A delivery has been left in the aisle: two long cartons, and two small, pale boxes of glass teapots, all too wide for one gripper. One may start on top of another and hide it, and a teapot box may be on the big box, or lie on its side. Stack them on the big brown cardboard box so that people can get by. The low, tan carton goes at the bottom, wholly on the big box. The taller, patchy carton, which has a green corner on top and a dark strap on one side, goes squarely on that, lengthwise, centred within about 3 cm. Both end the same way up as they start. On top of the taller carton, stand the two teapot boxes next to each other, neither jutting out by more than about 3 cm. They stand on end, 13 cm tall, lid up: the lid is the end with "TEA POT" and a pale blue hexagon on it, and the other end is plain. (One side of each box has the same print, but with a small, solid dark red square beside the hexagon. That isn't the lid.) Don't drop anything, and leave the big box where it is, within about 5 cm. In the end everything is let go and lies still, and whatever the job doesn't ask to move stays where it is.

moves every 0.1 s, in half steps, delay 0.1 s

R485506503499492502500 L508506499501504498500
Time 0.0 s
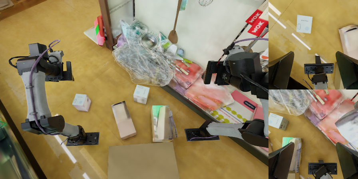C560 R596631347494559580600502505087 L398656362501590543600497504087

R469512503499484504500 L517510499502510494500
R444522505498472509500 L531522497505518491500
R421526510498462512500 L545522496509524486500
R413528508500456513500 L553524492511530483500
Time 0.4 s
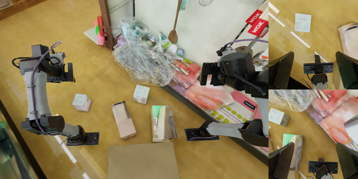C560 R591636348489564576599502512087 L399661362504592540600495502087

R410528505501454514500 L559524492511532483500
R417522506503458513500 L556524492511530483500
R417524506503460513500 L556528492508530484495
R417526506503460513500 L557530491508530484495
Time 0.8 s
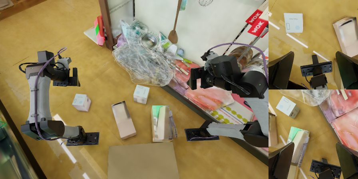C560 R580645348473567569595507530087 L406668360514591539599488492086

R417532506503460513500 L557532488508530484500
R417534506501460514500 L558532486507530482492
R415532505501460514500 L556532487508530481492
R414532503501458514500 L557534488508530481495
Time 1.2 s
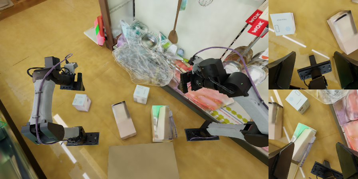C560 R569655349461570559589511545087 L412676358524591535597481482077

R434514504505468512500 L545518490508524484500
R432522506504468511500 L547518490508524484493
R426530504503466513500 L549522489508524484493
R418546502499460510500 L555536481505528481500
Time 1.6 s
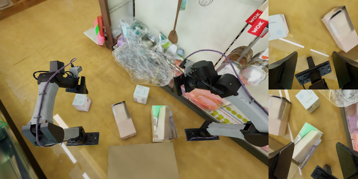C560 R561661349451570552581515557087 L418683356532589532594475475070

R413552501498458512500 L558540478507530480493
R411548501500458513500 L558538481507530480493
R412544499501458514500 L558536481508530478495
R413542498501456517495 L559536482506530477492
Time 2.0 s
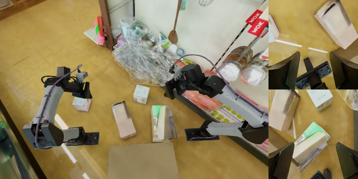C560 R551673348442572539570520569087 L424693353541588525589468466062

R414544496503456518495 L558538481506528477493
R416544495503456518500 L559538479506528477500
R416544492503456518500 L558538478505528475493
R414546491503456518500 L558538478505528475493
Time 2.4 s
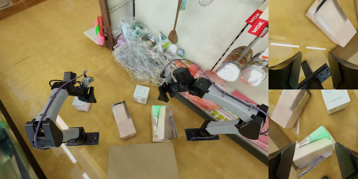C560 R541683347434571525556525579082 L431702349550585519582461458053

R417546490502456520500 L556538477505528475495
R418548489502456520500 L557540475503528474492
R419550487503456521500 L557542472503528474492
R422548484503456521500 L557542472502528473495
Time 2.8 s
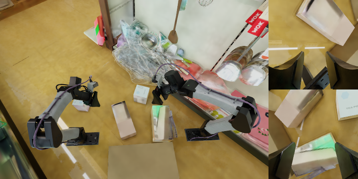C560 R530694346427568510540530587082 L438710346558581513574455450043

R422548484502456523500 L557542469502528473495
R422548484504456524500 L556542471502528473495
R425546484504458524500 L554538470503528474500
R426550480502456525500 L553536468503528474500
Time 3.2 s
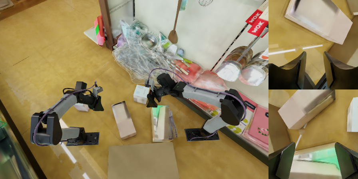C560 R521705344423564495522534591082 L444719341565576505564449443036

R424550478502456525500 L552534466503526471500
R427550478502458525500 L551534464503526471500
R430550478501458527500 L549534463502526473500
R429544479502460528500 L548532462502526473500
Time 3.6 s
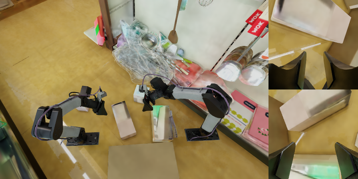C560 R513717341422559480505538592082 L450727336570571497554444437036

R427542481503460531500 L546530460502526473500
R441520487504470527500 L537518468501520477500
R446522486502472525500 L533514467500518479500
R449522486502474523500 L530514468498518480500
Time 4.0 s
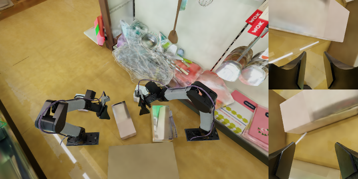C560 R506728338421553468489540591082 L455734331574566490544440433036

R451530487500474521500 L529518459495518481500
R459534484500476518500 L526514459494516482500
R468518486500480516500 L523504467496514483500
R468510489501484514500 L520500473497512485500
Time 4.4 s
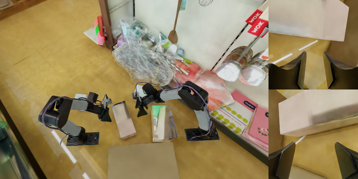C560 R501735337422548461480541589082 L458738327576564485538438432036

R469506490501484514500 L519500471496512486500
R472508490501486514500 L516502469493510486500
R478512489500486513500 L514500468492510488500
R479512488499486510500 L513498469492510488500
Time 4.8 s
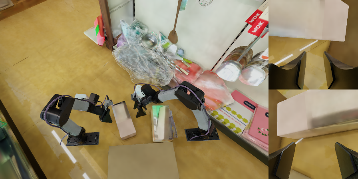C560 R499737336422546458476540589082 L459740326576563483536438430036

R478510489499486510500 L514498468493510486500
R478510489499486510500 L514498468492510488500
R481508489499488510500 L511496468492510488500
R485504490499490510500 L512492473492508488500
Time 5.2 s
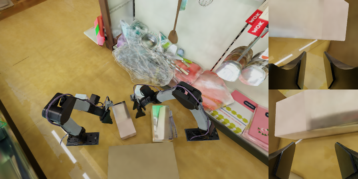C560 R497740336422545456473540588082 L460742324576562481534437430036

R488500490501490508500 L511492475493508489500
R488498490501490508500 L509490476493506489500
R489498488499492507500 L509490474493506489500
R488498490499492507500 L509490474491506489500
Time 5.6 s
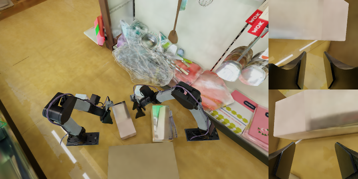C560 R497740336422544455472539588082 L460742324577561481533437429036

R491500492499492504500 L508490478492506491500
R494500495499494504500 L506492487495504493500
L502496494
L500498494
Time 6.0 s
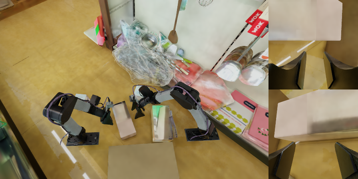C560 R495740335422542453468538587082 L462741322579558478528435430036

L498500496
L498502496
L497502497
L497502497
L498502496
hold
L497502497
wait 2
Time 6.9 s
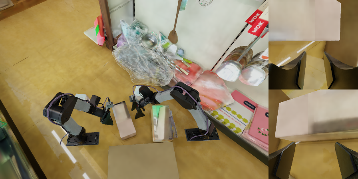C560 R495740335423541452467539586082 L462740322579557478527434430036

hold
hold
hold
R502518501 L500520500
R500534500 L500540500
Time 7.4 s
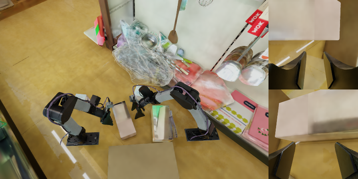C560 R495740335423541452467539586082 L462741321579557477528434431036

R500558497 L503566503
R500568497 L508578512510498498500
R493568496 L514580524514498496500
R486558498 L520574532519498495500
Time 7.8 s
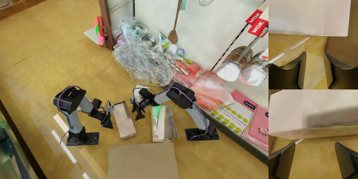C560 R496750334423542451468540586082 L460752316577557472529429436036

R483534501 L521550541521498494500
R472516502505500504500 L530532548524498494500
R462504502505502504500 L538524555524498494500
R460494501 L539516551519498495500
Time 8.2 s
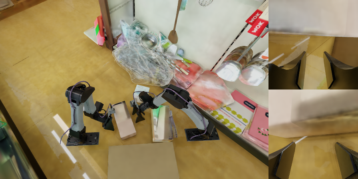C560 R496758332424542450466540585082 L462760316578557472529429435036

R466490497 L535510545515496497500
R473484501502504501500 L530500546514496496500
R476482506 L525498542514496496500
R478480508502504504500 L522496542514496496500
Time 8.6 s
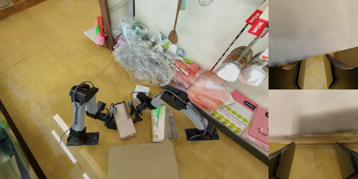C560 R491757331424541450464538585082 L466761318578556473527430434035

R479480506 L522496542515496494500
R478476508503502505500 L524494543518498494500
R476472506503502505500 L525492545519498493500
R474470507504502508500 L525492545519500493500
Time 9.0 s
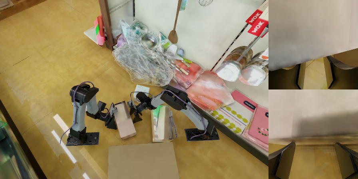C560 R491757331423540450465538585082 L466761318579556473528429435035

R474470507505502507500 L524492546519500493500
R474470507505502507500 L522492545519500493500
R474470507505500507500 L522492545519500493500
R476472506505500507500 L522492545519500493500
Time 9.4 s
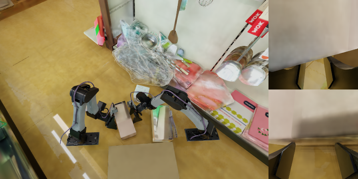C560 R491756331423540450465539585082 L466761318579556473528429435035

R476470506505500507500 L522492545519500493500
R476472506505500507500 L522492542519500493500
R476472506505500509500 L521492541519500493500
R478472505505500509500 L519492539519500493500
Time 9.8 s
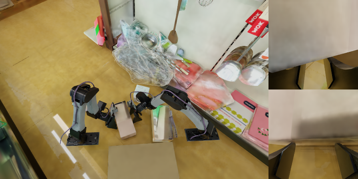C560 R490756331423541450466539585082 L467761319579555473528429435035

R478472505505500509500 L519492539519500493500
R467458501508498515500 L527484549525500489500
R457446498510494519500 L535476561531502484500
R448434493512492526500 L542470569535504480500
R441420490516488531500 L548464577539504475500
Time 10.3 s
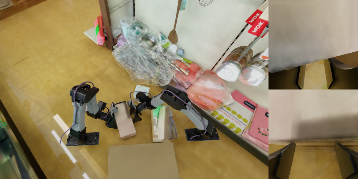C560 R490756331423541451466540585082 L467760320579555474528430435035

R441402490516488534500 L544456566535506477500
R441384490517486535500 L541448557532506477500
R444372489516486534500 L539436556531506479500
R444360489516486534500 L538426555531506479500
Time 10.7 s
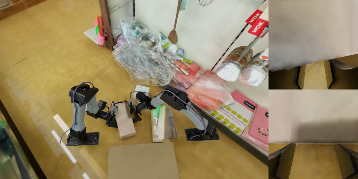C560 R490756331423541451467540585082 L468759321580555476527431433035

R445362488516486534500 L536432551529504478500
R448352488516486534500 L534424547528504476500
R448364488516486537500 L534436547528506476500
R451354487516486537500 L534424544526506478500
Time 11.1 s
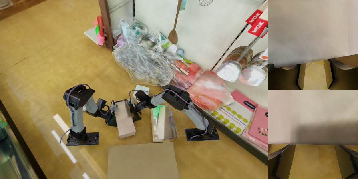C560 R490752332424542452469541586082 L468754322579557476528432433035

R449364486516486537500 L534434544525506477500
R452372486516486537500 L534442544526506475500
R452382486516486537500 L535454542526506475500
R452388486516486537500 L535458542526506475500
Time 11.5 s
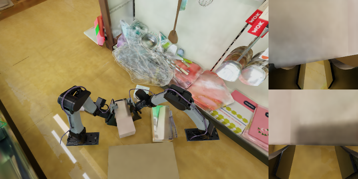C560 R490749332424543452469541586082 L468750322578557476529432433035

R452388486516486537500 L534458544526506475500
R452388486516486537500 L534458544526506475500
R452386486516486537500 L535458545526506475500
R452388486516486537500 L535458545527506473500
R453382487515486538500 L535448545526506475500
R455376488513486540500 L535436545526508475500
R455364491514488543500 L535428545526508475500
R455356494512488544500 L535422548526508475500
R459354497512490544500 L537420549525508474500
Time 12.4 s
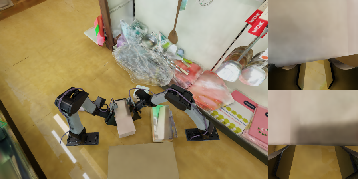C560 R489746332423542451468541585082 L468748322578558476529432433035

R460362498514490543500 L539432551525508474500
R462360502514492546500 L539430553526508472500
R465356505514492546500 L540424555526510472500
R463360503516492547500 L540428555526508472500
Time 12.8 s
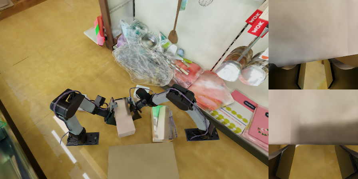C560 R490743332422540452469542585082 L468744322577558475529432433035

R465356507516492547500 L540422555526508472500
R466352506514494548500 L540420555527510471500
R465360505516492547500 L540426552527510471500
R468354507517494548500 L542422553527510471500
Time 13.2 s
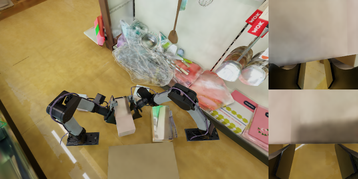C560 R490738333420537453469542586082 L468740323577558474529432433035

R470350508516496550500 L540418552526510469500
R468356507517496548500 L540422552526508469500
R468350510517496548500 L540418552526508469500
R466362506518494547500 L540426546524508471500
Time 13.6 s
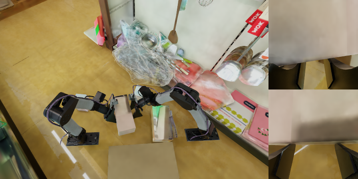C560 R491735334417533455470542586082 L469736324577559474528432432035

R468354507520498548500 L540418549526510469500
R468360507521496546500 L541426547526510469500
R470352511520500548500 L543418549526510469500
R470360508521498546500 L541426547527510468500
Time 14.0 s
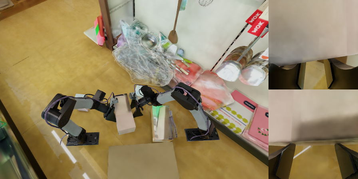C560 R491731334415530456471542586082 L469733325576559473528432432035

R471352510521502549500 L542416546527510468500
R470358508521500546500 L541422545527510468500
R471350510521504549500 L542414546525510467500
R471358510522502545500 L542422543525510467500
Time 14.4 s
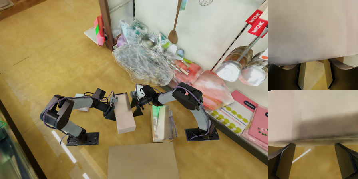C560 R492728335413526458472542586082 L469729326576559472527432432035

R474352509523506548500 L544414544527512465500
R472358508524504546500 L543422542527510465500
R474352507523506548500 L543414542527512465500
R472360505522504545500 L545420540527510465500
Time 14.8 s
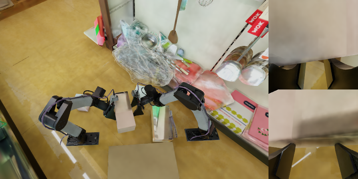C560 R492724335411523461473542586082 L470726327575559471527432431035

R475352505523506548500 L545412540525512467500
R475358505524506546500 L544420537527512465500
R477352502523508548500 L547412537527512465500
R480344499520510551500 L547404534525514464500
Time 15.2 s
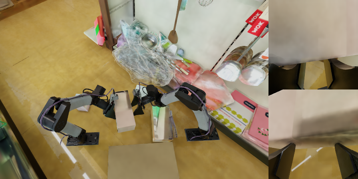C560 R492721336409519463474542587082 L470723327575559470526433431035

R478352498521508549500 L547410531525514464500
R480346496520510551500 L547406529525514464500
R477358496521508546500 L547418529525512464500
R482348490520510548500 L548408524524514462500
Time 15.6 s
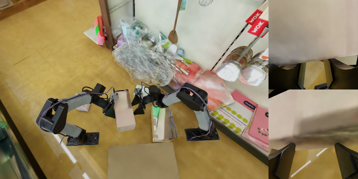C560 R493716335407514467475542587082 L470718327575559469525433430035

R479356490521508546500 L545416524522514464500
R483346486520512548500 L546408520522516464500
R480356486521510546500 L544418519522514464500
R485346480519514549500 L544408510522516464500
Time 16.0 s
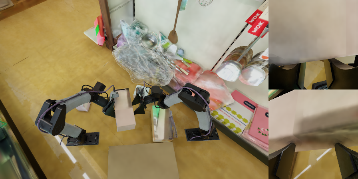C560 R494712335405510470477542588082 L471714327574559468523433430035

R482356485521510546500 L544418513522514464500
R487346481519514549500 L545408509520516464500
R485354487520512548500 L544418513520514464500
R490344478517518551500 L543408505520516464500
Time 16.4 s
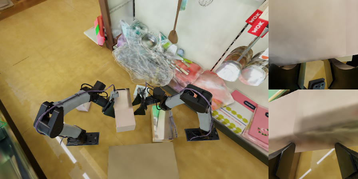C560 R494708333404506473478542588082 L471710325573559466522433429035

R487352484520516548500 L543418508520514464500
R492342478519520552500 L544408500520516464500
R490352487519516549500 L543418508518514463500
R495344481519520552500 L543410499518514463500
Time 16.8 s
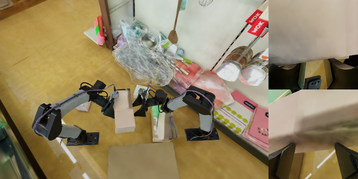C560 R495704329403503477480542588082 L471706323572559464520433429035

R492354488520518548500 L543420505518512463500
R498346480519522552500 L542412496518516463500
R496354489519520549500 L541420503517514464500
R499352483519522549500 L542416496515514463500
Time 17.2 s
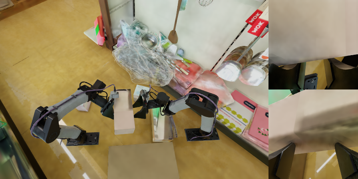C560 R495700326402499481483542589082 L471702320571559462517433428035

R501350477517524548500 L543412489515516463500
R501356483518522547500 L544418495515514463500
R503358484518524547500 L543416492512514463500
R503362484517526545500 L542416491512514463500
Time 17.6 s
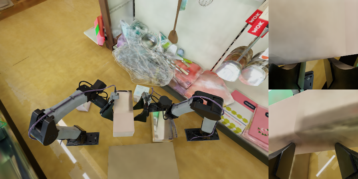C560 R496696321401497486486541590082 L472697316569559459514433427035

R506362477515528544500 L543414483511516465500
R508360475515530544500 L541412479511516465500
R508362478515530544500 L541416479511516465500
R510366482515530541500 L539420481511516465500
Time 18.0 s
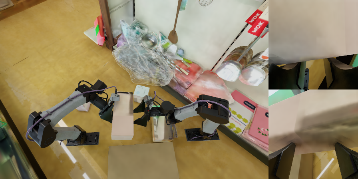C560 R496691314400494493491540591082 L472693311566560454511432427035

R510370485513530540500 L539426481508516465500
R513370487512530539500 L541428482507514467500
R513370487511530540500 L541432479506514468500
R515370489509530539500 L541434479506514468500
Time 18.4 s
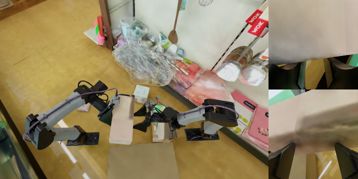C560 R496687307400492500497538592082 L472689305563560450506432426035

R513368490509530539500 L541434479506514468500
R514368493506530539500 L543436483504514467500
R515368494506530539500 L544438485504514467500
R517370496505530538500 L548440486505514465500
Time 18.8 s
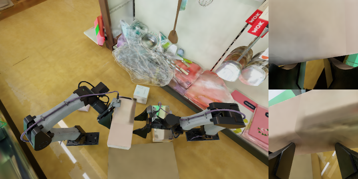C560 R497684300401492507503537593082 L472686300559560446501432426035

R517370496502528538500 L551440486507514464500
R515372497502528538500 L554440485506514461500
R512376510502524538500 L551444496506510461500
R510380513500524537500 L554446498506510461500
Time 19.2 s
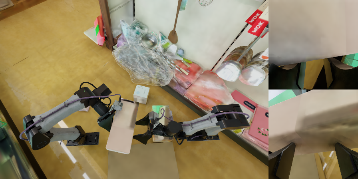C560 R498683294401492513510535593082 L474684295556560442496432427035

R507380514499522536500 L552446500508510460500
R507380511497520534500 L554444498508510460500
R504382514497518534500 L552446500508510460500
R504384514497516534500 L551446501508508460500
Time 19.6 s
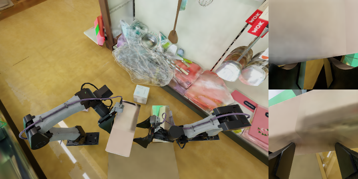C560 R499682291402492517514533593082 L475683293554559440493432427035

R503386513497514534500 L551446501508508460500
R501386511497514534500 L551446501508508460500
R500388513495512535500 L551446504508508460500
R500388518495512535500 L550448508508506460500
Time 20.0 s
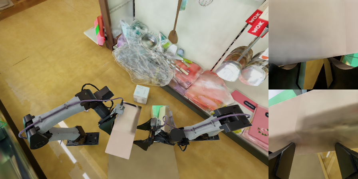C560 R499681288402492519516533593082 L475683291553559439492432427035

R499390523495510535500 L551450511508504460500
R498390524496510536500 L549450513508504460500
R499390526497510534500 L549450513508504460500
R499390526497510534500 L549450513508504460500
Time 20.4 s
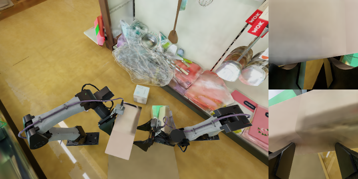C560 R499681288402492520516533593082 L475683291553559439492432427035

R499390526497510534500 L549450513508504460500
R499390526495510535500 L549450513508506460500
R499390526495510535500 L549452513508506460500
R500394521494516532500 L550450506508506460500
R503398518494520529500 L551448498506508461500
R502404507494522526500 L556448489506512461500
R502410504492524525500 L558448486508512460500
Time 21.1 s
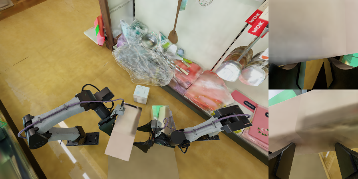C560 R500681286403493521518533593082 L475682289552559438490432427035

R501416498492526522500 L562446482508514460500
R501420496493528520500 L565448479508514460500
R502426494492530519500 L569450477508514460500
R502430494490530518500 L570452475508512460500
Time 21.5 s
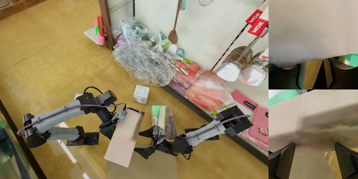C560 R501679279404494526523532592082 L477681283548558434485432429035

R504436493490530515500 L574454474508510460500
R502440491488528514500 L578458472508510460500
R503448490487528513500 L583462470509508458500
R503454490485526511500 L587466468509508458500
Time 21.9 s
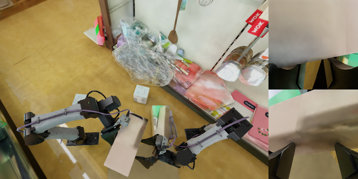C560 R504678270405495532529533590082 L480680276544557431480431430035

R504458493485524511500 L590468471509504455500
R503464497484522510500 L593472473509502455500
R503466503484520510500 L596474476510500454500
R502464504482520509500 L597474477510496454500
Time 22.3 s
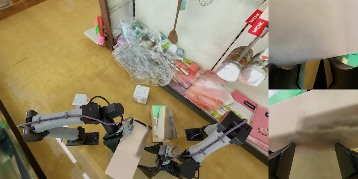C560 R507678261407496535532533589082 L483680268541557429477431431035

R502464507481518510500 L599476478509494452500
R502466510479516509500 L602476478507492454500
R503468513478512510500 L602476478507488454500
R501470511478508510500 L603476480506486453500
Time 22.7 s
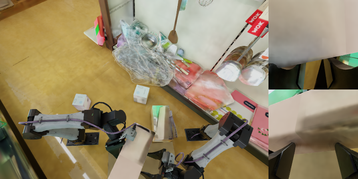C560 R510679255406499535533533589082 L487682262541557429475432431035

R502472510479504509500 L605478481504484451500
R504474508479502509500 L606476482503480453500
R505474512479500509500 L609476482503476453500
R507474514479498509500 L609476485502474454500
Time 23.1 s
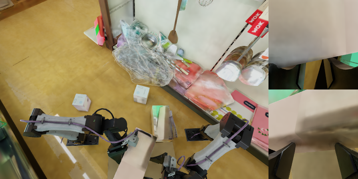C560 R513683249405503531530534589082 L489686256543557430477432431035

R509476518479496509500 L611478489502470454500
R507474519478494510500 L613478490500468453500
R506470521477494512500 L611478492499464455500
R505464519476492514500 L611476492499462455500
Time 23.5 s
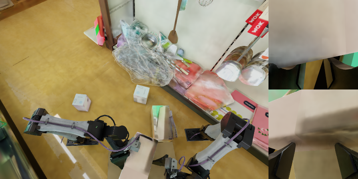C560 R516689246403508522524534591082 L492691251546557432481432429035

R502458520474492515500 L613472496497460453500
R499452520472492518500 L615470497496458452500
R498450522473492519500 L613468498496456452500
R495448522473492519500 L614466501494456451500
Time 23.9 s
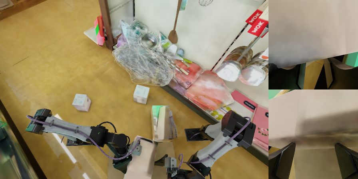C560 R519695244402514511515535593082 L495697247551558437488432428035

R492448522475492521500 L614462504493454452500
R488448521474492522500 L613458506491454451500
R484452523475494523500 L611458507490454453500
R481452523475494523500 L610454509490452450500
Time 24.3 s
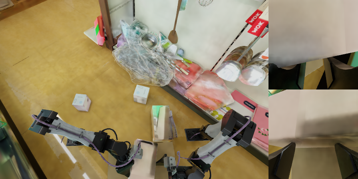C560 R523703242402520499506533594082 L498705244557559442495433426035

R479450522474496525500 L610452509488454448500
R476448522474498528500 L608448512488454448500
R474444522474500531500 L606446513490458450500
R469438521473502532500 L601446514489460451500
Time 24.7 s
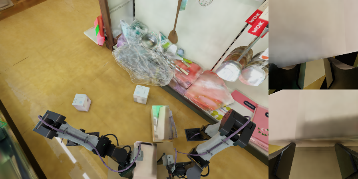C560 R525709242404525489498534594082 L501712241562559448501433426035

R466434521473506532500 L597442516489462451500
R464430522475508533500 L592440517489464451500
R464426522473512535500 L591436519489466451500
R461426522475512536500 L590436520490468453500
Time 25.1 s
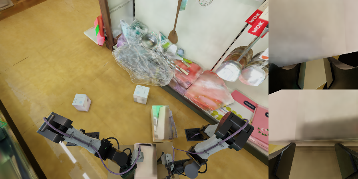C560 R527715242405527483493535593082 L502718240565559452505433426035

R459424523475514536500 L589434522490470453500
R459422523476516535500 L586434525493472452500
R460426526477518533500 L586438528496472452500
R458430528479518532500 L585442529497472453500
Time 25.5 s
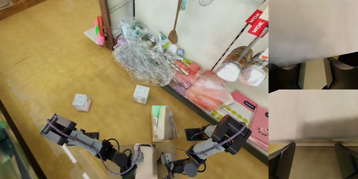C560 R527718242405526480491537593082 L503720239566557451506431428035

R462438530484518528500 L580448533501474459500
R463444532487518525500 L574454533502476463500
R465448533489518522500 L573456535504476464500
R466452534490518521500 L570460535505476465500
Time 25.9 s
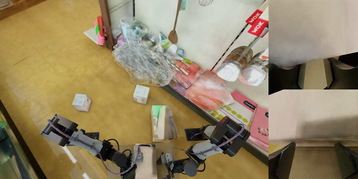C560 R527718242405524480490538592082 L503721239566557451506431428035

R466456534492518519500 L567466535506476468500
R469462534493518518500 L564470535507478470500
R470466535494516516500 L564474535507478470500
R470472535496516515500 L560480537507478472500
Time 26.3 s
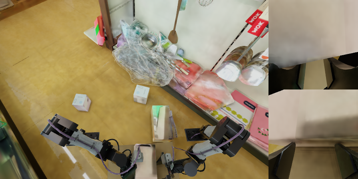C560 R527718242405524480490538592082 L503721239566557451506431428035

R470472535496516515500 L560480537507478472500
R470470535496516515500 L561480536509478474500
R470470535497516513500 L561480536509478474500
R470472535497516513500 L561480536509478474500
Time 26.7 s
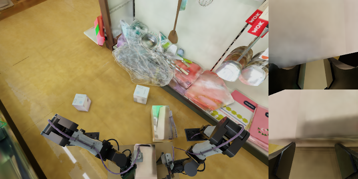C560 R527718242405524480490538592082 L503721239567556451505431428035

R470472535497516513500 L561480536509478474500
R470472535497516513500 L561478536509478474500
R470472535497516513500 L561478536509478474500
R470472535497516513500 L561478536509478474500
R470470535497516513500 L561478536509478474500
R482494537503514505500 L538500532510482482500
R495518540508512499500 L517522527512488492500
R495518540508512499500 L518520528511488491500
R511520540510510498500 L498524524512490495500
R529524540512508495500 L479526522510492498500
R543518542512510495500 L468516520510492498500
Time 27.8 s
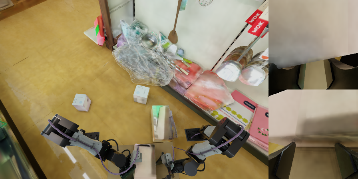C560 R527719242405523480490537592082 L501724239566558453506433426035

R552508544511510496500 L465496517507492495500
R549506554511504491500 L476478529505494488500
R541518573513500482500 L483474546503496487500
R543542586517490470500 L483484564505502488500
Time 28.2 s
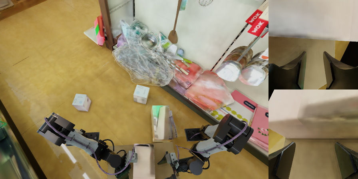C560 R534717243406524478487536592082 L494724240565559452505434425035

R549564591522480461500 L478492573505508488500
R548566595519476459500 L478488583506510484506
R547562597516472459500 L476484584504512480506
R543554583515474463500 L481482573504512480500
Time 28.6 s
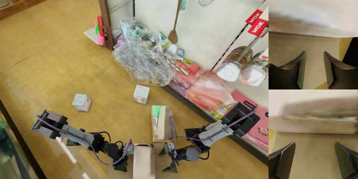C560 R536718256410534473486536592082 L492722251568556453501435424039

R544550576513476466500 L486486569507510480510
R545546574509476468500 L492492569507508480510
R542538584504480470500 L494496579507506480506
R536532559504482477500 L495496556506506484500
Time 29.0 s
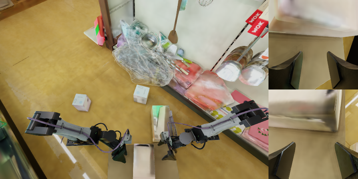C560 R536719271415543469485536592082 L491720264572551452495436424050

R541524547501480480500 L503488552505506481510
R540514552499482483500 L508486556508504478510
R536502575497488485500 L514488577509500476506
R533504551497488487500 L512490557508500481500
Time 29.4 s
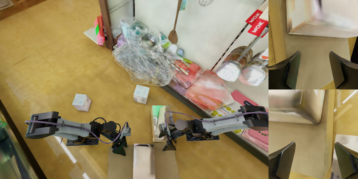C560 R539720282419549467486538591082 L492719274574548454493437423060

R545508540496486489500 L511494556508502481510
R555510543495488488500 L515492563510502479510
R558506564493494489500 L520492585512498476506
R546502541495492491500 L521486562512500479500
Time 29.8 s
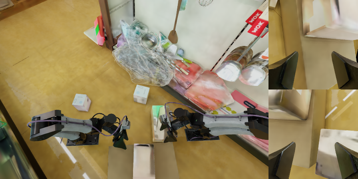C560 R542719294421550466487541590082 L492721284577546456493438422070

R554506529494490492500 L526482566515502476510
R565510528491490492500 L528484576515502476510
R572510548490498494500 L528494597514498477507
R559510526490496494500 L522492570512500479500
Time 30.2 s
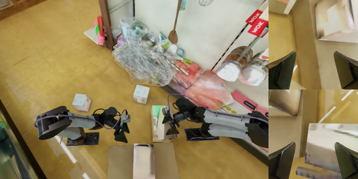C560 R548717304420550467489541591082 L494722295580544459492440420079

R558514512488494495500 L520494566512500479500
R562516510488498498500 L519496574511500481500
R568516525487506500500 L523504595511494483500
R553512511490502499500 L519498574511496483500
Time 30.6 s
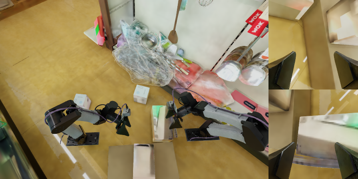C560 R554718313418550470492541591082 L496723305583541462492442419080

R549518494487500500500 L514500567511498483500
R548524486484502500500 L513502566510498485500
R552530488480506499500 L515506573509496486500
R547528484480506499500 L513504566509496489500
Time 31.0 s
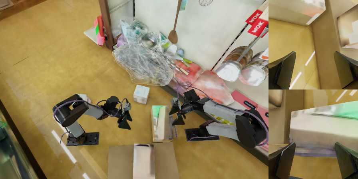C560 R561720319417549474496541591082 L498725316585539465492443418080

R533518476482502500500 L508500546509498489500
R527514471480500502500 L505500541508498491500
R524514468480500502500 L503502537506498492500
R524514468477502502500 L503504537506498492500
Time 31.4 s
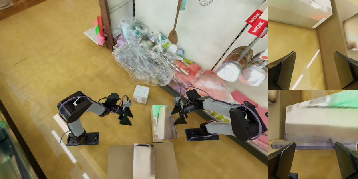C560 R565724321416549475498543590082 L499726322587537467492444418080

R521510465477504502500 L502502535506498492500
R520508464477504502500 L501502533506498492500
R518508463477504502500 L503502534506498492500
R521510460476504501500 L503502534506498492500
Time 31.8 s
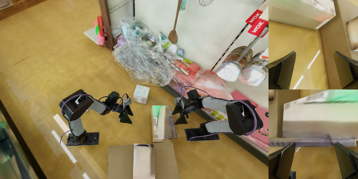C560 R567726321416548476499544590082 L500727325587537467492444417080

R519508459474502499500 L501502530505498494500
R515504458476502501500 L501500524505498494500
R510500456476502501500 L500498518505498494500
R509496461477502502500 L499500517505498494500
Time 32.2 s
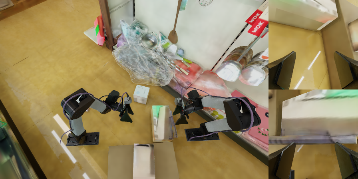C560 R568728321416548475500545589082 L500727327588536468492445417080

R509496461477504502500 L499500517504498495500
R509496461476504501500 L497500516504498495500
R508496460479502500500 L500500513
R506498461480500499500 L501498508
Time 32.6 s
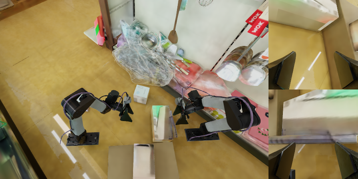C560 R568728321415547475500547588082 L500727328588535469492445417080

R504500470486500498500 L502498504
R504498483490500499500
R502500491
hold
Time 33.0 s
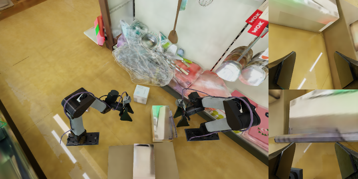C560 R569727317415545472500553585082 L500727329589534469491447416080

hold
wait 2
R499520502
R497538503
R495562506
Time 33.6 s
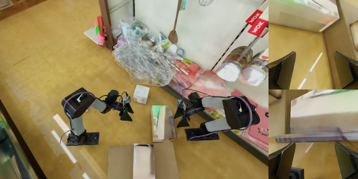C560 R569729315415544471500556583082 L500727329589534469491447416080

R493576515510498501500
R489584525514498502500
R487586531516498503500
R485586534519498503500
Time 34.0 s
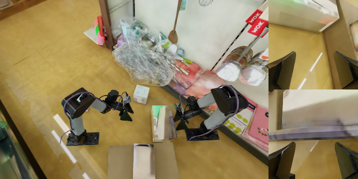C560 R570740313416544468501560580082 L500727329589534469491447416080

R485586534520500504500
R500500500500500500500
R500500500500500500500
R510482501514494493500
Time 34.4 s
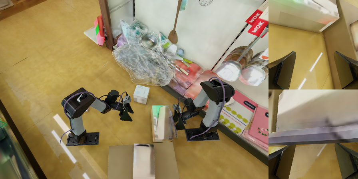C560 R568744313413537467500567574082 L500727329589534469491447416080

R508492496505496494500
R508500496502496494500
R507502498504496493500
R506504502505498494500
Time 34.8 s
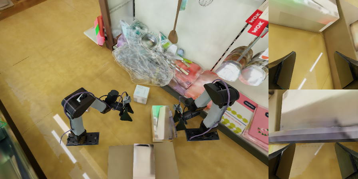C560 R568742312413537467499565576082 L500727329589534469491447416080

R505504504505498494500
R505504504505498494500
R505504504504498495500
R503502503
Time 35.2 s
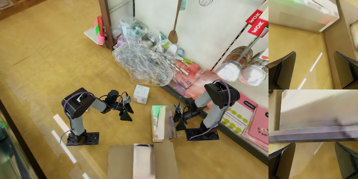C560 R569742312414539467500564576082 L500727329589534469491447416080

hold
hold
R499500504
R499500504
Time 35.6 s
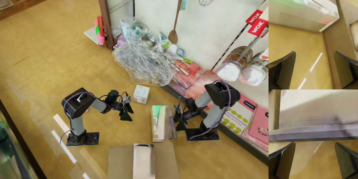C560 R569742312415540466500565576082 L500727329589534469491447416080

R500506518510498498482
R501510533517496496482
R501520548528494495505
R501526558534494494515
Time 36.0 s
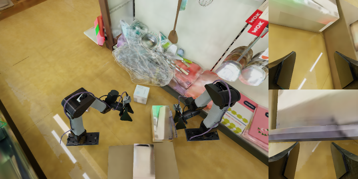C560 R569743314416543467500562579067 L500727329589534469491447416080

R494548550527498496510
R490568546521500500500
R465568533512504502500
R441554526510506503500
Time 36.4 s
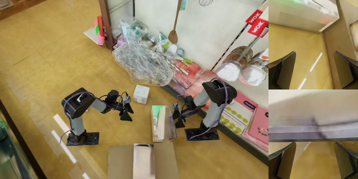C560 R569750319417547470501554584079 L500727329589534469491447416080

R419526528514508509500
R411506532512512510500
R405494538513516513500
R399486546514516517500
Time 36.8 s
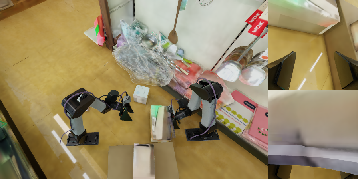C560 R560756317419550469501553585079 L500727329589534469491447416080

R396482546514518517500
R396480543511520517500
R394480542511520517500
R392480542511520517500
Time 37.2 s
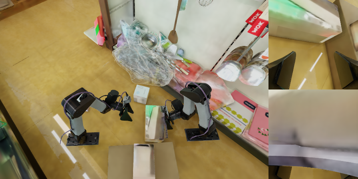C560 R549757318418550473504553585080 L500727329589534469491447416080

R400478541513516519500
R410478539513514519500
R435478537513512516500
R455480532511510515500
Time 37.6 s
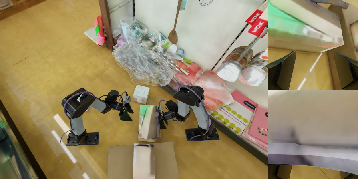C560 R538757319416549476506552585080 L500727329589534469491447416080

R482494519505510507500
R498506506499508502500
R523490504500508500500
R546474502502506501500
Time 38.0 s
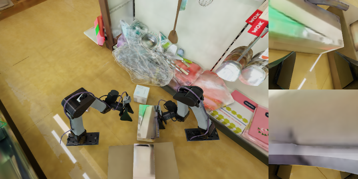C560 R537757319416550477508553585080 L500727329589534469491447416080

R546468494493504505500 L494496500
R532464493487500510500 L487494500
R514466483476494514500 L480490499501498498500
R512462473466492516500 L475486495
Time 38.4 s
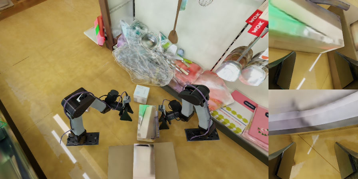C560 R545754318417550477513558580080 L499727330589535470493446416080

R509450476459494518495 L475484492
R507444482455496520495 L475482489504502495500
R501436490453498518490 L481486489
R497434495451496519493 L483490486501502496500
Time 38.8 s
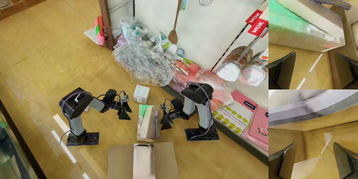C560 R548750315415541468510573568074 L497727331589535472495446416080

R494428495449496517489 L489490485
R495426493446496515493 L493490486
R495424493444494511490 L496490489
R494422495444494511493 L501490490503502497500
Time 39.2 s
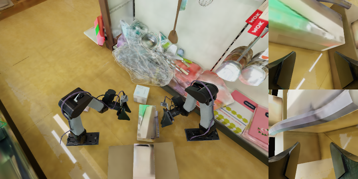C560 R547741315413528460506587549061 L495727331589535472495446416080

R483428504448492506495 L506492490
R479440506453492503500 L512494489
R477450509460492501500 L515496492
R478460508470492501500 L518496491503504497500
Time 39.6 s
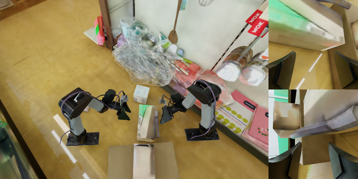C560 R544734317413518454505596529055 L496727331590535472496445416080

R481468505479492500500 L518498491504504498500
R482474503485494503500 L519498493504504498500
R482478503487494503500 L521498494
R483478504489494504500 L519500495
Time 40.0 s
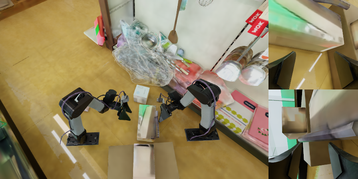C560 R542731318414515452507598518055 L497727330589535471494446416080

R479478509493494505500 L519502495504504498500
R482482509493494505500 L520500498
R487486503493494505500 L517498499
R492488501495494506500 L513498497
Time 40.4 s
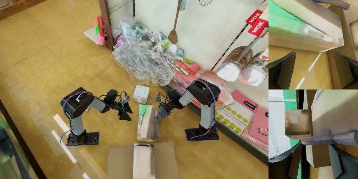C560 R539729320414514451507598516055 L498727330589535469493445417080

R494490498495496506500 L510498498
R494492498496496505500 L510498498
R497492497498496506500 L510498498
R497494497499494507500 L508498499
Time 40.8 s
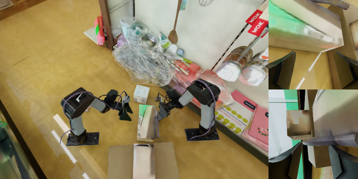C560 R539728320414514450508599514055 L499727329589535469492445417080

R496494499499496507500 L507500501
R497496500 L503500503
hold
hold
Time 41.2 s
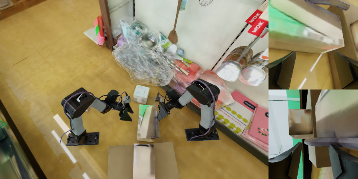C560 R539727320415511449505599514055 L500727329589534470492447416080

R500504500
hold
hold
hold
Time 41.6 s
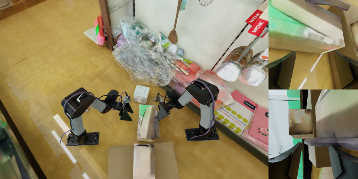C560 R539727320415511448504599513055 L500727330589534470492447415080

hold
R520498488501498498500 L516498484499498502500
R542494475501496498500 L533494467499496502500
R538512477 L529512472
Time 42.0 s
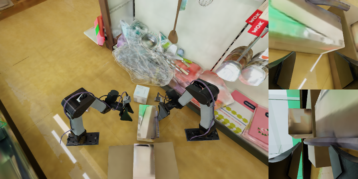C560 R540728318416511448505599514055 L501727329589535470492447416080

R526522488 L514532483
R511546496 L499560502499492502500
R507568498 L493576502499494502500
R504582501 L495578503
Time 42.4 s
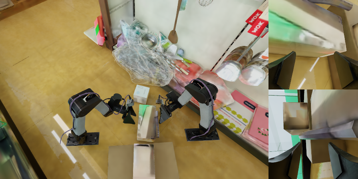C560 R543733316417512446506599513055 L505733325588535469493446416080

R498582509506500505500 L499576504504496495500
R490578515509500508500 L505568507505496494500
R490570512511500509500 L511556512506496492500
R492550509509502508500 L517530514511498491500
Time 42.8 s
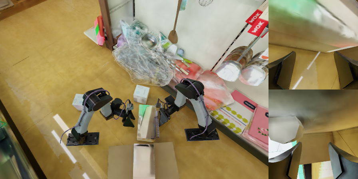C560 R543748315417512446507599511055 L503748324588537469496443418080

R484536510506502505500 L525518513511500491500
R477526512506502505500 L530514507509500492500
R475520511 L526516503505500494500
R477510509 L521510500
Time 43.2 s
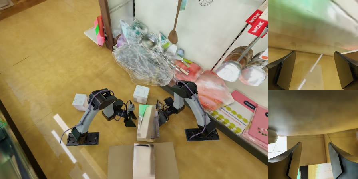C560 R542755316416511446505599512055 L506753325589535471494446416080

R477502509 L518502500
R480498512 L519494503
R484498510 L517490504503498497500
R487498510504502498500 L515488504504498495500
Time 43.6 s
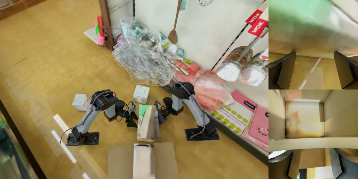C560 R539755316417510446503599513055 L509753325589534471493446416080

R489500507 L512488505
R489500507 L515484507505500494500
R491496508504502498500 L518478507506500492500
R491498508 L518478507506500492500
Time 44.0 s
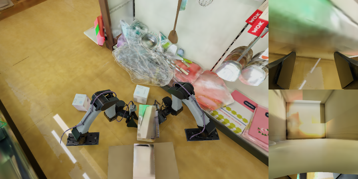C560 R538754316417509445503599513055 L509753325589535471493446416080

R492498509506504500500 L518480507506500492500
R492498509506504500500 L516480508506500492500
R492498509506504500500 L516480508506500492500
R494500508 L516480508508500491500
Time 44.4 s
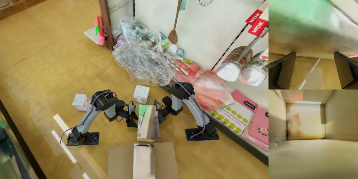C560 R537754317417509445502599513055 L510753325589534471493446416080

R495500506 L516480508508500491500
R496500505 L515480507506500492500
R496500505 L515480507506500492500
R496500505 L514480509506500492500
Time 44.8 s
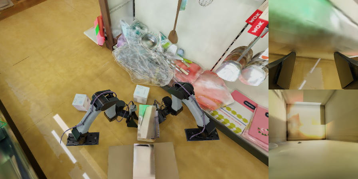C560 R537754317417510446502599514055 L510753325589534471494446416080

R496500505 L512482507506502492500
R496500505 L512482507506502492500
R496500505 L512482507506502492500
R496500505 L511484509506500492500
R497500503 L511484509506500492500
R497498503 L511482509506500492500
R497498503 L509482508506502492500
R497498503 L509484508506500492500
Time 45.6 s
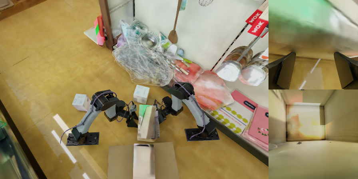C560 R537754317416510446503599514055 L510753325589534471493446416080

R497498503 L511484509506500492500
L509484508506502492500
L509484508505502494500
L509484508505500494500
L509484508505500494500
R488496514507504504500 L523466514513502487500
R477494525513508503500 L536450517518502481500
R469492534519510505500 L545436522523502475500
R463490542522510508500 L555422525527504468500
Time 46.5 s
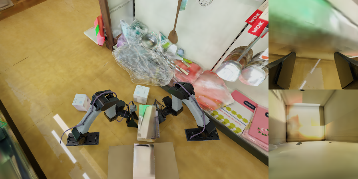C560 R537754317416511447504599515055 L510753325589534471493446416080

R465480539522508508500 L553410524527504468500
R468468536519508508500 L552396522527504468500
R470456532519506508500 L550384521527504468500
R471446531519506508500 L549374523527504468500
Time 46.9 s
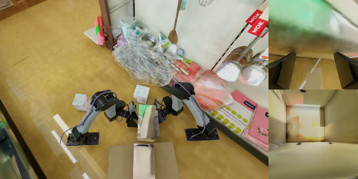C560 R537753317416511448504599515055 L510752324589534471493446416080

R470438530516504508500 L545366522526504469500
R473432527515504507500 L543364520524504471500
R471450528515504507500 L542380522524502471500
R471468528516504506500 L542398522526502469500
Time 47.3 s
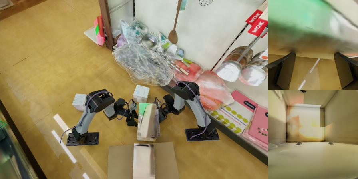C560 R537744317416511447503599514055 L511744324589534470493446416080

R471486528516504506500 L542416522526502469500
R471490528518504507500 L543420523526502469500
R470490530518504507500 L543420523526502469500
R470490530518504507500 L543420523526502469500
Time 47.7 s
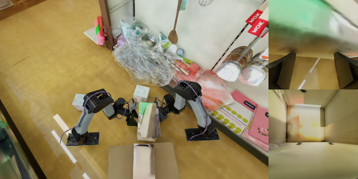C560 R537743317416511447504599514055 L511743324589534470493446416080

R470490530518504507500 L543420523526502469500
R470490530518504507500 L543420523526502469500
R471474531513506506500 L535410521519502471500
R471456531507508504500 L524400518515504473500
R464430540509512505500 L518374525516502469500
R455414551512516507500 L513354532518500463500
R449402561512520507500 L506344539519498459500
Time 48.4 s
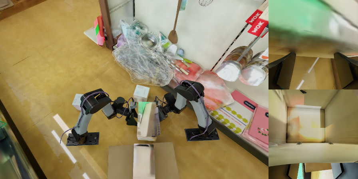C560 R536737318415510448505599511055 L510738324589533470493444417080

R445398566514524509500 L502342541519496456500
R443394567512528507500 L499344541518492457500
R441392571512532507500 L497344541518488457500
R439390569511536509500 L497344541518482457500
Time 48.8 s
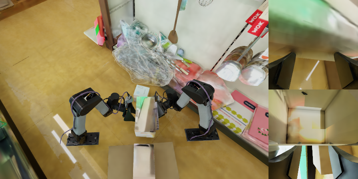C560 R533723322413508451504600509055 L506723329593524473492443419080

R438388568511538509500 L497346541518478457500
R439388561511542509500 L498348530516474459500
R438386555511544509500 L500350518515472460500
R441386542509546511500 L502364504511468465500
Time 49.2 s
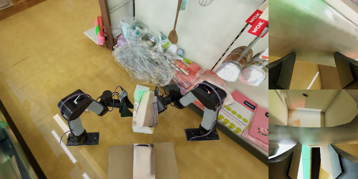C560 R530707325411505456502600508055 L503706332597512481491443418080

R445390538507548511500 L503380497506466468500
R450404531504548508500 L503402490503466474500
R454414530501546508500 L506420487501466480500
R453424531501546508500 L506432490501466483500
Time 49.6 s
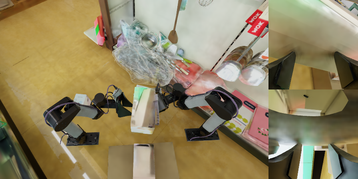C560 R528692320409502459498599510055 L500690329599500490491446416080

R455430532501546508500 L505442491502466486500
R455436535501548508500 L505454494501466490500
R454442540499550507500 L505464494499466492500
R453446544498552509500 L505474497498466496500
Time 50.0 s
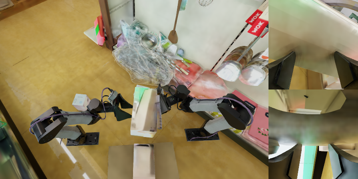C560 R528683314409500459494599512055 L500678322600490497493449414080

R452450548496552507500 L503482500497466497500
R448454553494554508500 L502492501496468502500
R447456557494556508500 L502498504495468503500
R446458559492558506500 L502506504495470506500
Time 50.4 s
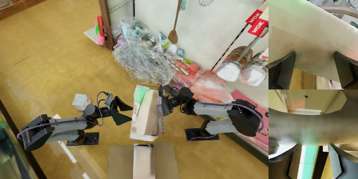C560 R528676308409497459490599513055 L499670316598482504495452413080

R446458562491560508500 L503516503492472509500
R443462565489560507500 L502526501491472514500
R442466566488560505500 L503538503489474519500
R443470567486560504500 L504554501489476525500
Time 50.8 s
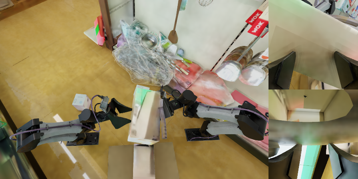C560 R527670302408492461485598515055 L497661312596473511497453412080

R445472569485560503500 L506564500488478529500
R446472567483560501500 L508574496490480534500
R446474564482558503500 L511582493492482538500
R449474561482556503500 L512588492495482540500
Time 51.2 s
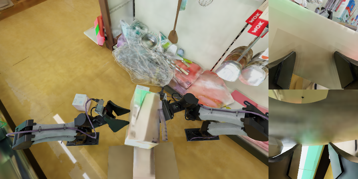C560 R524666298407490465484598515055 L494655308593467519500449414080

R451474558483552504500 L512590489498484540500
R456478565485550503500 L517598496500488544500
R459478565486548504500 L518604497501490545500
R463474560488546505500 L520608498501492548500
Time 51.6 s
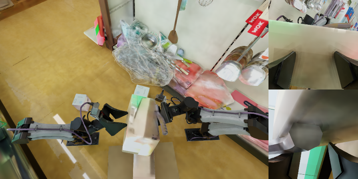C560 R522665295405489470485598513054 L491651305590463524501446416080

R467468555488542508500 L522608492503494549500
R470466558491540511500 L525610492504496551500
R472464555493536512500 L527610489507498550500
R473462548493534512500 L526610488509500549500
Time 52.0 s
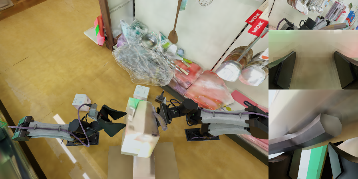C560 R520666295404491474488599512054 L490650304589463528503444417080

R474458543491532514500 L527608483509502549500
R475456542493532515500 L528606479509504549500
R477454546494532516500 L528608482509504549500
R479456550494532516500 L530608486510504550500
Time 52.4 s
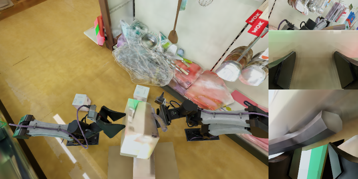C560 R520666293403492476489599511054 L489650302588463529503443418080

R479454553494530516500 L530608492511504549500
R481454554494530516500 L530608492511504549500
R481452554496530517500 L530608492511504549500
R481452554496530517500 L530608492511504549500
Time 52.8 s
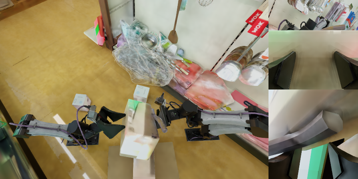C560 R520667293403492476489599511054 L489650302588464529504443418080

R481450554496530517500 L532608490511504549500
R480450551496528517500 L532608490511506549500
R480450551496528517500 L532608490511506549500
R480448551495528519500 L532608490511506549500
R480448551495528519500 L532608490511506549500
R482444550498534522500 L529608488510502550500
R483438548501538524500 L527610486510496550500
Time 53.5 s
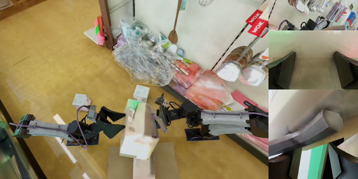C560 R519667293403493477490599511054 L489650302588464530504443418080

R481434539499540526500 L523606475510498550500
R479428532498540527500 L520600467511500549500
R474428525497540529500 L518598463513500547500
R472432524494540529500 L519596461513500547500
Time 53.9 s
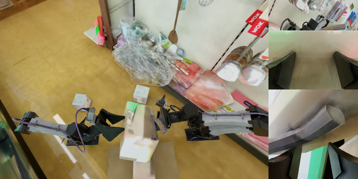C560 R519667289402492481490599511054 L488651298589466531505441420080

R472434524493538528500 L519598461516500547500
R470430527491540529500 L520596464518500547500
R468428528490542531500 L521594465518500547500
R467426530490542531500 L522594464521500546500
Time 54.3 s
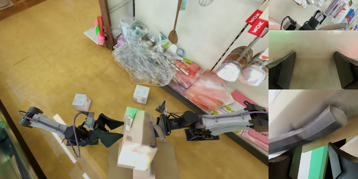C560 R518668282402493483491599511054 L487652292591469529504438422080

R467424533489544532500 L522594464521500546500
R469418534487544534500 L524594462524500546500
R472410534485546537500 L526594457524504546500
R475402533482546540500 L526594454524506543500
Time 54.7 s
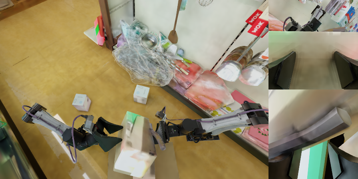C560 R516672275401497486496599512054 L486653288592473529505435424080

R477394533480546543500 L525592448525510542500
R479384535477544546500 L525590442523512541500
R481378531475544549500 L526584438523514538500
R483372530473542551500 L524580434524516536500
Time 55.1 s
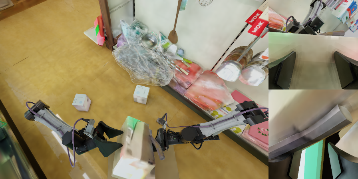C560 R515678269400503492502599514054 L487656282594478526505434425080

R485374524470542551500 L526580428524522533500
R488376521468540551500 L527580421526526532500
R493384512467538548500 L532582412523530532500
R496392505464534546500 L536584405521532531500
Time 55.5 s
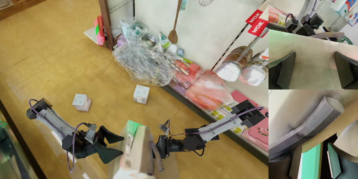C560 R516681262400504497504599516054 L488657275596481520503435424080

R504400498461532543500 L542586403520532529500
R508408496460528542500 L547590404521534528500
R502402510458528541500 L540586418521530525500
R501412511457526539500 L540594424521530525500
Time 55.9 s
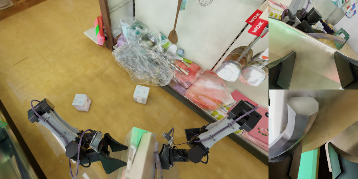C560 R521685252400505497504598518053 L494661264598486512500435424080

R501426511454526537500 L542596425519530524500
R493438530459532531500 L532566433510530516500
R493472530473526519500 L527562439508528515500
R495492527480520515500 L523576441511530517500
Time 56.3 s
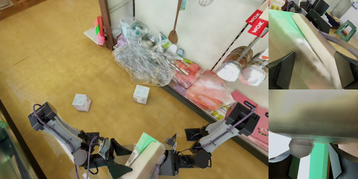C560 R523680246400495497495600506055 L499669260599492511504439421081

R495502525484518513500 L523586441513530519500
R495510525487516510500 L521594444516530521500
R491516526491516505500 L518602444519530524500
R490522528495514503500 L515610445522530526500
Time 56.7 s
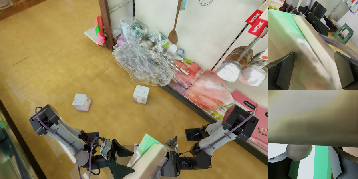C560 R525680245400491498491600500055 L501669259599489512502436423081

R487526528496514502500 L511614447524532528500
R487532531497516500500 L508620447525532529500
R484538531501516498500 L507626448527532533500
R483544533504516495500 L504634449530532536500
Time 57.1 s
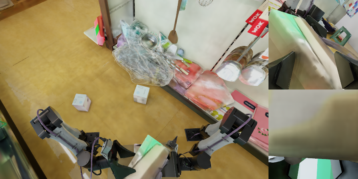C560 R526680243401487497488599496055 L502669259598486513500434425081

R482558534512516489500 L501644452535532540500
R482556534513518487500 L500642450535532540500
R482554534514518486500 L500642450535532542500
R482554534514518486500 L501640449537532544500
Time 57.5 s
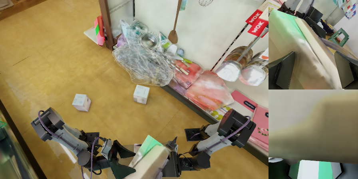C560 R526681243401486497486599494055 L502670259598484514499433426081

R482554534514518486500 L501640449537532544500
R482554534514518486500 L501640449537532544500
R482554534514518486500 L501640449537532544500
R482554534514516486500 L501640449537532544500
R482554534514518486500 L501640449537532544500
R482554534514518486500 L501640449537532544500
R482554534514516486500 L501640449537532544500
R482554534514518486500 L501640449537532544500
R482554534514518486500 L501640449537532544500
R482554534514518486500 L501640449537532544500
R500500500500500500500 L500500500500500500500
hold
L501506496
R496506505 L502512494505504504500
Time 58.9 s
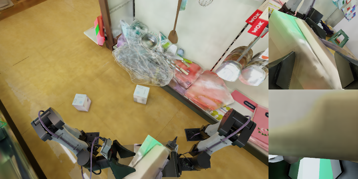C560 R526680243401485497486599493055 L502669260597483515500431427081

R496508505 L504514493506504505500
R495508503 L505516491508506506500
R496508502 L505516491508506506500
R496508502 L505516491508506506500
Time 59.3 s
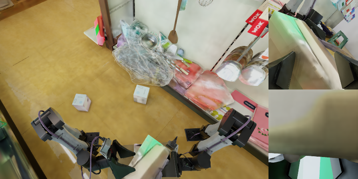C560 R526680243401485497486599493055 L502669260597483516499431428081

R511506499504504495500 L491528495512508510500
R525506495507508495500 L477540499517512514500
R541514495511512491500 L462546508517522520500
R551522496517512486500 L450556516521530525500
R549536507523514482479 L454572514524532531469
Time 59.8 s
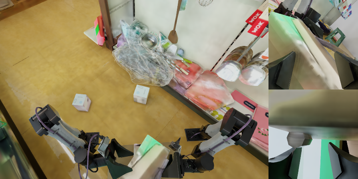C560 R530679243401487502487599494055 L498666260598482508494431428081

R541548516528514479479 L465592507527532536469
R532558524531516479466 L476618491532534543460
R529562527532514477479 L477628484534534544469
R529560527532514477474 L475628477532534543460
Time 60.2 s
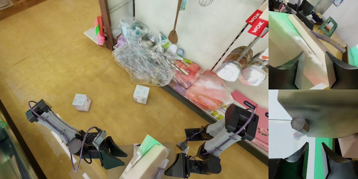C560 R536683245401493509493600502019 L492666261599486490484433427033

R528556529531512476486 L473624473529534540475
R527554527529512478495 L473622470529534537491
R525556529529512478500 L473620470526532535500
R519550521524508481500 L481602482521522528500
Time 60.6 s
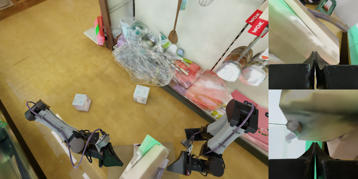C560 R540687250401500516502599512000 L489675254596499471477438425000

R514546517521506484500 L486592486519518524500
R510538513517504486500 L489584491517514520500
R508532509516502487500 L492584494517512520500
R509522505512502489500 L494580498516508518500
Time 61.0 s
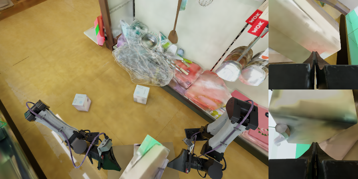C560 R541693254402505521510598520000 L487680249591507458471439426000

R504516501509502492500 L499574504514504517500
R501512498505500494500 L502572510516502516500
R500512497505500494500 L504570514516498516500
R498512499505500494500 L504568514514498514500
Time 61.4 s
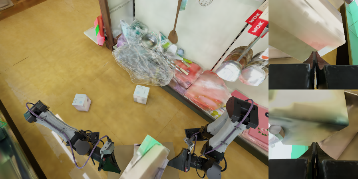C560 R542695255403508523513597523000 L487685246587512453469440427000

R497510497504500495500 L506566515515498513500
R498508496505500497500 L504560517514496512500
R498508493 L505550519512494507500
R498506493 L502542520510494506500
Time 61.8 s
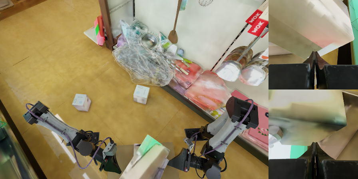C560 R542696255403508524514596523000 L487689246586517451470440426000

R498508493 L503542521509494505500
R498506493 L503542521509494505500
R498506493 L503542521509492505500
R498504496 L503532515510494503500
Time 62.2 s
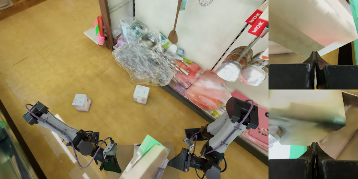C560 R542696255403509524514596524000 L487691246586519452471440425000

R500504497 L504512511506494500500
R501504498 L505500509503496497500
L505500507
L503500505
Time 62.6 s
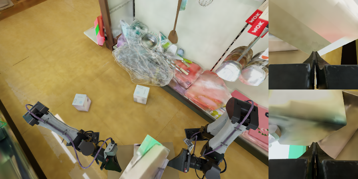C560 R542696255403509524515596525000 L487694247586521453472442423000

hold
hold
hold
R485500511 L507502495
R472500524 L512502486
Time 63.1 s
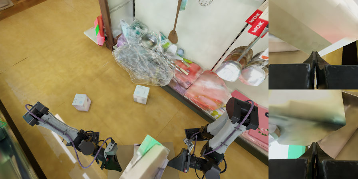C560 R542696255403509524515596525000 L487694248586520453472442423000

R465500526 L520502480
R472504518498494499500 L524492478
R480504512500490500500 L522472455495502493500
R484502513499492502500 L521452434491506489500
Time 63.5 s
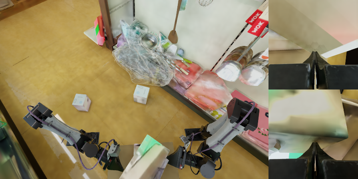C560 R537696259404509527516596523000 L489699247586526456476444421000

R486502517499494502500 L526446425489504488500
R487504515500494500500 L529450431487500487500
R485504511500492500500 L531452435488498490500
R487504510500490500500 L531452438488498490500
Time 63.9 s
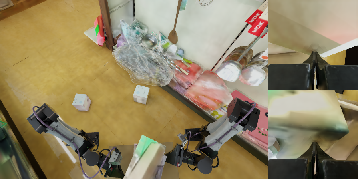C560 R534695261404509527516596523000 L492699238585525454474445421000

R486502507500490500500 L533454442488496490500
R486502504500490500500 L535454446486496491500
R485504503499490502500 L535456449486496491500
R484502500499490502500 L534456453486496491500
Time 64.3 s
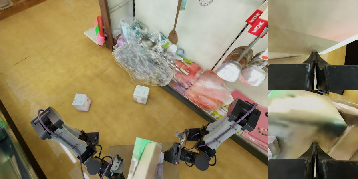C560 R531695263404510526516596523000 L495699231585525454473446420000

R487502497499490502500 L528458463486496491500
R491502495502490501500 L527458468486496491500
R491502495502490501500 L526458472486496491500
R490500494502490501500 L527460471488496493500
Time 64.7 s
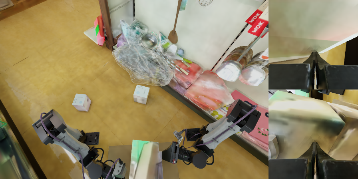C560 R529696264404510526516596522000 L497699228586524454473446420000

R492500494500492500500 L525460474488496493500
R491500492499492502500 L525460474488494493500
R489500491499490502500 L526460472488494493500
R489498491499490502500 L524460471488496493500
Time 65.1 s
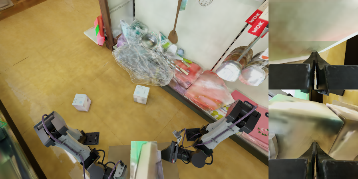C560 R528696265404510526516596523000 L499699226586524455473446420000

R491496489500490503500 L521460475488496493500
R495494488500490503500 L517462480488496493500
R495494488500492503500 L515462482488498493500
R496492489499492502500 L514460483488498493500
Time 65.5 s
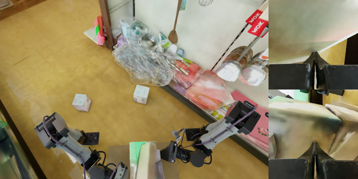C560 R528697265404510526516596523000 L500699225586524456474446420000

R496492489497492503500 L514460483488498493500
R496492489497492503500 L514460483487498494500
R498492490497492503500 L513462485490498494500
R498492490497494503500 L511472491491496495500
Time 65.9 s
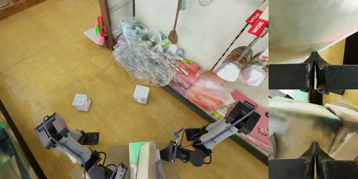C560 R527697265404510524516596524000 L501697223586522455473445421000

R501494493 L507486498495496496500
R501494496 L503498503
R501496498 L502504504
L502504504
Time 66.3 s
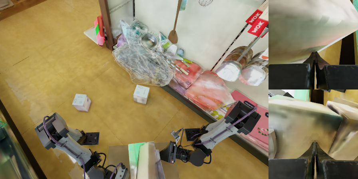C560 R527696264403510522515596524000 L502694222587519455473442423000

L500504503
L499504502
R502500504 L499504502
R502500504 L499506502
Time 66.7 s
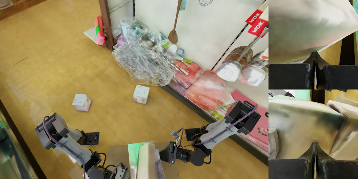C560 R527696263403509521514596523000 L502693222588518456473442423000

R502502504 L499504502
R502502504 L499506502
R502502504 L499506502
R502502504 L499506502
R502504504 L497506500
R502504504 L497506500
R500504503 L497506500
R500504503 L499506502
R502504501 L499506502
R515504507503502497500 L474510509503504505500
R529502512504504498500 L447514516505504507500
R540506523508508496500 L439514545506504508500
R544510532509510495500 L436514567506504508500
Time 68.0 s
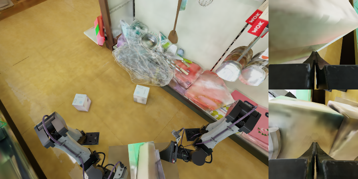C560 R529695264403508521513597522000 L500693224588518456473442423000

R533516533511510493500 L456516562506504508500
R525530547522516490500 L465528564508506512500
R521544559531522484500 L469538568511510515500
R516552574539524478500 L464540577511514517500
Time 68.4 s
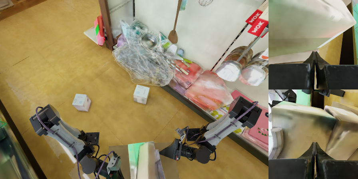C560 R534696268404508526515596525000 L495690235590516459475442423000

R513554584545524475500 L460538576510516516500
R504554592546522470514 L459538570510520516500
R500552591545518468507 L456546568510522519500
R498538561535510474500 L459548536510524519500
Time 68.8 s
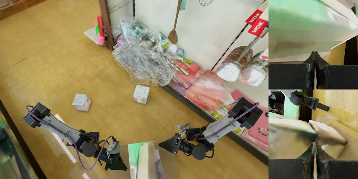C560 R535702281409511539527589537005 L494688252591516463478442422000

R495540553533502470500 L460546529507524519500
R488544558534498466506 L465542533507522519500
R490540549529498469506 L468540528507518516500
R489542548527492468511 L476532516504518511500
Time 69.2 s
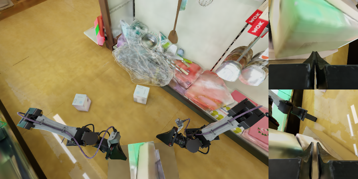C560 R533705293413515548539580545008 L493688263591518463480443420000

R483542551527488468508 L484530507502520510500
R486536545523490472505 L485528506501518511500
R485532542522486474507 L497526500501516508500
R485522534518482479506 L503518490500518506500
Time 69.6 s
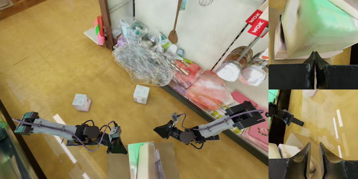C560 R532710303416521550549570552018 L494689268591520463480443420000

R486520535517484483500 L506512490499516504500
R487516528516484484505 L513496490498514499500
R486512520513484487505 L517482489500514494500
R488510521512486489500 L520474488499512492500
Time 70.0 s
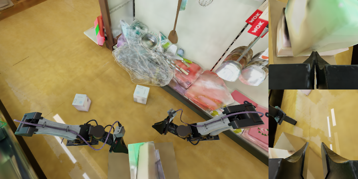C560 R531713310417525549553562558026 L496695269589526462483443420000

R489508517511488491500 L519474490499512492500
R490504512508490494500 L516476490499510492500
R489500509508492496500 L516476490498510493500
R490500512507494498500 L515478492498510493500
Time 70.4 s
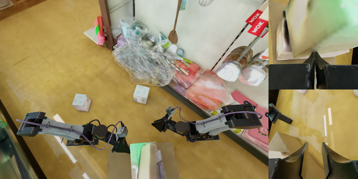C560 R530715313417528548554558561027 L499696269588526461482443420000

R491500514505496497500 L516478493498510493500
R490498515505496497500 L516480493500508494500
R491496508504496498500 L512480492500508494500
R489496504504496498500 L505480491500508494500
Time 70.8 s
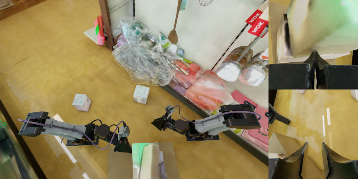C560 R530716316417528548555556561027 L501696269588526461482442420000

R490494499504496498500 L502480491500508494500
R489494501 L502480491500508494500
R489494501 L502480491500508494500
R489494501 L502480491500508494500
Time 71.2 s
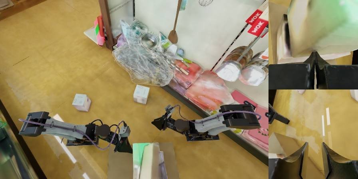C560 R531716316417529548555556562027 L502696269588527461482443420000

R489494501 L502480491498508496500
R492494501 L501484493498506496500
R496498499 L500490497
hold
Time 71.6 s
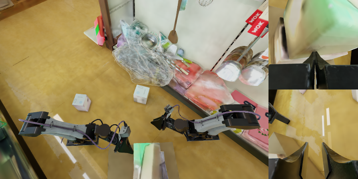C560 R529716316417528547555555563027 L502693268588525458479443421000

hold
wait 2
L489500501
L479500503
L469500506
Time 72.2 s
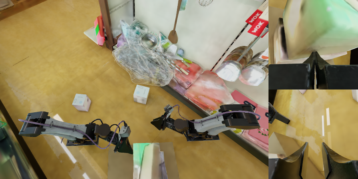C560 R529716316417528547555555564027 L502692268588523458477443421000

L461512509
R496502507503496500500 L459542521509504508500
R494502513507492498500 L460570532519508511500
R489500522511486496500 L463588544534512510500
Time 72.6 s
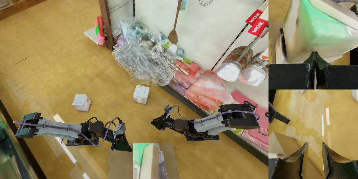C560 R529717317417529547555554564027 L500685271590515460473447420000

R485494524514480499500 L465590549542518506500
R484492528516480500500 L468580557544516503514
R487492528516480500500 L473576561544514500506
R488490521513484500500 L476572545533512504500
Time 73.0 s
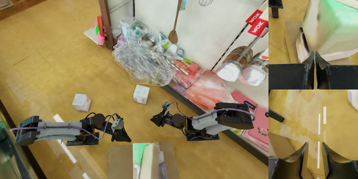C560 R529719323416531545555548569027 L499689284591519463471466411005

R486488523514484502507 L478568545533512504500
R487490525514484502507 L483558548533510501507
R491494526513486500500 L484550547531508500507
R493494528513486500500 L489544551531508497511
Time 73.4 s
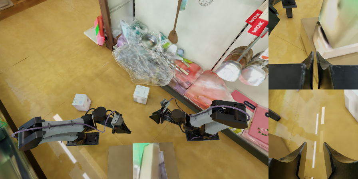C560 R528720328415531543553543573034 L498694295592523468471483406007

R491492529514486502500 L494536557535508495507
R493494528513486500500 L496532554532506496505
R494494529514486499507 L499524557535508493508
R496494530516484500507 L500524560536508491508
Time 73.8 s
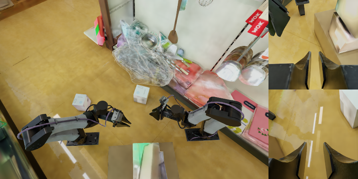C560 R528721334415532541551538577035 L497697306593526473472500404017

R496496530516486500500 L500526560532508493505
R497502531514486499500 L498528561534508494509
R496498530516484500500 L500526562535510493508
R494496532516486500500 L500528560532508493505
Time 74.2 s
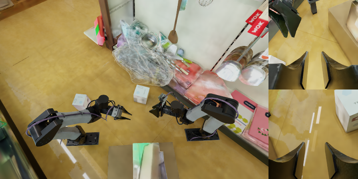C560 R529723341414532539549533581041 L498699319594526479473519405029

R497498531516484500507 L498532561532508493508
R497500531516484500507 L497532560534510494508
R499502533514484499500 L497530560532508493506
R499504533514484499500 L498532561532508493509
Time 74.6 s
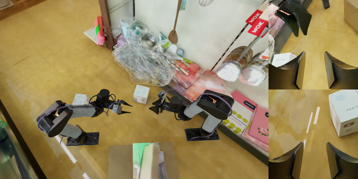C560 R529724347413532538547528584047 L498701333595525484475537411039

R499504533516484500500 L497536560531510494509
R501508530514484499500 L495536559529510496505
R503508531514484499507 L495536559531508494508
R501506533516484500507 L497542557529508493507
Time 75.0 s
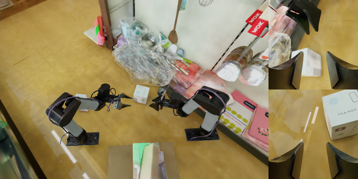C560 R530727354412532535543523587049 L498703346597523489477555420049

R501506530516484500505 L496546551525508495505
R501510530514484499500 L496546554528508495500
R503510531514482499500 L497542557529510493500
R503510531514484499500 L496544554528510495500
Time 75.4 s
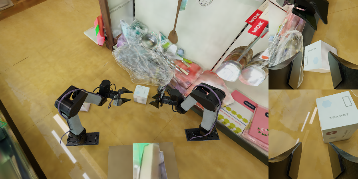C560 R531729361411531533539517590054 L498706359598520492480570432055

R504514529513484497500 L498550553525508495500
R504518527511484499500 L499554551525508495500
R505520525511484499500 L499556548522508495500
R508520528510486498500 L500560547520506498500
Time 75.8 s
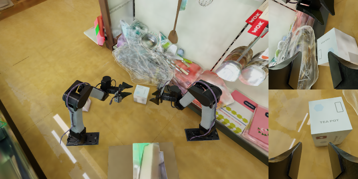C560 R531730368410530531535511593054 L498710371598517495483583447055

R505514525510486501500 L499558541516506500500
R504508524510488501500 L501558533511506499500
R506512515506490500500 L499560523504506501500
R503512505503492500500 L498558506497504503500
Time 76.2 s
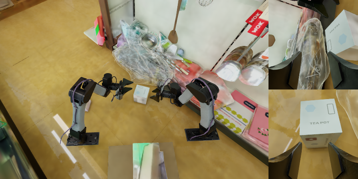C560 R532732374408528529532506595054 L499713382599514498486591461055

R503512503501492498500 L499554502495504503500
R503512503501494498500 L501550498495504503500
R505512504 L500552500493504505500
R506514502 L498554496491504505500
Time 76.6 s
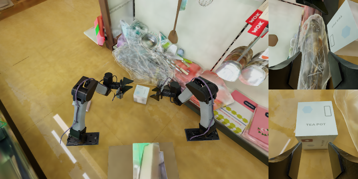C560 R532732377408527528530503595054 L499715386599513498487594468055

R506516500498496499500 L497554495489504504500
R506516500 L498558493488504505500
R506516500 L498560493488504505500
R504514498 L498554490486504504500
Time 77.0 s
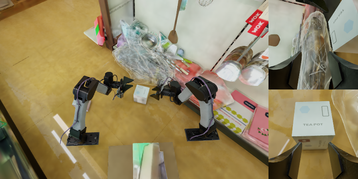C560 R532732379408526528530502595054 L500716388599512499488595472055

R504512495 L497552485485504506500
R504514493497496497500 L495550481482504506500
R505514491497496497500 L497548479482504506500
R505514491496496499500 L497548479481504507500
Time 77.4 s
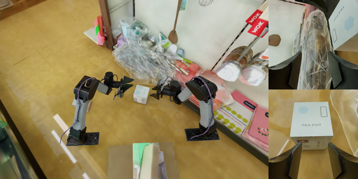C560 R532732379408526528530501595054 L500717390599512499488596474055

R505514491496496499500 L495550478481504507500
R504512493 L495546481481502507500
R501508493 L496538483482502506500
R500504494 L496526486486502504500
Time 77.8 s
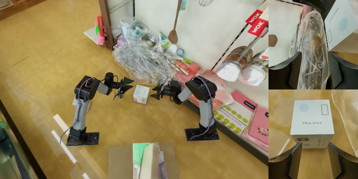C560 R533733379407526527529502596054 L500720389599513497487595471055

R501504496 L497516487490502502500
R501504496 L499510492493500502500
R501504496 L498506493
R501502498 L498506496
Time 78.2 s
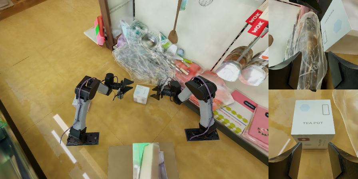C560 R533733379407526526528503596054 L499722387599514496486594468055

hold
hold
hold
hold
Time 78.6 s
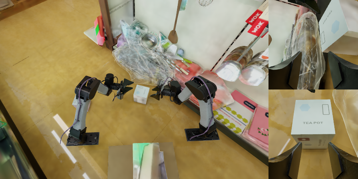C560 R533733378407526526528503596054 L499723387599514496485593466055

hold
R503516500 L502518501503498500525
R504532498 L503538503503496500525
R504550501 L506566502504494501515
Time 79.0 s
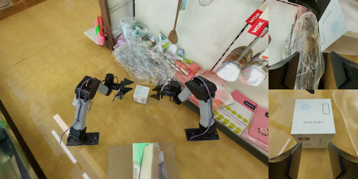C560 R533735378407527526528504596054 L499724387599514496485593465072

R505552507 L508578506506490502500
R501546514509498505500 L511576515512486502500
R495536522512498507500 L515568523516484500500
R491512524516498508500 L518534525520486498500
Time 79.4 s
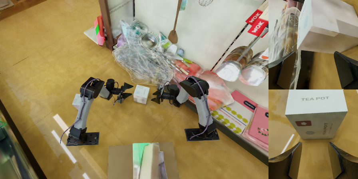C560 R535749376408532524528509596054 L498741385598518498483590459080

R486510523516498508500 L525526526521486497500
R485508521515498507500 L529520527523486498500
R486506520512498507500 L527514527521488497500
R480504517510498506500 L530512520518492497500
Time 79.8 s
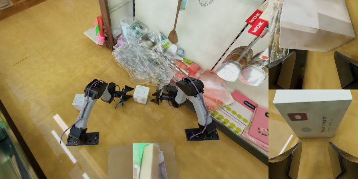C560 R535755377408531524528507596054 L499750385598519503484590460080

R472498518512498507500 L534502518517494496500
R472492518510500506500 L533492520517494496500
R474486515509500505500 L531486513513494497500
R474480512507500504500 L529482509510494498500
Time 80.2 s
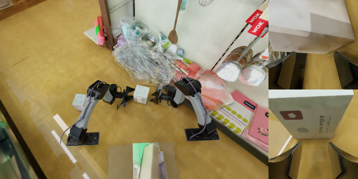C560 R533757379408530524527506596054 L502753385598518504485592463079

R476480514507502504500 L525482511508494499500
R476474516509502505500 L528476507510496498500
R475470518510502506500 L530470504511498496500
R474464522512502507500 L530466504514500496500
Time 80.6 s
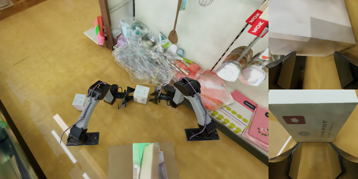C560 R531756379407529524526505596054 L503753385598519505485592463079

R474460522512502507500 L531460503515502494500
R480462520511504509500 L529462503515502494500
R483466520509504508500 L527462505515502494500
R483466520509504508500 L527462505515502494500
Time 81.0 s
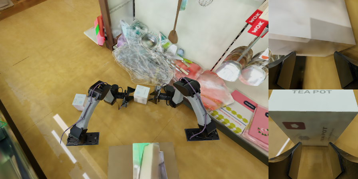C560 R530756379407528523525504597054 L504753385598519505484592463079

R483466520509504508500 L526462506515502494500
R483466520509504508500 L526462506515502494500
R485466518509504508500 L526462506515502494500
R486470517508504506500 L523462506515502494500
R490474512507502504500 L518464510514502493500
R488474511509500505500 L516464508512502495500
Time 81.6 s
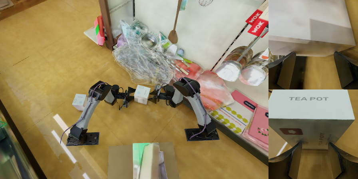C560 R529755380407527525527503596054 L505753384598519505484592463079

R489476509509500505500 L514466509511502493500
R489476509507498504500 L512468507509502495500
R491476508507498504500 L510470506509502495500
R491476508507498504500 L509474505509502495500
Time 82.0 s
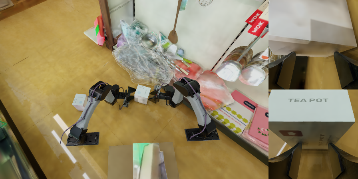C560 R529754381407527526528503596054 L506752385598518507485592465079

R491480505507496504500 L509478502507504495500
R492484501505496504500 L507484498505504497500
R491486498505494504500 L507486495504506495500
R486478498506494505500 L514484486504510495500
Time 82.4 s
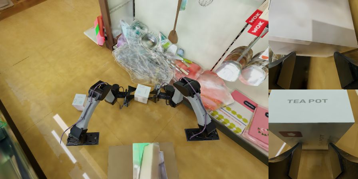C560 R529753382408526528529502596054 L506750386598518508486593466079

R480468502510492506500 L521482475503512497500
R475460502514492509500 L527480468504518495500
R470454501515490510500 L532478459504522495500
R469446497514490512500 L532464456505522494500
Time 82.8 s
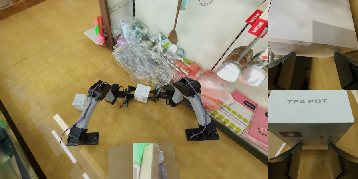C560 R529752383408526528529501596054 L506749387598517508486594467079

R467434496512492510500 L530448455506522492500
R466426487512492510500 L525438451505522494500
R467424477511490509500 L522438440504522495500
R466426466506490508500 L519438430501522496500
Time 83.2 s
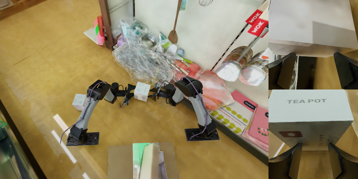C560 R528746384407523530530498595054 L506743388598516511488595470079

R466434456502490504500 L516444422497524497500
R468454460500492503500 L519464427497524497500
R472472468500492503500 L524482434497524497500
R475490474499492504500 L527500439496524499500
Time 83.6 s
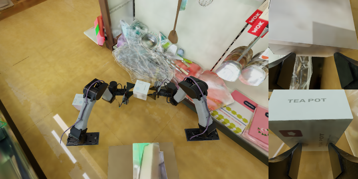C560 R527737383407521531531496595054 L505734387598515512489595472079

R476498472497490503500 L527506437493526499500
R476496472497490503500 L527506437493526499500
R476496472497490503500 L528504435493526499500
R476498472497490503500 L528506435493526499500
R476496472497490503500 L528506435493526499500
R479492459493492502500 L510498432490520497500
R481488448486496501500 L489488429487516494500
R474464434491496505500 L490474406487522494500
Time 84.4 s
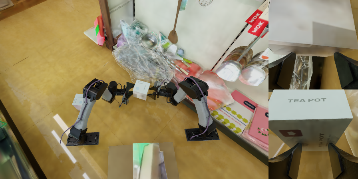C560 R526736381407522531531497595054 L504734385598515512489595471079

R471446432496498507500 L496460392490528494500
R477450447499498507500 L503466403491528495500
R478452442499500507500 L502468395488530495500
R479456435496500507500 L498474384486532498500
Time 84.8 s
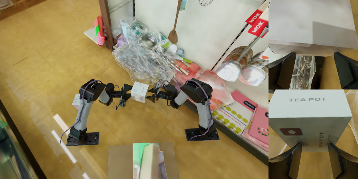C560 R523729373407521531531499595054 L501727378599513510491594469079

R478460430495500506500 L497478375482534500500
R479456428495500503500 L493478371480532502500
R482454428495502503500 L490478372477532502500
R486458433 L490484374476530504500
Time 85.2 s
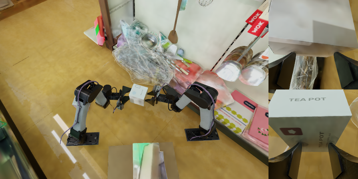C560 R520722362407520530531501595054 L498721367599513505490594466079

R485448430 L488478375473530504500
R485440427 L482472375472528505500
R485430427497500503500 L482462375471528504500
R484426435 L484462385471528504500
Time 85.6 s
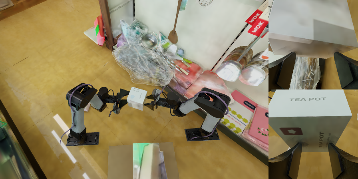C560 R518712350407519530531502595054 L495710355599511500489593465079

R488432446497500500500 L490470397472526505500
R490440450496498499500 L493478403471526507500
R492448454494496498500 L494480411470524508500
R489450460494496498500 L493482421470522508500
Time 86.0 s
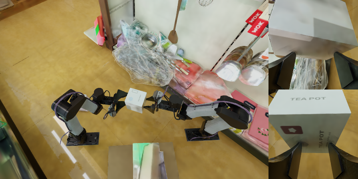C560 R516698340406516529529501596055 L493696344600507494491593465079

R488452464494496495500 L494480432471518510500
R491454467494496492500 L496482439472516508500
R493456465492496491500 L498480443474514509500
R493460465493496489500 L500480448474512509500
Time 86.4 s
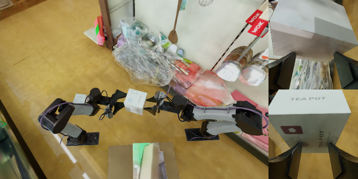C560 R516687333405515526527501596055 L492685337599504487491593464079

R494460464492496488500 L501478449474510509500
R494462464492496488500 L503478453474508509500
R495466462492498485500 L506476455474508509500
R495468462492498485500 L508474462474504509500
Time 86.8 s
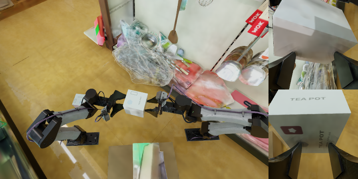C560 R516675326404516522523501597055 L492673328598501482492593464079

R497472463491500482500 L511472468474502509500
R498476465493502481500 L512468473475500508500
R495478462494504479500 L515466473475498508500
R492484460494504479500 L516466472477496509500
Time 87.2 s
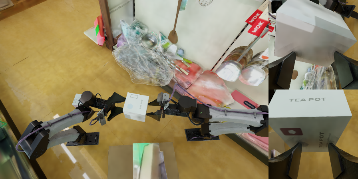C560 R517665316404520518519502598055 L491663318597498474492593463079

R484478450495506481500 L520462464478496508500
R477474444497506482500 L522460458479496509500
R470478446497508485500 L524472465479492509500
R464490459499510486500 L524490484480488512500
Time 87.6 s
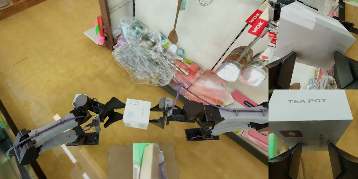C560 R517654303404523512513502599055 L491650303593494464492593464079

R462504474497514487500 L527514505479482516500
R462520492497516487500 L531530529479476519500
R463526498499516489500 L530530536482476519500
R460526501501514490500 L532532543483474517500
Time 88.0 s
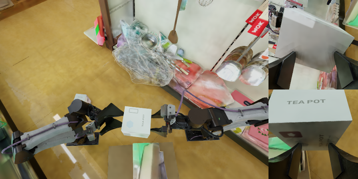C560 R516647293404525509510503599055 L490644292589491456493593465079

R460524501501514493500 L531532541484474516500
R459522502502512494500 L532532543484474516500
R459522505502512494500 L532532545486474517500
R458524507502512494500 L533534551486472517500
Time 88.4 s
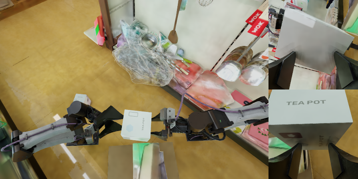C560 R516647289404526508509503600055 L489643287588490453492593464079

R457522508501512496500 L534532552486472517500
R455522507501512496500 L536532554487470515500
R457522508501512496500 L536532556487470515500
R456522512503514497500 L538532561487468515500
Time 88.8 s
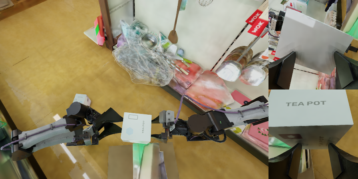C560 R516647286404528507508502600055 L488642285586490451491593465079

R456524518503514497500 L539534566486466517500
R458524519501514498500 L539534569487466518500
R458524522501514498500 L539534572487466518500
R458524522501514498500 L539534572489464517500
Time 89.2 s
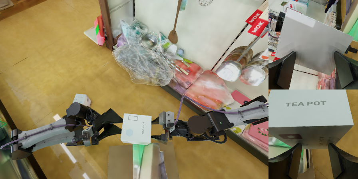C560 R515647286404528506507502600055 L488642284586490450490593465079

R458522522503514497500 L537536571487466515500
R458524522503514497500 L539536572487466515500
R458522522501514498500 L539536572487466515500
R461506503499516502500 L538522548492466506500
R463488485499518504500 L538508524494468498500
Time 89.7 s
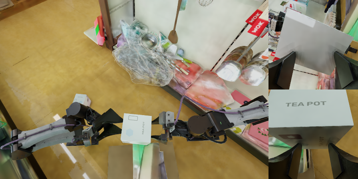C560 R515647285404528506507502600055 L488642284586490450490593464079

R457490464497518503500 L538510501494472495500
R449500458496520499500 L539520497493472496500
R453522453495520493500 L548536496493468499500
R456538450497522487500 L555548497493466502500
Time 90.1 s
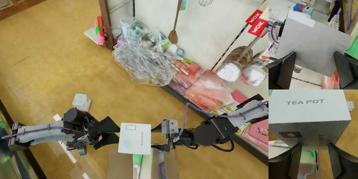C560 R514640274403524502503505600055 L486637271580482443496593465079

R461546478500522487500 L562554526494460508500
R464552483502524486500 L567556530494456510500
R470556480502522486500 L572560523494454510500
R474558460503520484500 L577556505494454508500
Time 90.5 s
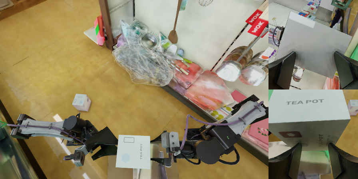C560 R514640263403526500502508600055 L485637260576477439499593463079

R476564454504518483500 L579552499495454506500
R483564457506518484500 L587552502495450506500
R488564464506520484500 L590550505493446505500
R491566467507520485500 L594552506495444506500
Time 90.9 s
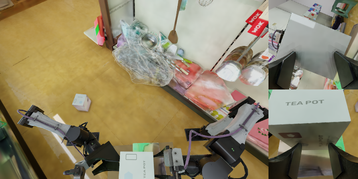C560 R517642250405529495498511599055 L487639246573473437499592460079

R493568465509520486500 L596554504495444506500
R484562482512522489500 L589548525496446507500
R484562484511522493500 L589552525497448510500
R484556484507522498500 L589556522498450512500
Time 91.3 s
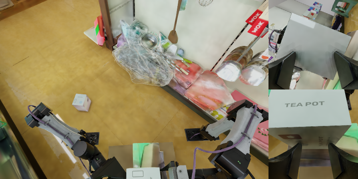C560 R522648239407535491494511599055 L493645234575473439501592461079

R486550488504520501500 L586566522497452513500
R484554494506520502500 L581584528500456516500
R476560506507520501500 L572592542502458520500
R470556514507522504500 L567592548502460520500
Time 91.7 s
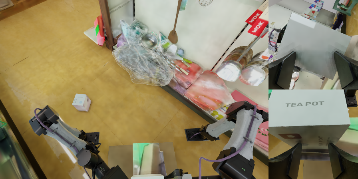C560 R526651233408536488492512599055 L497649228577472442504591460079

R466552521507522504500 L560592553503462521500
R464550527507522504500 L558596559503462521500
R463540532507524504500 L555588565505462519500
R463540532510524503500 L555588565506462524500
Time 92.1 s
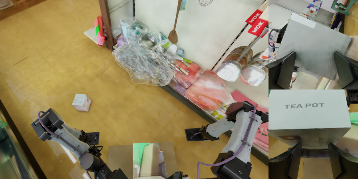C560 R527656231408538487491511599055 L498653225577472442503592460079

R463542532512522502500 L558590564509462526500
R463548532513522500500 L558596564510462529500
R465550533514522499500 L560598563511462530500
R466552531514522499500 L560602563511462530500
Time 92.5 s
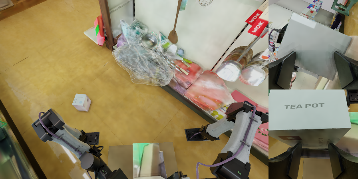C560 R527657231408537488491511599055 L498654225577472442503591459079

R467556533515522497500 L558608562513462532500
R467560533517520496500 L558614562514462533500
R469560534517520496500 L557614563514462533500
R469560534517520496500 L557614563514462533500
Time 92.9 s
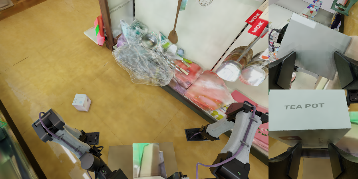C560 R527657231408537488491511599055 L498654225577472442503591459079

R469558534517520496500 L558612564514462533500
R469558534517520496500 L558612564514462533500
R469556534517520496500 L557612563514462533500
R469556534517520496500 L558612564514462533500
R469556534517520496500 L558612564514462533500
R469556534517520496500 L560612563514462533500
R469556534517520496500 L560612563514462533500
R476554529522518492500 L554604553514464533500
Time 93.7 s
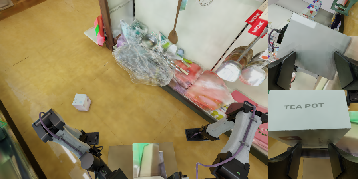C560 R527658231408537488491511599055 L498654225577472442503591459079

R484552526526518488500 L551596542516466534500
R499552526527516486500 L533592538517468533500
R516552524527514486500 L517588533517472530500
R529546527526514488500 L505580535518472528500
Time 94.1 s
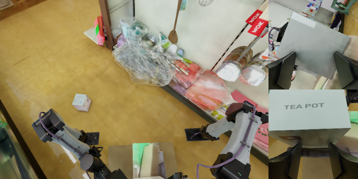C560 R528657231408538489492510599055 L498654225578473444502591459079

R538540529527514489500 L493574533519476527500
R528536547524512486500 L499584554513476534500
R515534563520512485500 L515598570508474540500
R504538564520512485500 L529612566509476542500
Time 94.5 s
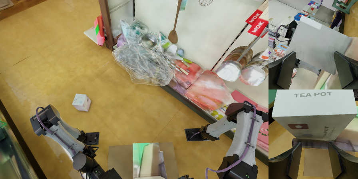C560 R533656229408538488491509599055 L492651227579472446502590456079

R498546558520510485500 L534618562507476545500
R496560551523508482500 L537616562507476545500
R496568546524506481500 L533610564505476541500
R497572544525504479500 L531602563505478538500
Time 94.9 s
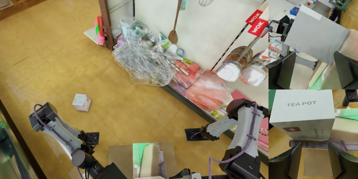C560 R534652234408536487492514599055 L492653231582476448495588453079

R499576541526504478500 L532604558506478536500
R499578541526504478500 L532602555508478538500
R499578541528504479500 L529600553509480536500
R499578541528504479500 L528600554507480535500
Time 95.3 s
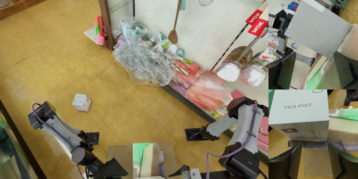C560 R533651235408537485491516598055 L492654235584478450492585449079

R498578540528506479500 L527600549509480533500
R499578536529506480500 L529600540511482533500
R499580533529506480500 L529596534514482530500
R499580533529506480500 L529594534515482528500
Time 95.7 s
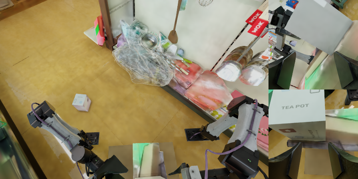C560 R533651236409537485490517598055 L492655237585479451490584446079

R499578533529506480500 L529590534514482527500
R497576534529506480500 L529590534514482527500
R500568528527506483500 L525582529514484524500
R500550518522504487500 L519562518510488519500
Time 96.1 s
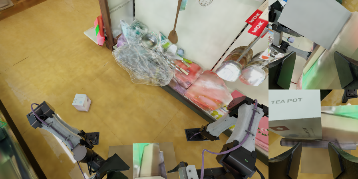C560 R533655239410541488492513599055 L494660240588485454487584448079

R501536508516502490500 L509538511508492512500
R498524506511502493500 L503516505503496505500
R498512506505502497500 L502502504
R499502504 L500498500
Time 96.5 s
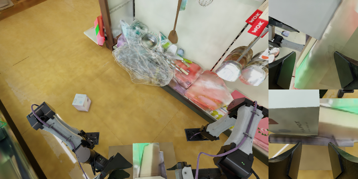C560 R534661240412547491493505600055 L496667242590493458483585451079

L500496500
L498496499
L498496499
L498496499
L498496499
L498496499
L498496499
L498496499
L498496499
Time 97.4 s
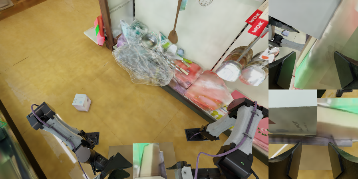C560 R534661241412547492494505600055 L496667242590494458483585451079

L498496499
L500496497
L501496498
L500496500
L500496497
R501498511497498497500 L495502519491498505500
R504498524495496493500 L492510540481496513500
R505498541492494491500 L486516567469492521500
R511498549489490488500 L483524577463490526500
R509492552488488490500 L480530577460490529500
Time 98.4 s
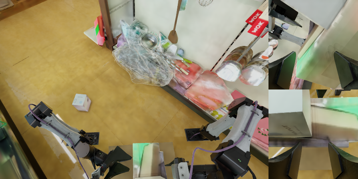C560 R532662245413549493496507600055 L495667251593492465484579441079

R506492546486488491500 L481536573459490531500
R505496528489488491500 L486536548470494527500
R504502524488488493500 L484538547468494526500
R499500526487490494500 L483542554465492526500
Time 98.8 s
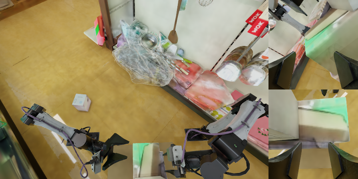C560 R531661254415551491497513599055 L493667266597493476486564425079

R502496523490490497500 L487536544472494521500
R496490523487492500500 L483530546469492518500
R491488526484492500500 L482532550465490520500
R493490520487492500500 L484532541472492518500
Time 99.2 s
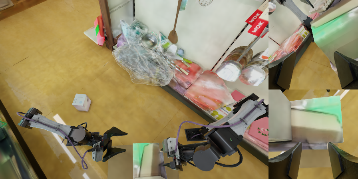C560 R529662260417554490499517599055 L491669277599495485490550414079

R488488521485492503500 L481528544467490517500
R486486520483490504500 L480534546463490519500
R478488529482492506500 L474538565458482519500
R475486533481494507500 L472540565455480520500
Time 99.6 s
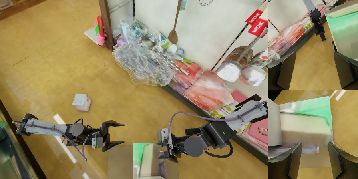C560 R526664267418556490503522598055 L488670289600496498500535406079

R474488528479492509505 L468538560452482517500
R475488526478492510506 L468540557451482519500
R474490525480492512505 L469542552451480519495
R472490524480490512500 L467538548452482517495
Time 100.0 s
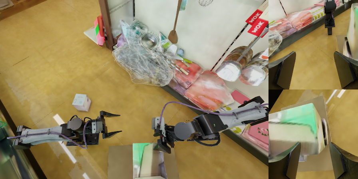C560 R522667277418557491509529595060 L483673304599502517516514402079

R472490521481490513500 L466528544452480514495
R472494521481488513500 L466518544451478511500
R471502520483488511500 L464512537454480508500
R471506520484488510500 L464512537452478507500
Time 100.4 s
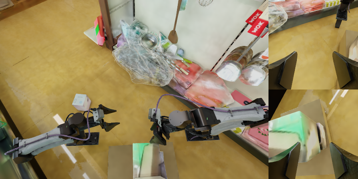C560 R519669285417555489512536592061 L477681316594514532533494406074

R469508518484488510505 L463514534452478507500
R469508518484488510505 L464514530452478507500
R471508520484488513505 L463516529452478507500
R471508520484488513500 L461516528454476506500
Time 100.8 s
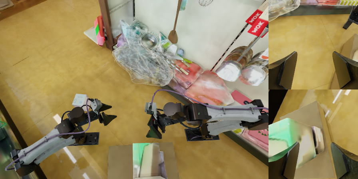C560 R515673292417554487514543589066 L469684326586525545551476417074

R473510519484488513500 L460516526453476503495
R471510520484488513500 L459514523453474503495
R472510521486488514500 L459512523455474501500
R473510519486488514500 L461512522455474501500
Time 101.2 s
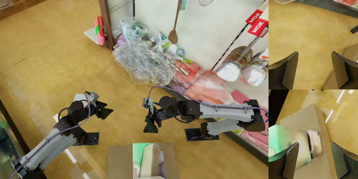C560 R512678298416553485515549586067 L460689335575538555566462436069

R475510521486488514500 L458512522454474498500
R475510521486488514505 L455512522454474498500
R474512522484490513506 L456512521456474497500
R475512523484490513500 L458512519456474497500
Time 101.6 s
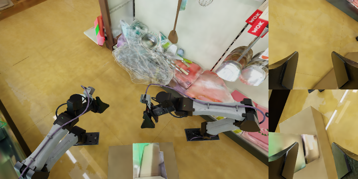C560 R509684305415551483515554583071 L450694342562551559578452460069

R476514522483490514500 L457512517456474497495
R478514523483490514500 L453512518457474495495
R478514523483490514500 L451512519455472494500
R478512523483490514500 L450512516457472492500
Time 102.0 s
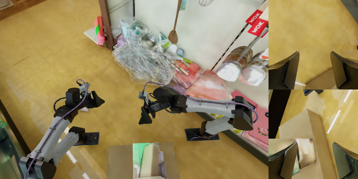C560 R507689312415548481516559579073 L440699348550564558584447487064

R479514525483490514505 L452512514457474492500
R481516523483490514505 L452512514456474490500
R482516524483490514500 L450512513456472490500
R484516523483490514500 L448512512456472487500
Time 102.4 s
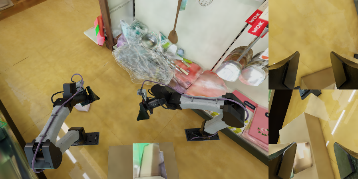C560 R504695319413545479516565574077 L429705353539576551583447515064

R484516523484490516500 L448514509455472486500
R484518523484490516500 L447516508455472486500
R486518523483490514500 L449516504453472484500
R485518524483490514500 L448518503453470484500
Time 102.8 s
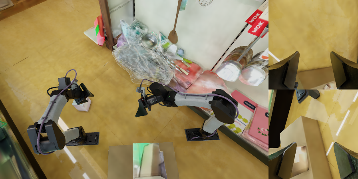C560 R502701325412542477515570570077 L417710357533585542576450541064

R487518525483490514500 L445520501452468483500
R485514527484490516500 L442522498452468483500
R484512528486490517500 L439524495450468485500
R483506530487490518500 L438526493448468485500
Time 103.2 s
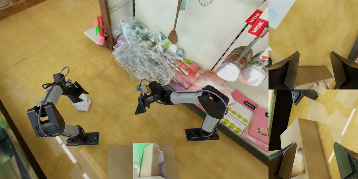C560 R502709331412539475516576563077 L405714360532589531565455562064

R480504533487490518500 L438528490448466485500
R478502536488490521500 L438530487446466483500
R479504537488490521500 L438532484444466482500
R483506536488490521500 L439534483444466482500
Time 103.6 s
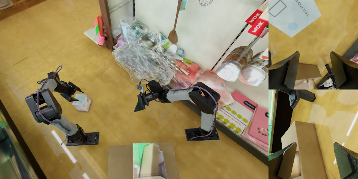C560 R500715337410535474515580558077 L392721363532593519550466580064

R486494523490490518500 L464522475454474483500
R488494521493490518500 L468520473456476484500
R485498524493490518500 L464522475456474481500
R486500523492490516500 L465522479457476482500
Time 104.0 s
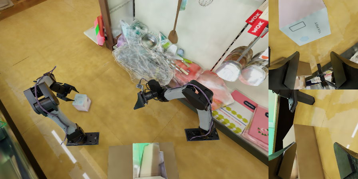C560 R499720342409531473513584553077 L382726365534593510536477590064

R492512525491492514500 L461530478459474481500
R494510523491492514500 L467526475461476481500
R494506523494492513500 L466522482463478482500
R493504520494492513500 L474520478466480482500
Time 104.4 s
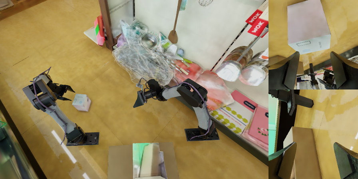C560 R498725347408528474512586549077 L372733367536593506524485596064

R495494512495490512500 L496510471470486483500
R494492508497490513500 L504506467473490483500
R495492506498490512500 L506504468473490483500
R496496507497490510500 L501506474474490484500
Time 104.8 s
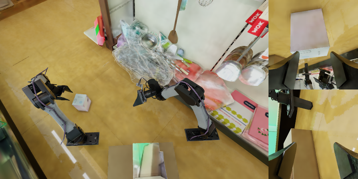C560 R498727350407526474511587548077 L367736368537593504517489598064

R498496506498492509500 L503508471474490484500
R499496504498492509500 L509506468476492482500
R497494503498490509500 L509504468476492482500
R497496503498490509500 L509504468476492482500
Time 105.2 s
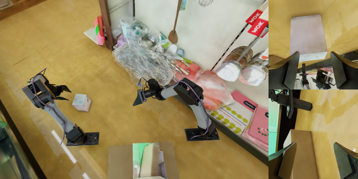C560 R498728351407525474511588547077 L363738369537593504513491599064

R499498504496490507500 L510504469476492482500
R500496503496492507500 L514502468477494484500
R500492500498490509500 L518498466477496484500
R498490499498490509500 L522496464477498484500
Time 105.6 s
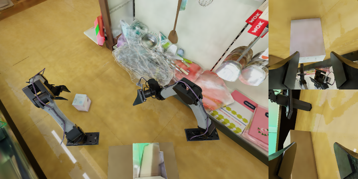C560 R497729352407525475511588546077 L361739370537593504511492599064

R498490496498490509500 L522496464480498483500
R498490496498490509500 L525498464480498483500
R500490497498490509500 L525498464479498482500
R500492497499492507500 L524498465480498483500
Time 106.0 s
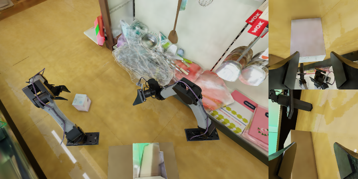C560 R497729352407524473509588546077 L361739370538592502510493599064

R501492496499494504500 L522494471483498486500
R501494496 L521490475488500490500
L514488483491500492500
L509492489495500496500
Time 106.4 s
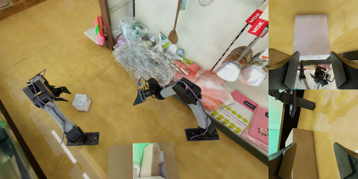C560 R497728352407521470505589546077 L363739366543590497509499600064

L504494495
hold
hold
hold
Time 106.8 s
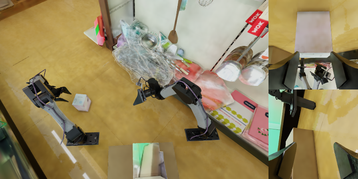C560 R497728352407521470505589546077 L364738365544589495509500600064

hold
L502530501
L505560504
L505564504503500503500
L506586505
L506596508506500505500
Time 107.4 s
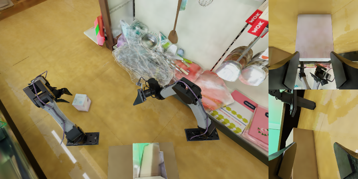C560 R497728352407521470505589546077 L365743364545589495509501600064

L504592514508500506500
L514596514508498506500
L523596516508498506500
L521576515508500506500
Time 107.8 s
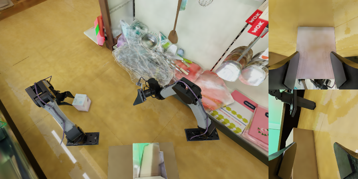C560 R497728352407521470505589546077 L367755363545589495507502600064

L535550521510500506500
L548526527514500509500
L563512524513500506500
L571496531518498507500
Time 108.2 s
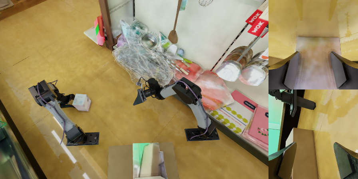C560 R497728352407521470505589546077 L373764361545589494506504600064

L577482536518498507500
L584478537519498505500
L570480538520498504500
L575482532518496500500
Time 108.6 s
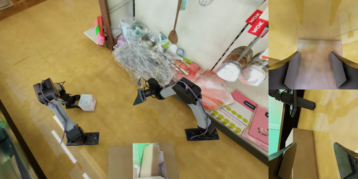C560 R497728352407521470505589546077 L384764360542591493507505600064

L579482530520496498500
L578482529518496497500
L588480529519498495500
L592480530519496495500
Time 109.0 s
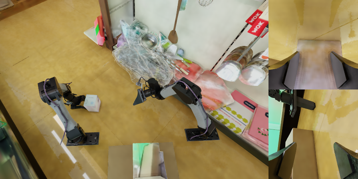C560 R497728352407521470505589546077 L395764359541591493506505600064

L583480528518496494500
L589480528518496494500
L593480526518496494500
L587480524518496494500
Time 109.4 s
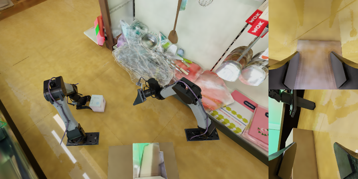C560 R497728352407521470505589546077 L407765358540591493505505600064

L592478525518498491500
L596480526518496491500
L589480525518496491500
L594478521516496490500
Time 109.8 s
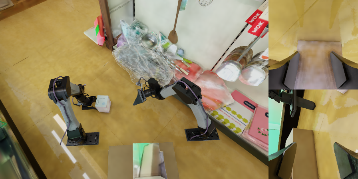C560 R497728352407521470506589545077 L419765357540592493505505600064

L598478520516496490500
L591478522516496490500
L598478520515498489500
L601480519515496489500
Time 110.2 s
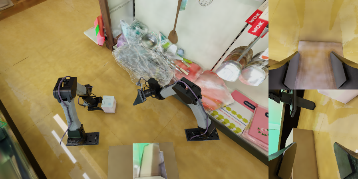C560 R497728352407521470506589545077 L431765355539592493505506600064

L594480519515496489500
L598478517516498487500
L602476518516498487500
L597476518516498487500
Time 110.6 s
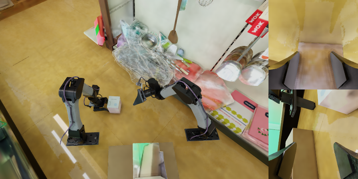C560 R497728352407521470506589545077 L442766354538592492505507600064

L601476514514502486500
L603476508513502487500
L594476509513504487500
L597474508513504487500
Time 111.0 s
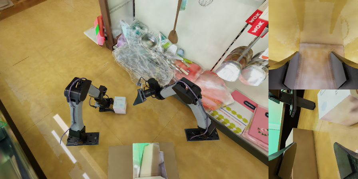C560 R497728352407521470506589545077 L454766352537592492506507600064

L598474511513504485500
L563452521514502486500
L525430529516502484500
L503388531519514477500
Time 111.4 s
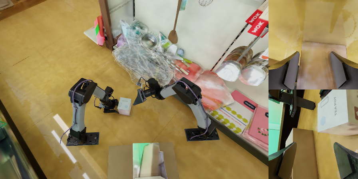C560 R497728352407521470506589545077 L463765349537592491508507599064

L497352526523528472500
L501332514524542468500
L510326503525550467500
L517374496537584471500
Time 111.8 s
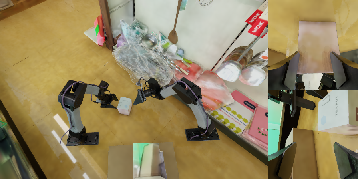C560 R497728352407521470506589545077 L460747355543590496517497599064

L514424486551614477500
L514466483561638480500
L511482483569650483500
L512490489572656482500
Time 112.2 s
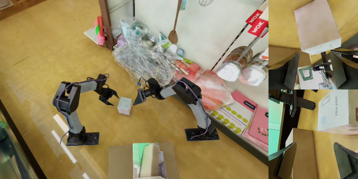C560 R497728352407521470506589545077 L460736357547588492560475576064

L515494489575660482500
L518494491578662482500
L517496496579662480500
L516496500579660480500
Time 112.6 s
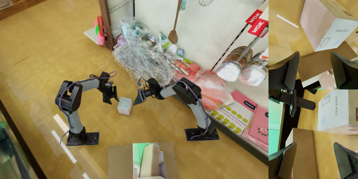C560 R497728352407521470506589545077 L460735358542590487591458506064

L518492507582660480500
L518488513583660478500
L521484515586660478500
L521482515574626471491
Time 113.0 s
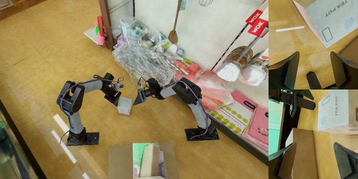C560 R497728352407521470506589545077 L462736358537592486564464432064

L523484514559594464491
L527486520549568457494
L536486522544556451500
L537482528542546447500
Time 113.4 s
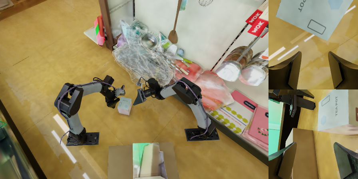C560 R497728352407521470506589545077 L463737355539591486524475406056

L540478531542544444500
L542476530542544444500
L542474528542544444500
L542472525537534453500
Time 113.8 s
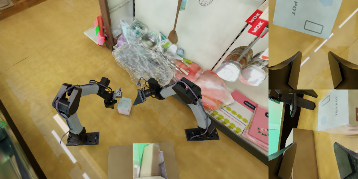C560 R497728352407521470506589545077 L463738356551585487504482402056

L539472522528524463500
L536472520524516471500
L531474519521512475500
L528476516518508479500
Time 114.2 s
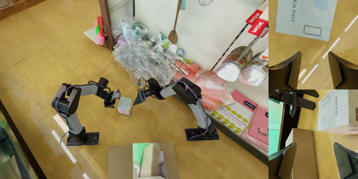C560 R497728352407521470506589545077 L465737356558580487494488401056

L526476516517508480500
L523476516514506483500
L518478515513504487500
L512486510509502492500
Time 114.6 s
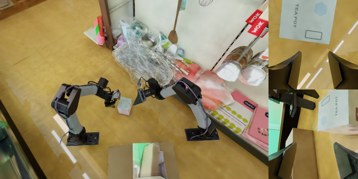C560 R497728352407521470506589545077 L467735357563577489490493401056

L506494505
hold
hold
hold
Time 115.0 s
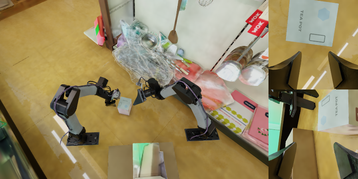C560 R497728352407521470506589545077 L469733358565575491489497401056

L498504499
L498504499
hold
L498504499
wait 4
R497522500500502500500 L497522503499502502500
R494544500500504500500 L496540507
R492572501500508500500 L494566510499506502500
R490598502500510500500 L494582516500508500500
R492580504500510500500 L494564516501508498500
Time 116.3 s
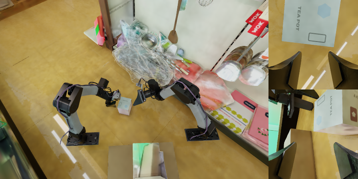C560 R497733352406521472507589545077 L468739358564576488488495401056

R487574503503510503500 L498560522505510497500
R481568505508510506500 L502560528507512495500
R482558503508508506500 L505552528507510495500
R483568501505510504500 L506556524507510495500
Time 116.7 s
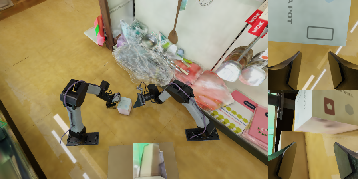C560 R497746353406523476511589544077 L467750359563577485483494402056

R482562503506512505500 L510552519505510494500
R479552506506510505500 L510544519505510494500
R476544504505506504500 L518536513504506495500
R472534505503504505500 L525526508504504495500
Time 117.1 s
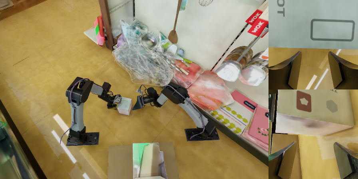C560 R495756353405523481513589543077 L468758360562577483479495402056

R475522505505502507500 L523518506502502494500
R480510502 L526514501
R484502497 L525510498
R486500498 L524508496
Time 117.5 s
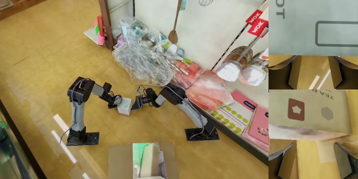C560 R492757354404522482512589544077 L469760361563576485478498402056

R484496500 L524506494
R484496500503502503500 L522504492495502496500
R483494501 L524500494497502495500
R486494501 L521500494497502495500
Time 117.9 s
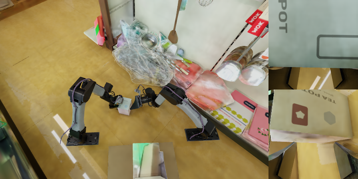C560 R491756355404521482511589545077 L471760361563576485478499402056

R485490503505502504500 L521498497495502493500
R486488504505502504500 L521496497495502493500
R487488503 L519498495497502495500
R487488503 L518498497497500495500
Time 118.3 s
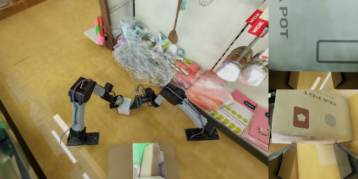C560 R490756355404521483511588546077 L472759361564575484477499403056

R489488501 L517498496497500495500
R489488501 L517500496497500495500
R489488501 L515500494495502496500
R489488501 L515500494495502496500
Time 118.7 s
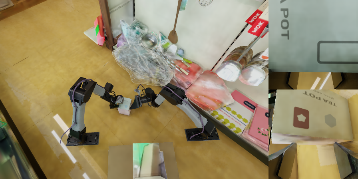C560 R490756355404521483511588546077 L473759361564575484478499403056

R489488501 L514500496
R489490501 L513500497
R489488501 L508500499
R490490499 L507500498
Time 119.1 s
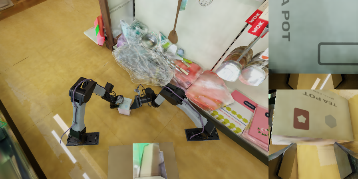C560 R490756355404521483511588546077 L474759360565575484477498403056

R492490501 L507500498
R492490501 L507500498
R492490501 L507500498
R486482507506502505500 L514494496498502496500
R481474510508504506500 L522486492499504492500
R477464515511506509500 L529482490499506489500
R472456521514508512500 L536478488497508485500
R472442521513506513500 L536464491497508485500
R472426521513506513500 L536450491499508483500
R473414519513506513500 L536436494500506484500
R475404518511506512500 L536424494500506484500
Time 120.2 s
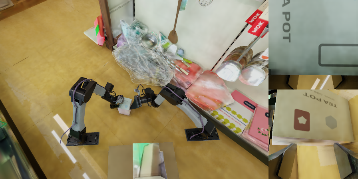C560 R489756355404521483511588546077 L474759360565574483477497403056

R477388518513506513500 L535406498503506484500
R480378520513506513500 L534394500504506485500
R481392523513508513500 L536410501506506484500
R481412523513508513500 L534430503506506484500
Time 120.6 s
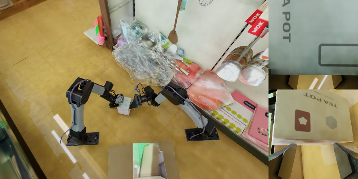C560 R489749354404522481511589545077 L473752359564575482478495403056

R479430525515508513500 L536448504506506484500
R479436525515510513500 L537454505506506484500
R479436525515510513500 L537454505506506484500
R479436525514510514500 L537454505506506484500
R479436525514510514500 L537454505506506484500
R479436525515510513500 L537454505506506484500
R490426512511504509500 L528438495501502490500
R500414500508500506500 L519424487498498496500
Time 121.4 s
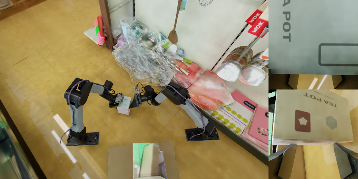C560 R489747354404522481511589544077 L473750359564575481478495403056

R506386490508498506500 L526392478
R510368482509494508500 L532372472502498494500
R516362472509492505500 L534362463504498493500
R521364463509492505500 L536362457505496494500
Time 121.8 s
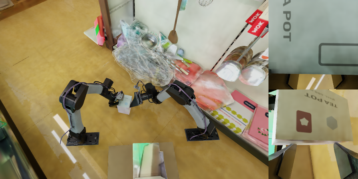C560 R491735351405522478511589545077 L475738356564575481479493402056

R524370455507492504500 L541364451506496492500
R524378450506492502500 L541368448506496492500
R524384447504492501500 L538372446506496492500
R522386446503494500500 L538372448506494492500
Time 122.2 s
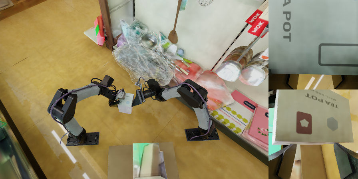C560 R495716345406522474508588546077 L479719349564575483482494402056

R525386445503494500500 L537370450509492492500
R527382447503496500500 L537366453511492493500
R525382448504498501500 L539364457514490493500
R525386451 L542366459515490492500
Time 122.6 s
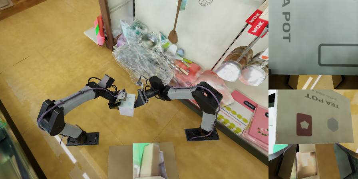C560 R499699335408524468507589545077 L483703339565575484484493402056

R520390454506502502500 L545372459515490489500
R518396457507504504500 L548376462516490487500
R516398456506506502500 L546378463516486487500
R516394456506506502500 L545378465516482490500
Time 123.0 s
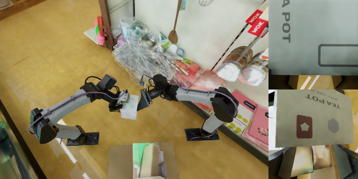C560 R504683324411525463506589545077 L488687328564575484484493401056

R516390453504506501500 L545378468516478490500
R516390456504508501500 L546382470516476490500
R513396459504510501500 L554386472517474486500
R510400464506512502500 L562390476517472483500
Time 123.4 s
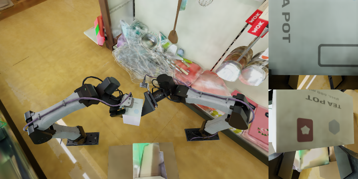C560 R509668311413526458504589546077 L493671315563576485485492401056

R508408465506512502500 L570396475517470483500
R508414465504512501500 L579400477517468480500
R506432468504512501500 L582418480517466480500
R500448472504514501500 L581430484516464477500
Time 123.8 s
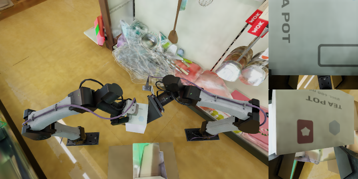C560 R514654297416527453502589546077 L497657301563576487488493401056

R493462484504516501500 L579442496516464477500
R489470485504516501500 L580450491515464476500
R486476483505516504500 L583452488515462473500
R482480485505516504500 L581456490513462472500
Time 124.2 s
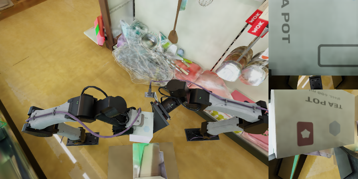C560 R518649286420529447501589546077 L502652289563577489491493401056

R476484485503516505500 L584460487513462469500
R471486488504518508500 L585462493511462468500
R465486495505518509500 L586464497511462468500
R464486506504520511500 L587462508511464465500
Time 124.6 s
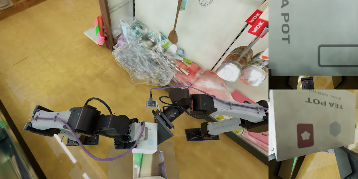C560 R521648274424531443500588547077 L504651277563577491494494400056

R460488516504522511500 L587466518511466465500
R457490524504524514500 L584468521510470466500
R457490527504524514500 L586470522510472466500
R456490528504524514500 L586470525510472466500
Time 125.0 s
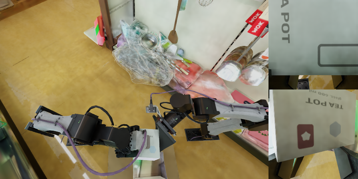C560 R522648269426532441500588548077 L505652271564577493496494400056

R453492531503524515500 L586470525510472466500
R452492533503524515500 L585472527510474466500
R450492534503524515500 L585472527510474466500
R449490533501526517500 L585470527510474466500
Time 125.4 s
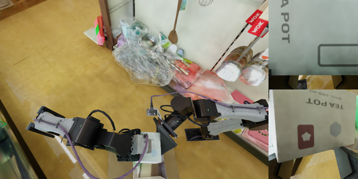C560 R523649266427533440500588548077 L506652269564577493496494400056

R448488537503526518500 L583470528510474466500
R447488542503526518500 L582468532510476466500
R444484545503526518500 L580466538510476466500
R443484546503528518500 L579466540510476466500
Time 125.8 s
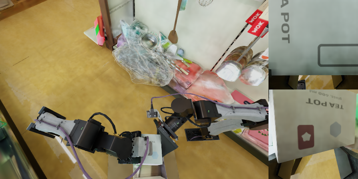C560 R524649265428533439500588548077 L507653267564577494497494400056

R443484546503528518500 L580466538510476466500
R443484546503528518500 L580466538510476466500
R443484546503528518500 L579466540510476466500
R443484546503528518500 L579464540510476466500
R443484546503528518500 L579466540510476466500
R440504528505522512500 L573462528511470459500
R436522511509516508500 L568458515513466453500
R439528501508514509500 L568470510511464452500
R443530502507512514500 L566476511510464451500
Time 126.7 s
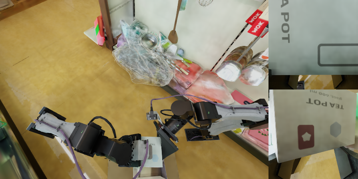C560 R524651262430534438499587549077 L507654264565576496498496400056

R446536518507516514500 L564480523507468454500
R447536526506518515500 L561480533508472457500
R447530532506520515500 L558472540506474458500
R450524534504520514500 L556466542506476461500
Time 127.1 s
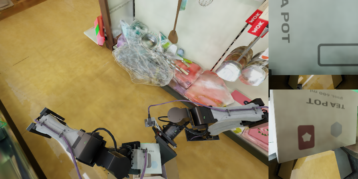C560 R524657258433537436500587550077 L507661260566575499500499400056

R452518535504520514500 L558460543507476464500
R452520535504520511500 L558464543507478467500
R455524535505520507500 L555468543509478468500
R456528534506518505500 L554472545509478468500
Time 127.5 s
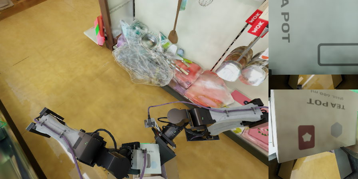C560 R524659258432536436499587550077 L507663260567574499500498400056

R459532533505518504500 L552478544509478471500
R459536533505518504500 L549480544510478472500
R459534533505518504500 L549478544509478474500
R459532533506518502500 L549476544509478474500
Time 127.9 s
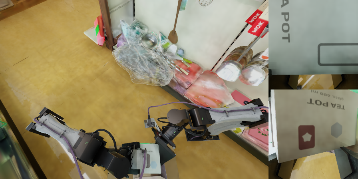C560 R524659258432536436499587550077 L507663260567574499500498400056

R460532535506518502500 L549476544511478475500
R460532535506518502500 L549476544511478475500
R460532535506518502500 L549476544511478475500
R460532535506518502500 L549476544511478475500
R460532535506518502500 L549476544511478475500
R460532535506518502500 L549476544511478475500
R480528520504512498500 L542478540512480479500
R502522507502508494500 L536478535514482486500
R522522505502506491500 L515482536516484490500
R539522506501504490500 L495486537516484493500
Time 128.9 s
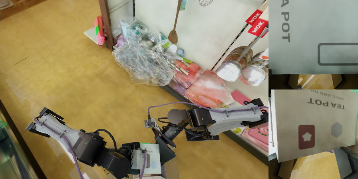C560 R524659257432535436499587550077 L507663260567574499500498400056

R546518510501504490500 L475482542516484493500
R555520509500502487500 L461476543515484492500
R553516511502498478500 L443468549514482493500
R551512511502496473500 L428460555514482493500
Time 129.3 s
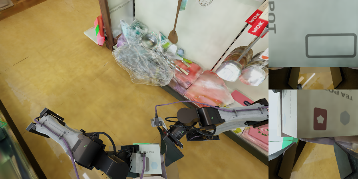C560 R530654258430533437496587550077 L505663257566575499499499400055

R542490512503500471500 L424458554512482495500
R538462514504502477500 L426460551512482495500
R531474513504504480500 L446466549512480495500
R523488514503504481500 L463462547512482492500
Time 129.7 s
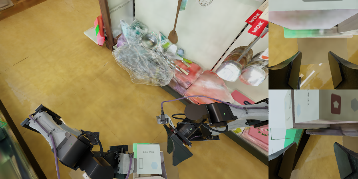C560 R536644258430535437498587550077 L494660256564577498499498400055

R519508511501504480500 L476460548512482489500
R516504508501504483500 L481460544510484488500
R512500507502504486500 L484462544512486486500
R508506506500502487500 L490466546512486486500
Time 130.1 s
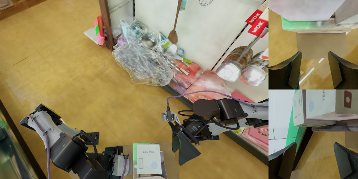C560 R539638259430535438499587550077 L489659255562578498499498400055

R506514505500502487500 L493466546513486485500
R506520505500502487500 L494464547511486483500
R507516504502502488500 L496460546510486482500
R509510502502502491500 L497460547510486482500
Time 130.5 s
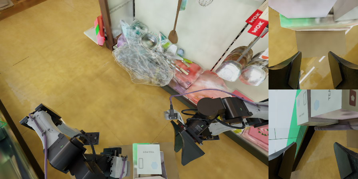C560 R540635259429535439499587550077 L488659254562579497498498400055

R510508503501502493500 L497460547510486482500
R509508505501502493500 L497460547510486482500
R509510508501502493500 L497462547511486483500
R508512506501502493500 L499464548511486483500
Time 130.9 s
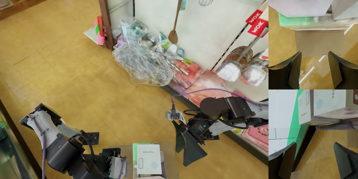C560 R541633258429534439498587550077 L487658254562579496497498400055

R508516506502502491500 L500466550511484483500
R506520505501502490500 L502468551511484483500
R505520507501502490500 L504468551511484483500
R503520505501502490500 L504468551511486483500
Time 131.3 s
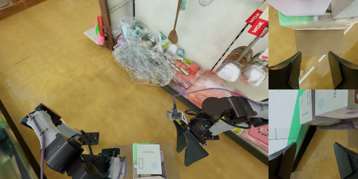C560 R541632258428534439498587550077 L486657254562579497498498400055

R503520505501502493500 L506470546510486485500
R502516504501500493500 L506476539509488486500
R500512503 L508488528509490492500
R499512502 L507498519508494496500
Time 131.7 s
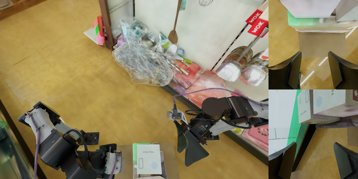C560 R542633258429536439500586550077 L485653258566575500501499400055

R496510502 L507502511506496500500
R495508503 L506504505
R496508502 L504504501
R496508502 L503504500
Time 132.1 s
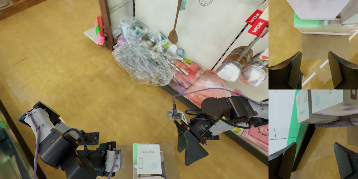C560 R542634259429537440502586550077 L486652260568574504504501400055

R497506497 L503504497
L501504496
L501504496
L501504496
L501504496
L501504496
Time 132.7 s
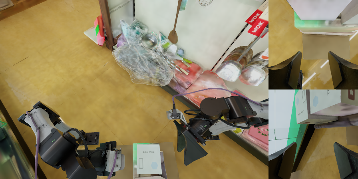C560 R542635259429537440503586550077 L486653260568574504504502400055

hold
hold
hold
hold
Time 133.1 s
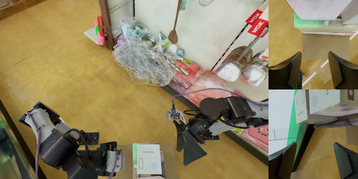C560 R542635259429537440503586550077 L486653260567574504504502400055

hold
hold
hold
hold
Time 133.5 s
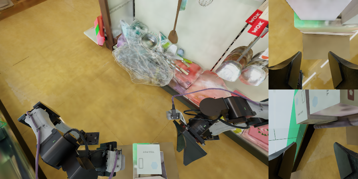C560 R542635259429537440503586550077 L486653260567574504504502400055

hold
hold
hold
hold
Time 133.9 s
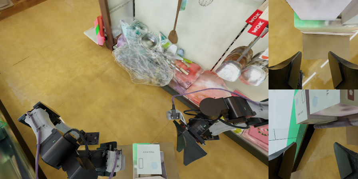C560 R542635259429537440503586550077 L486653260567574504504502400055

hold
hold
hold
hold
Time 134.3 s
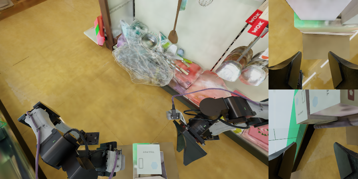C560 R542635259429538440503586551077 L486653260567574504504502400055

done
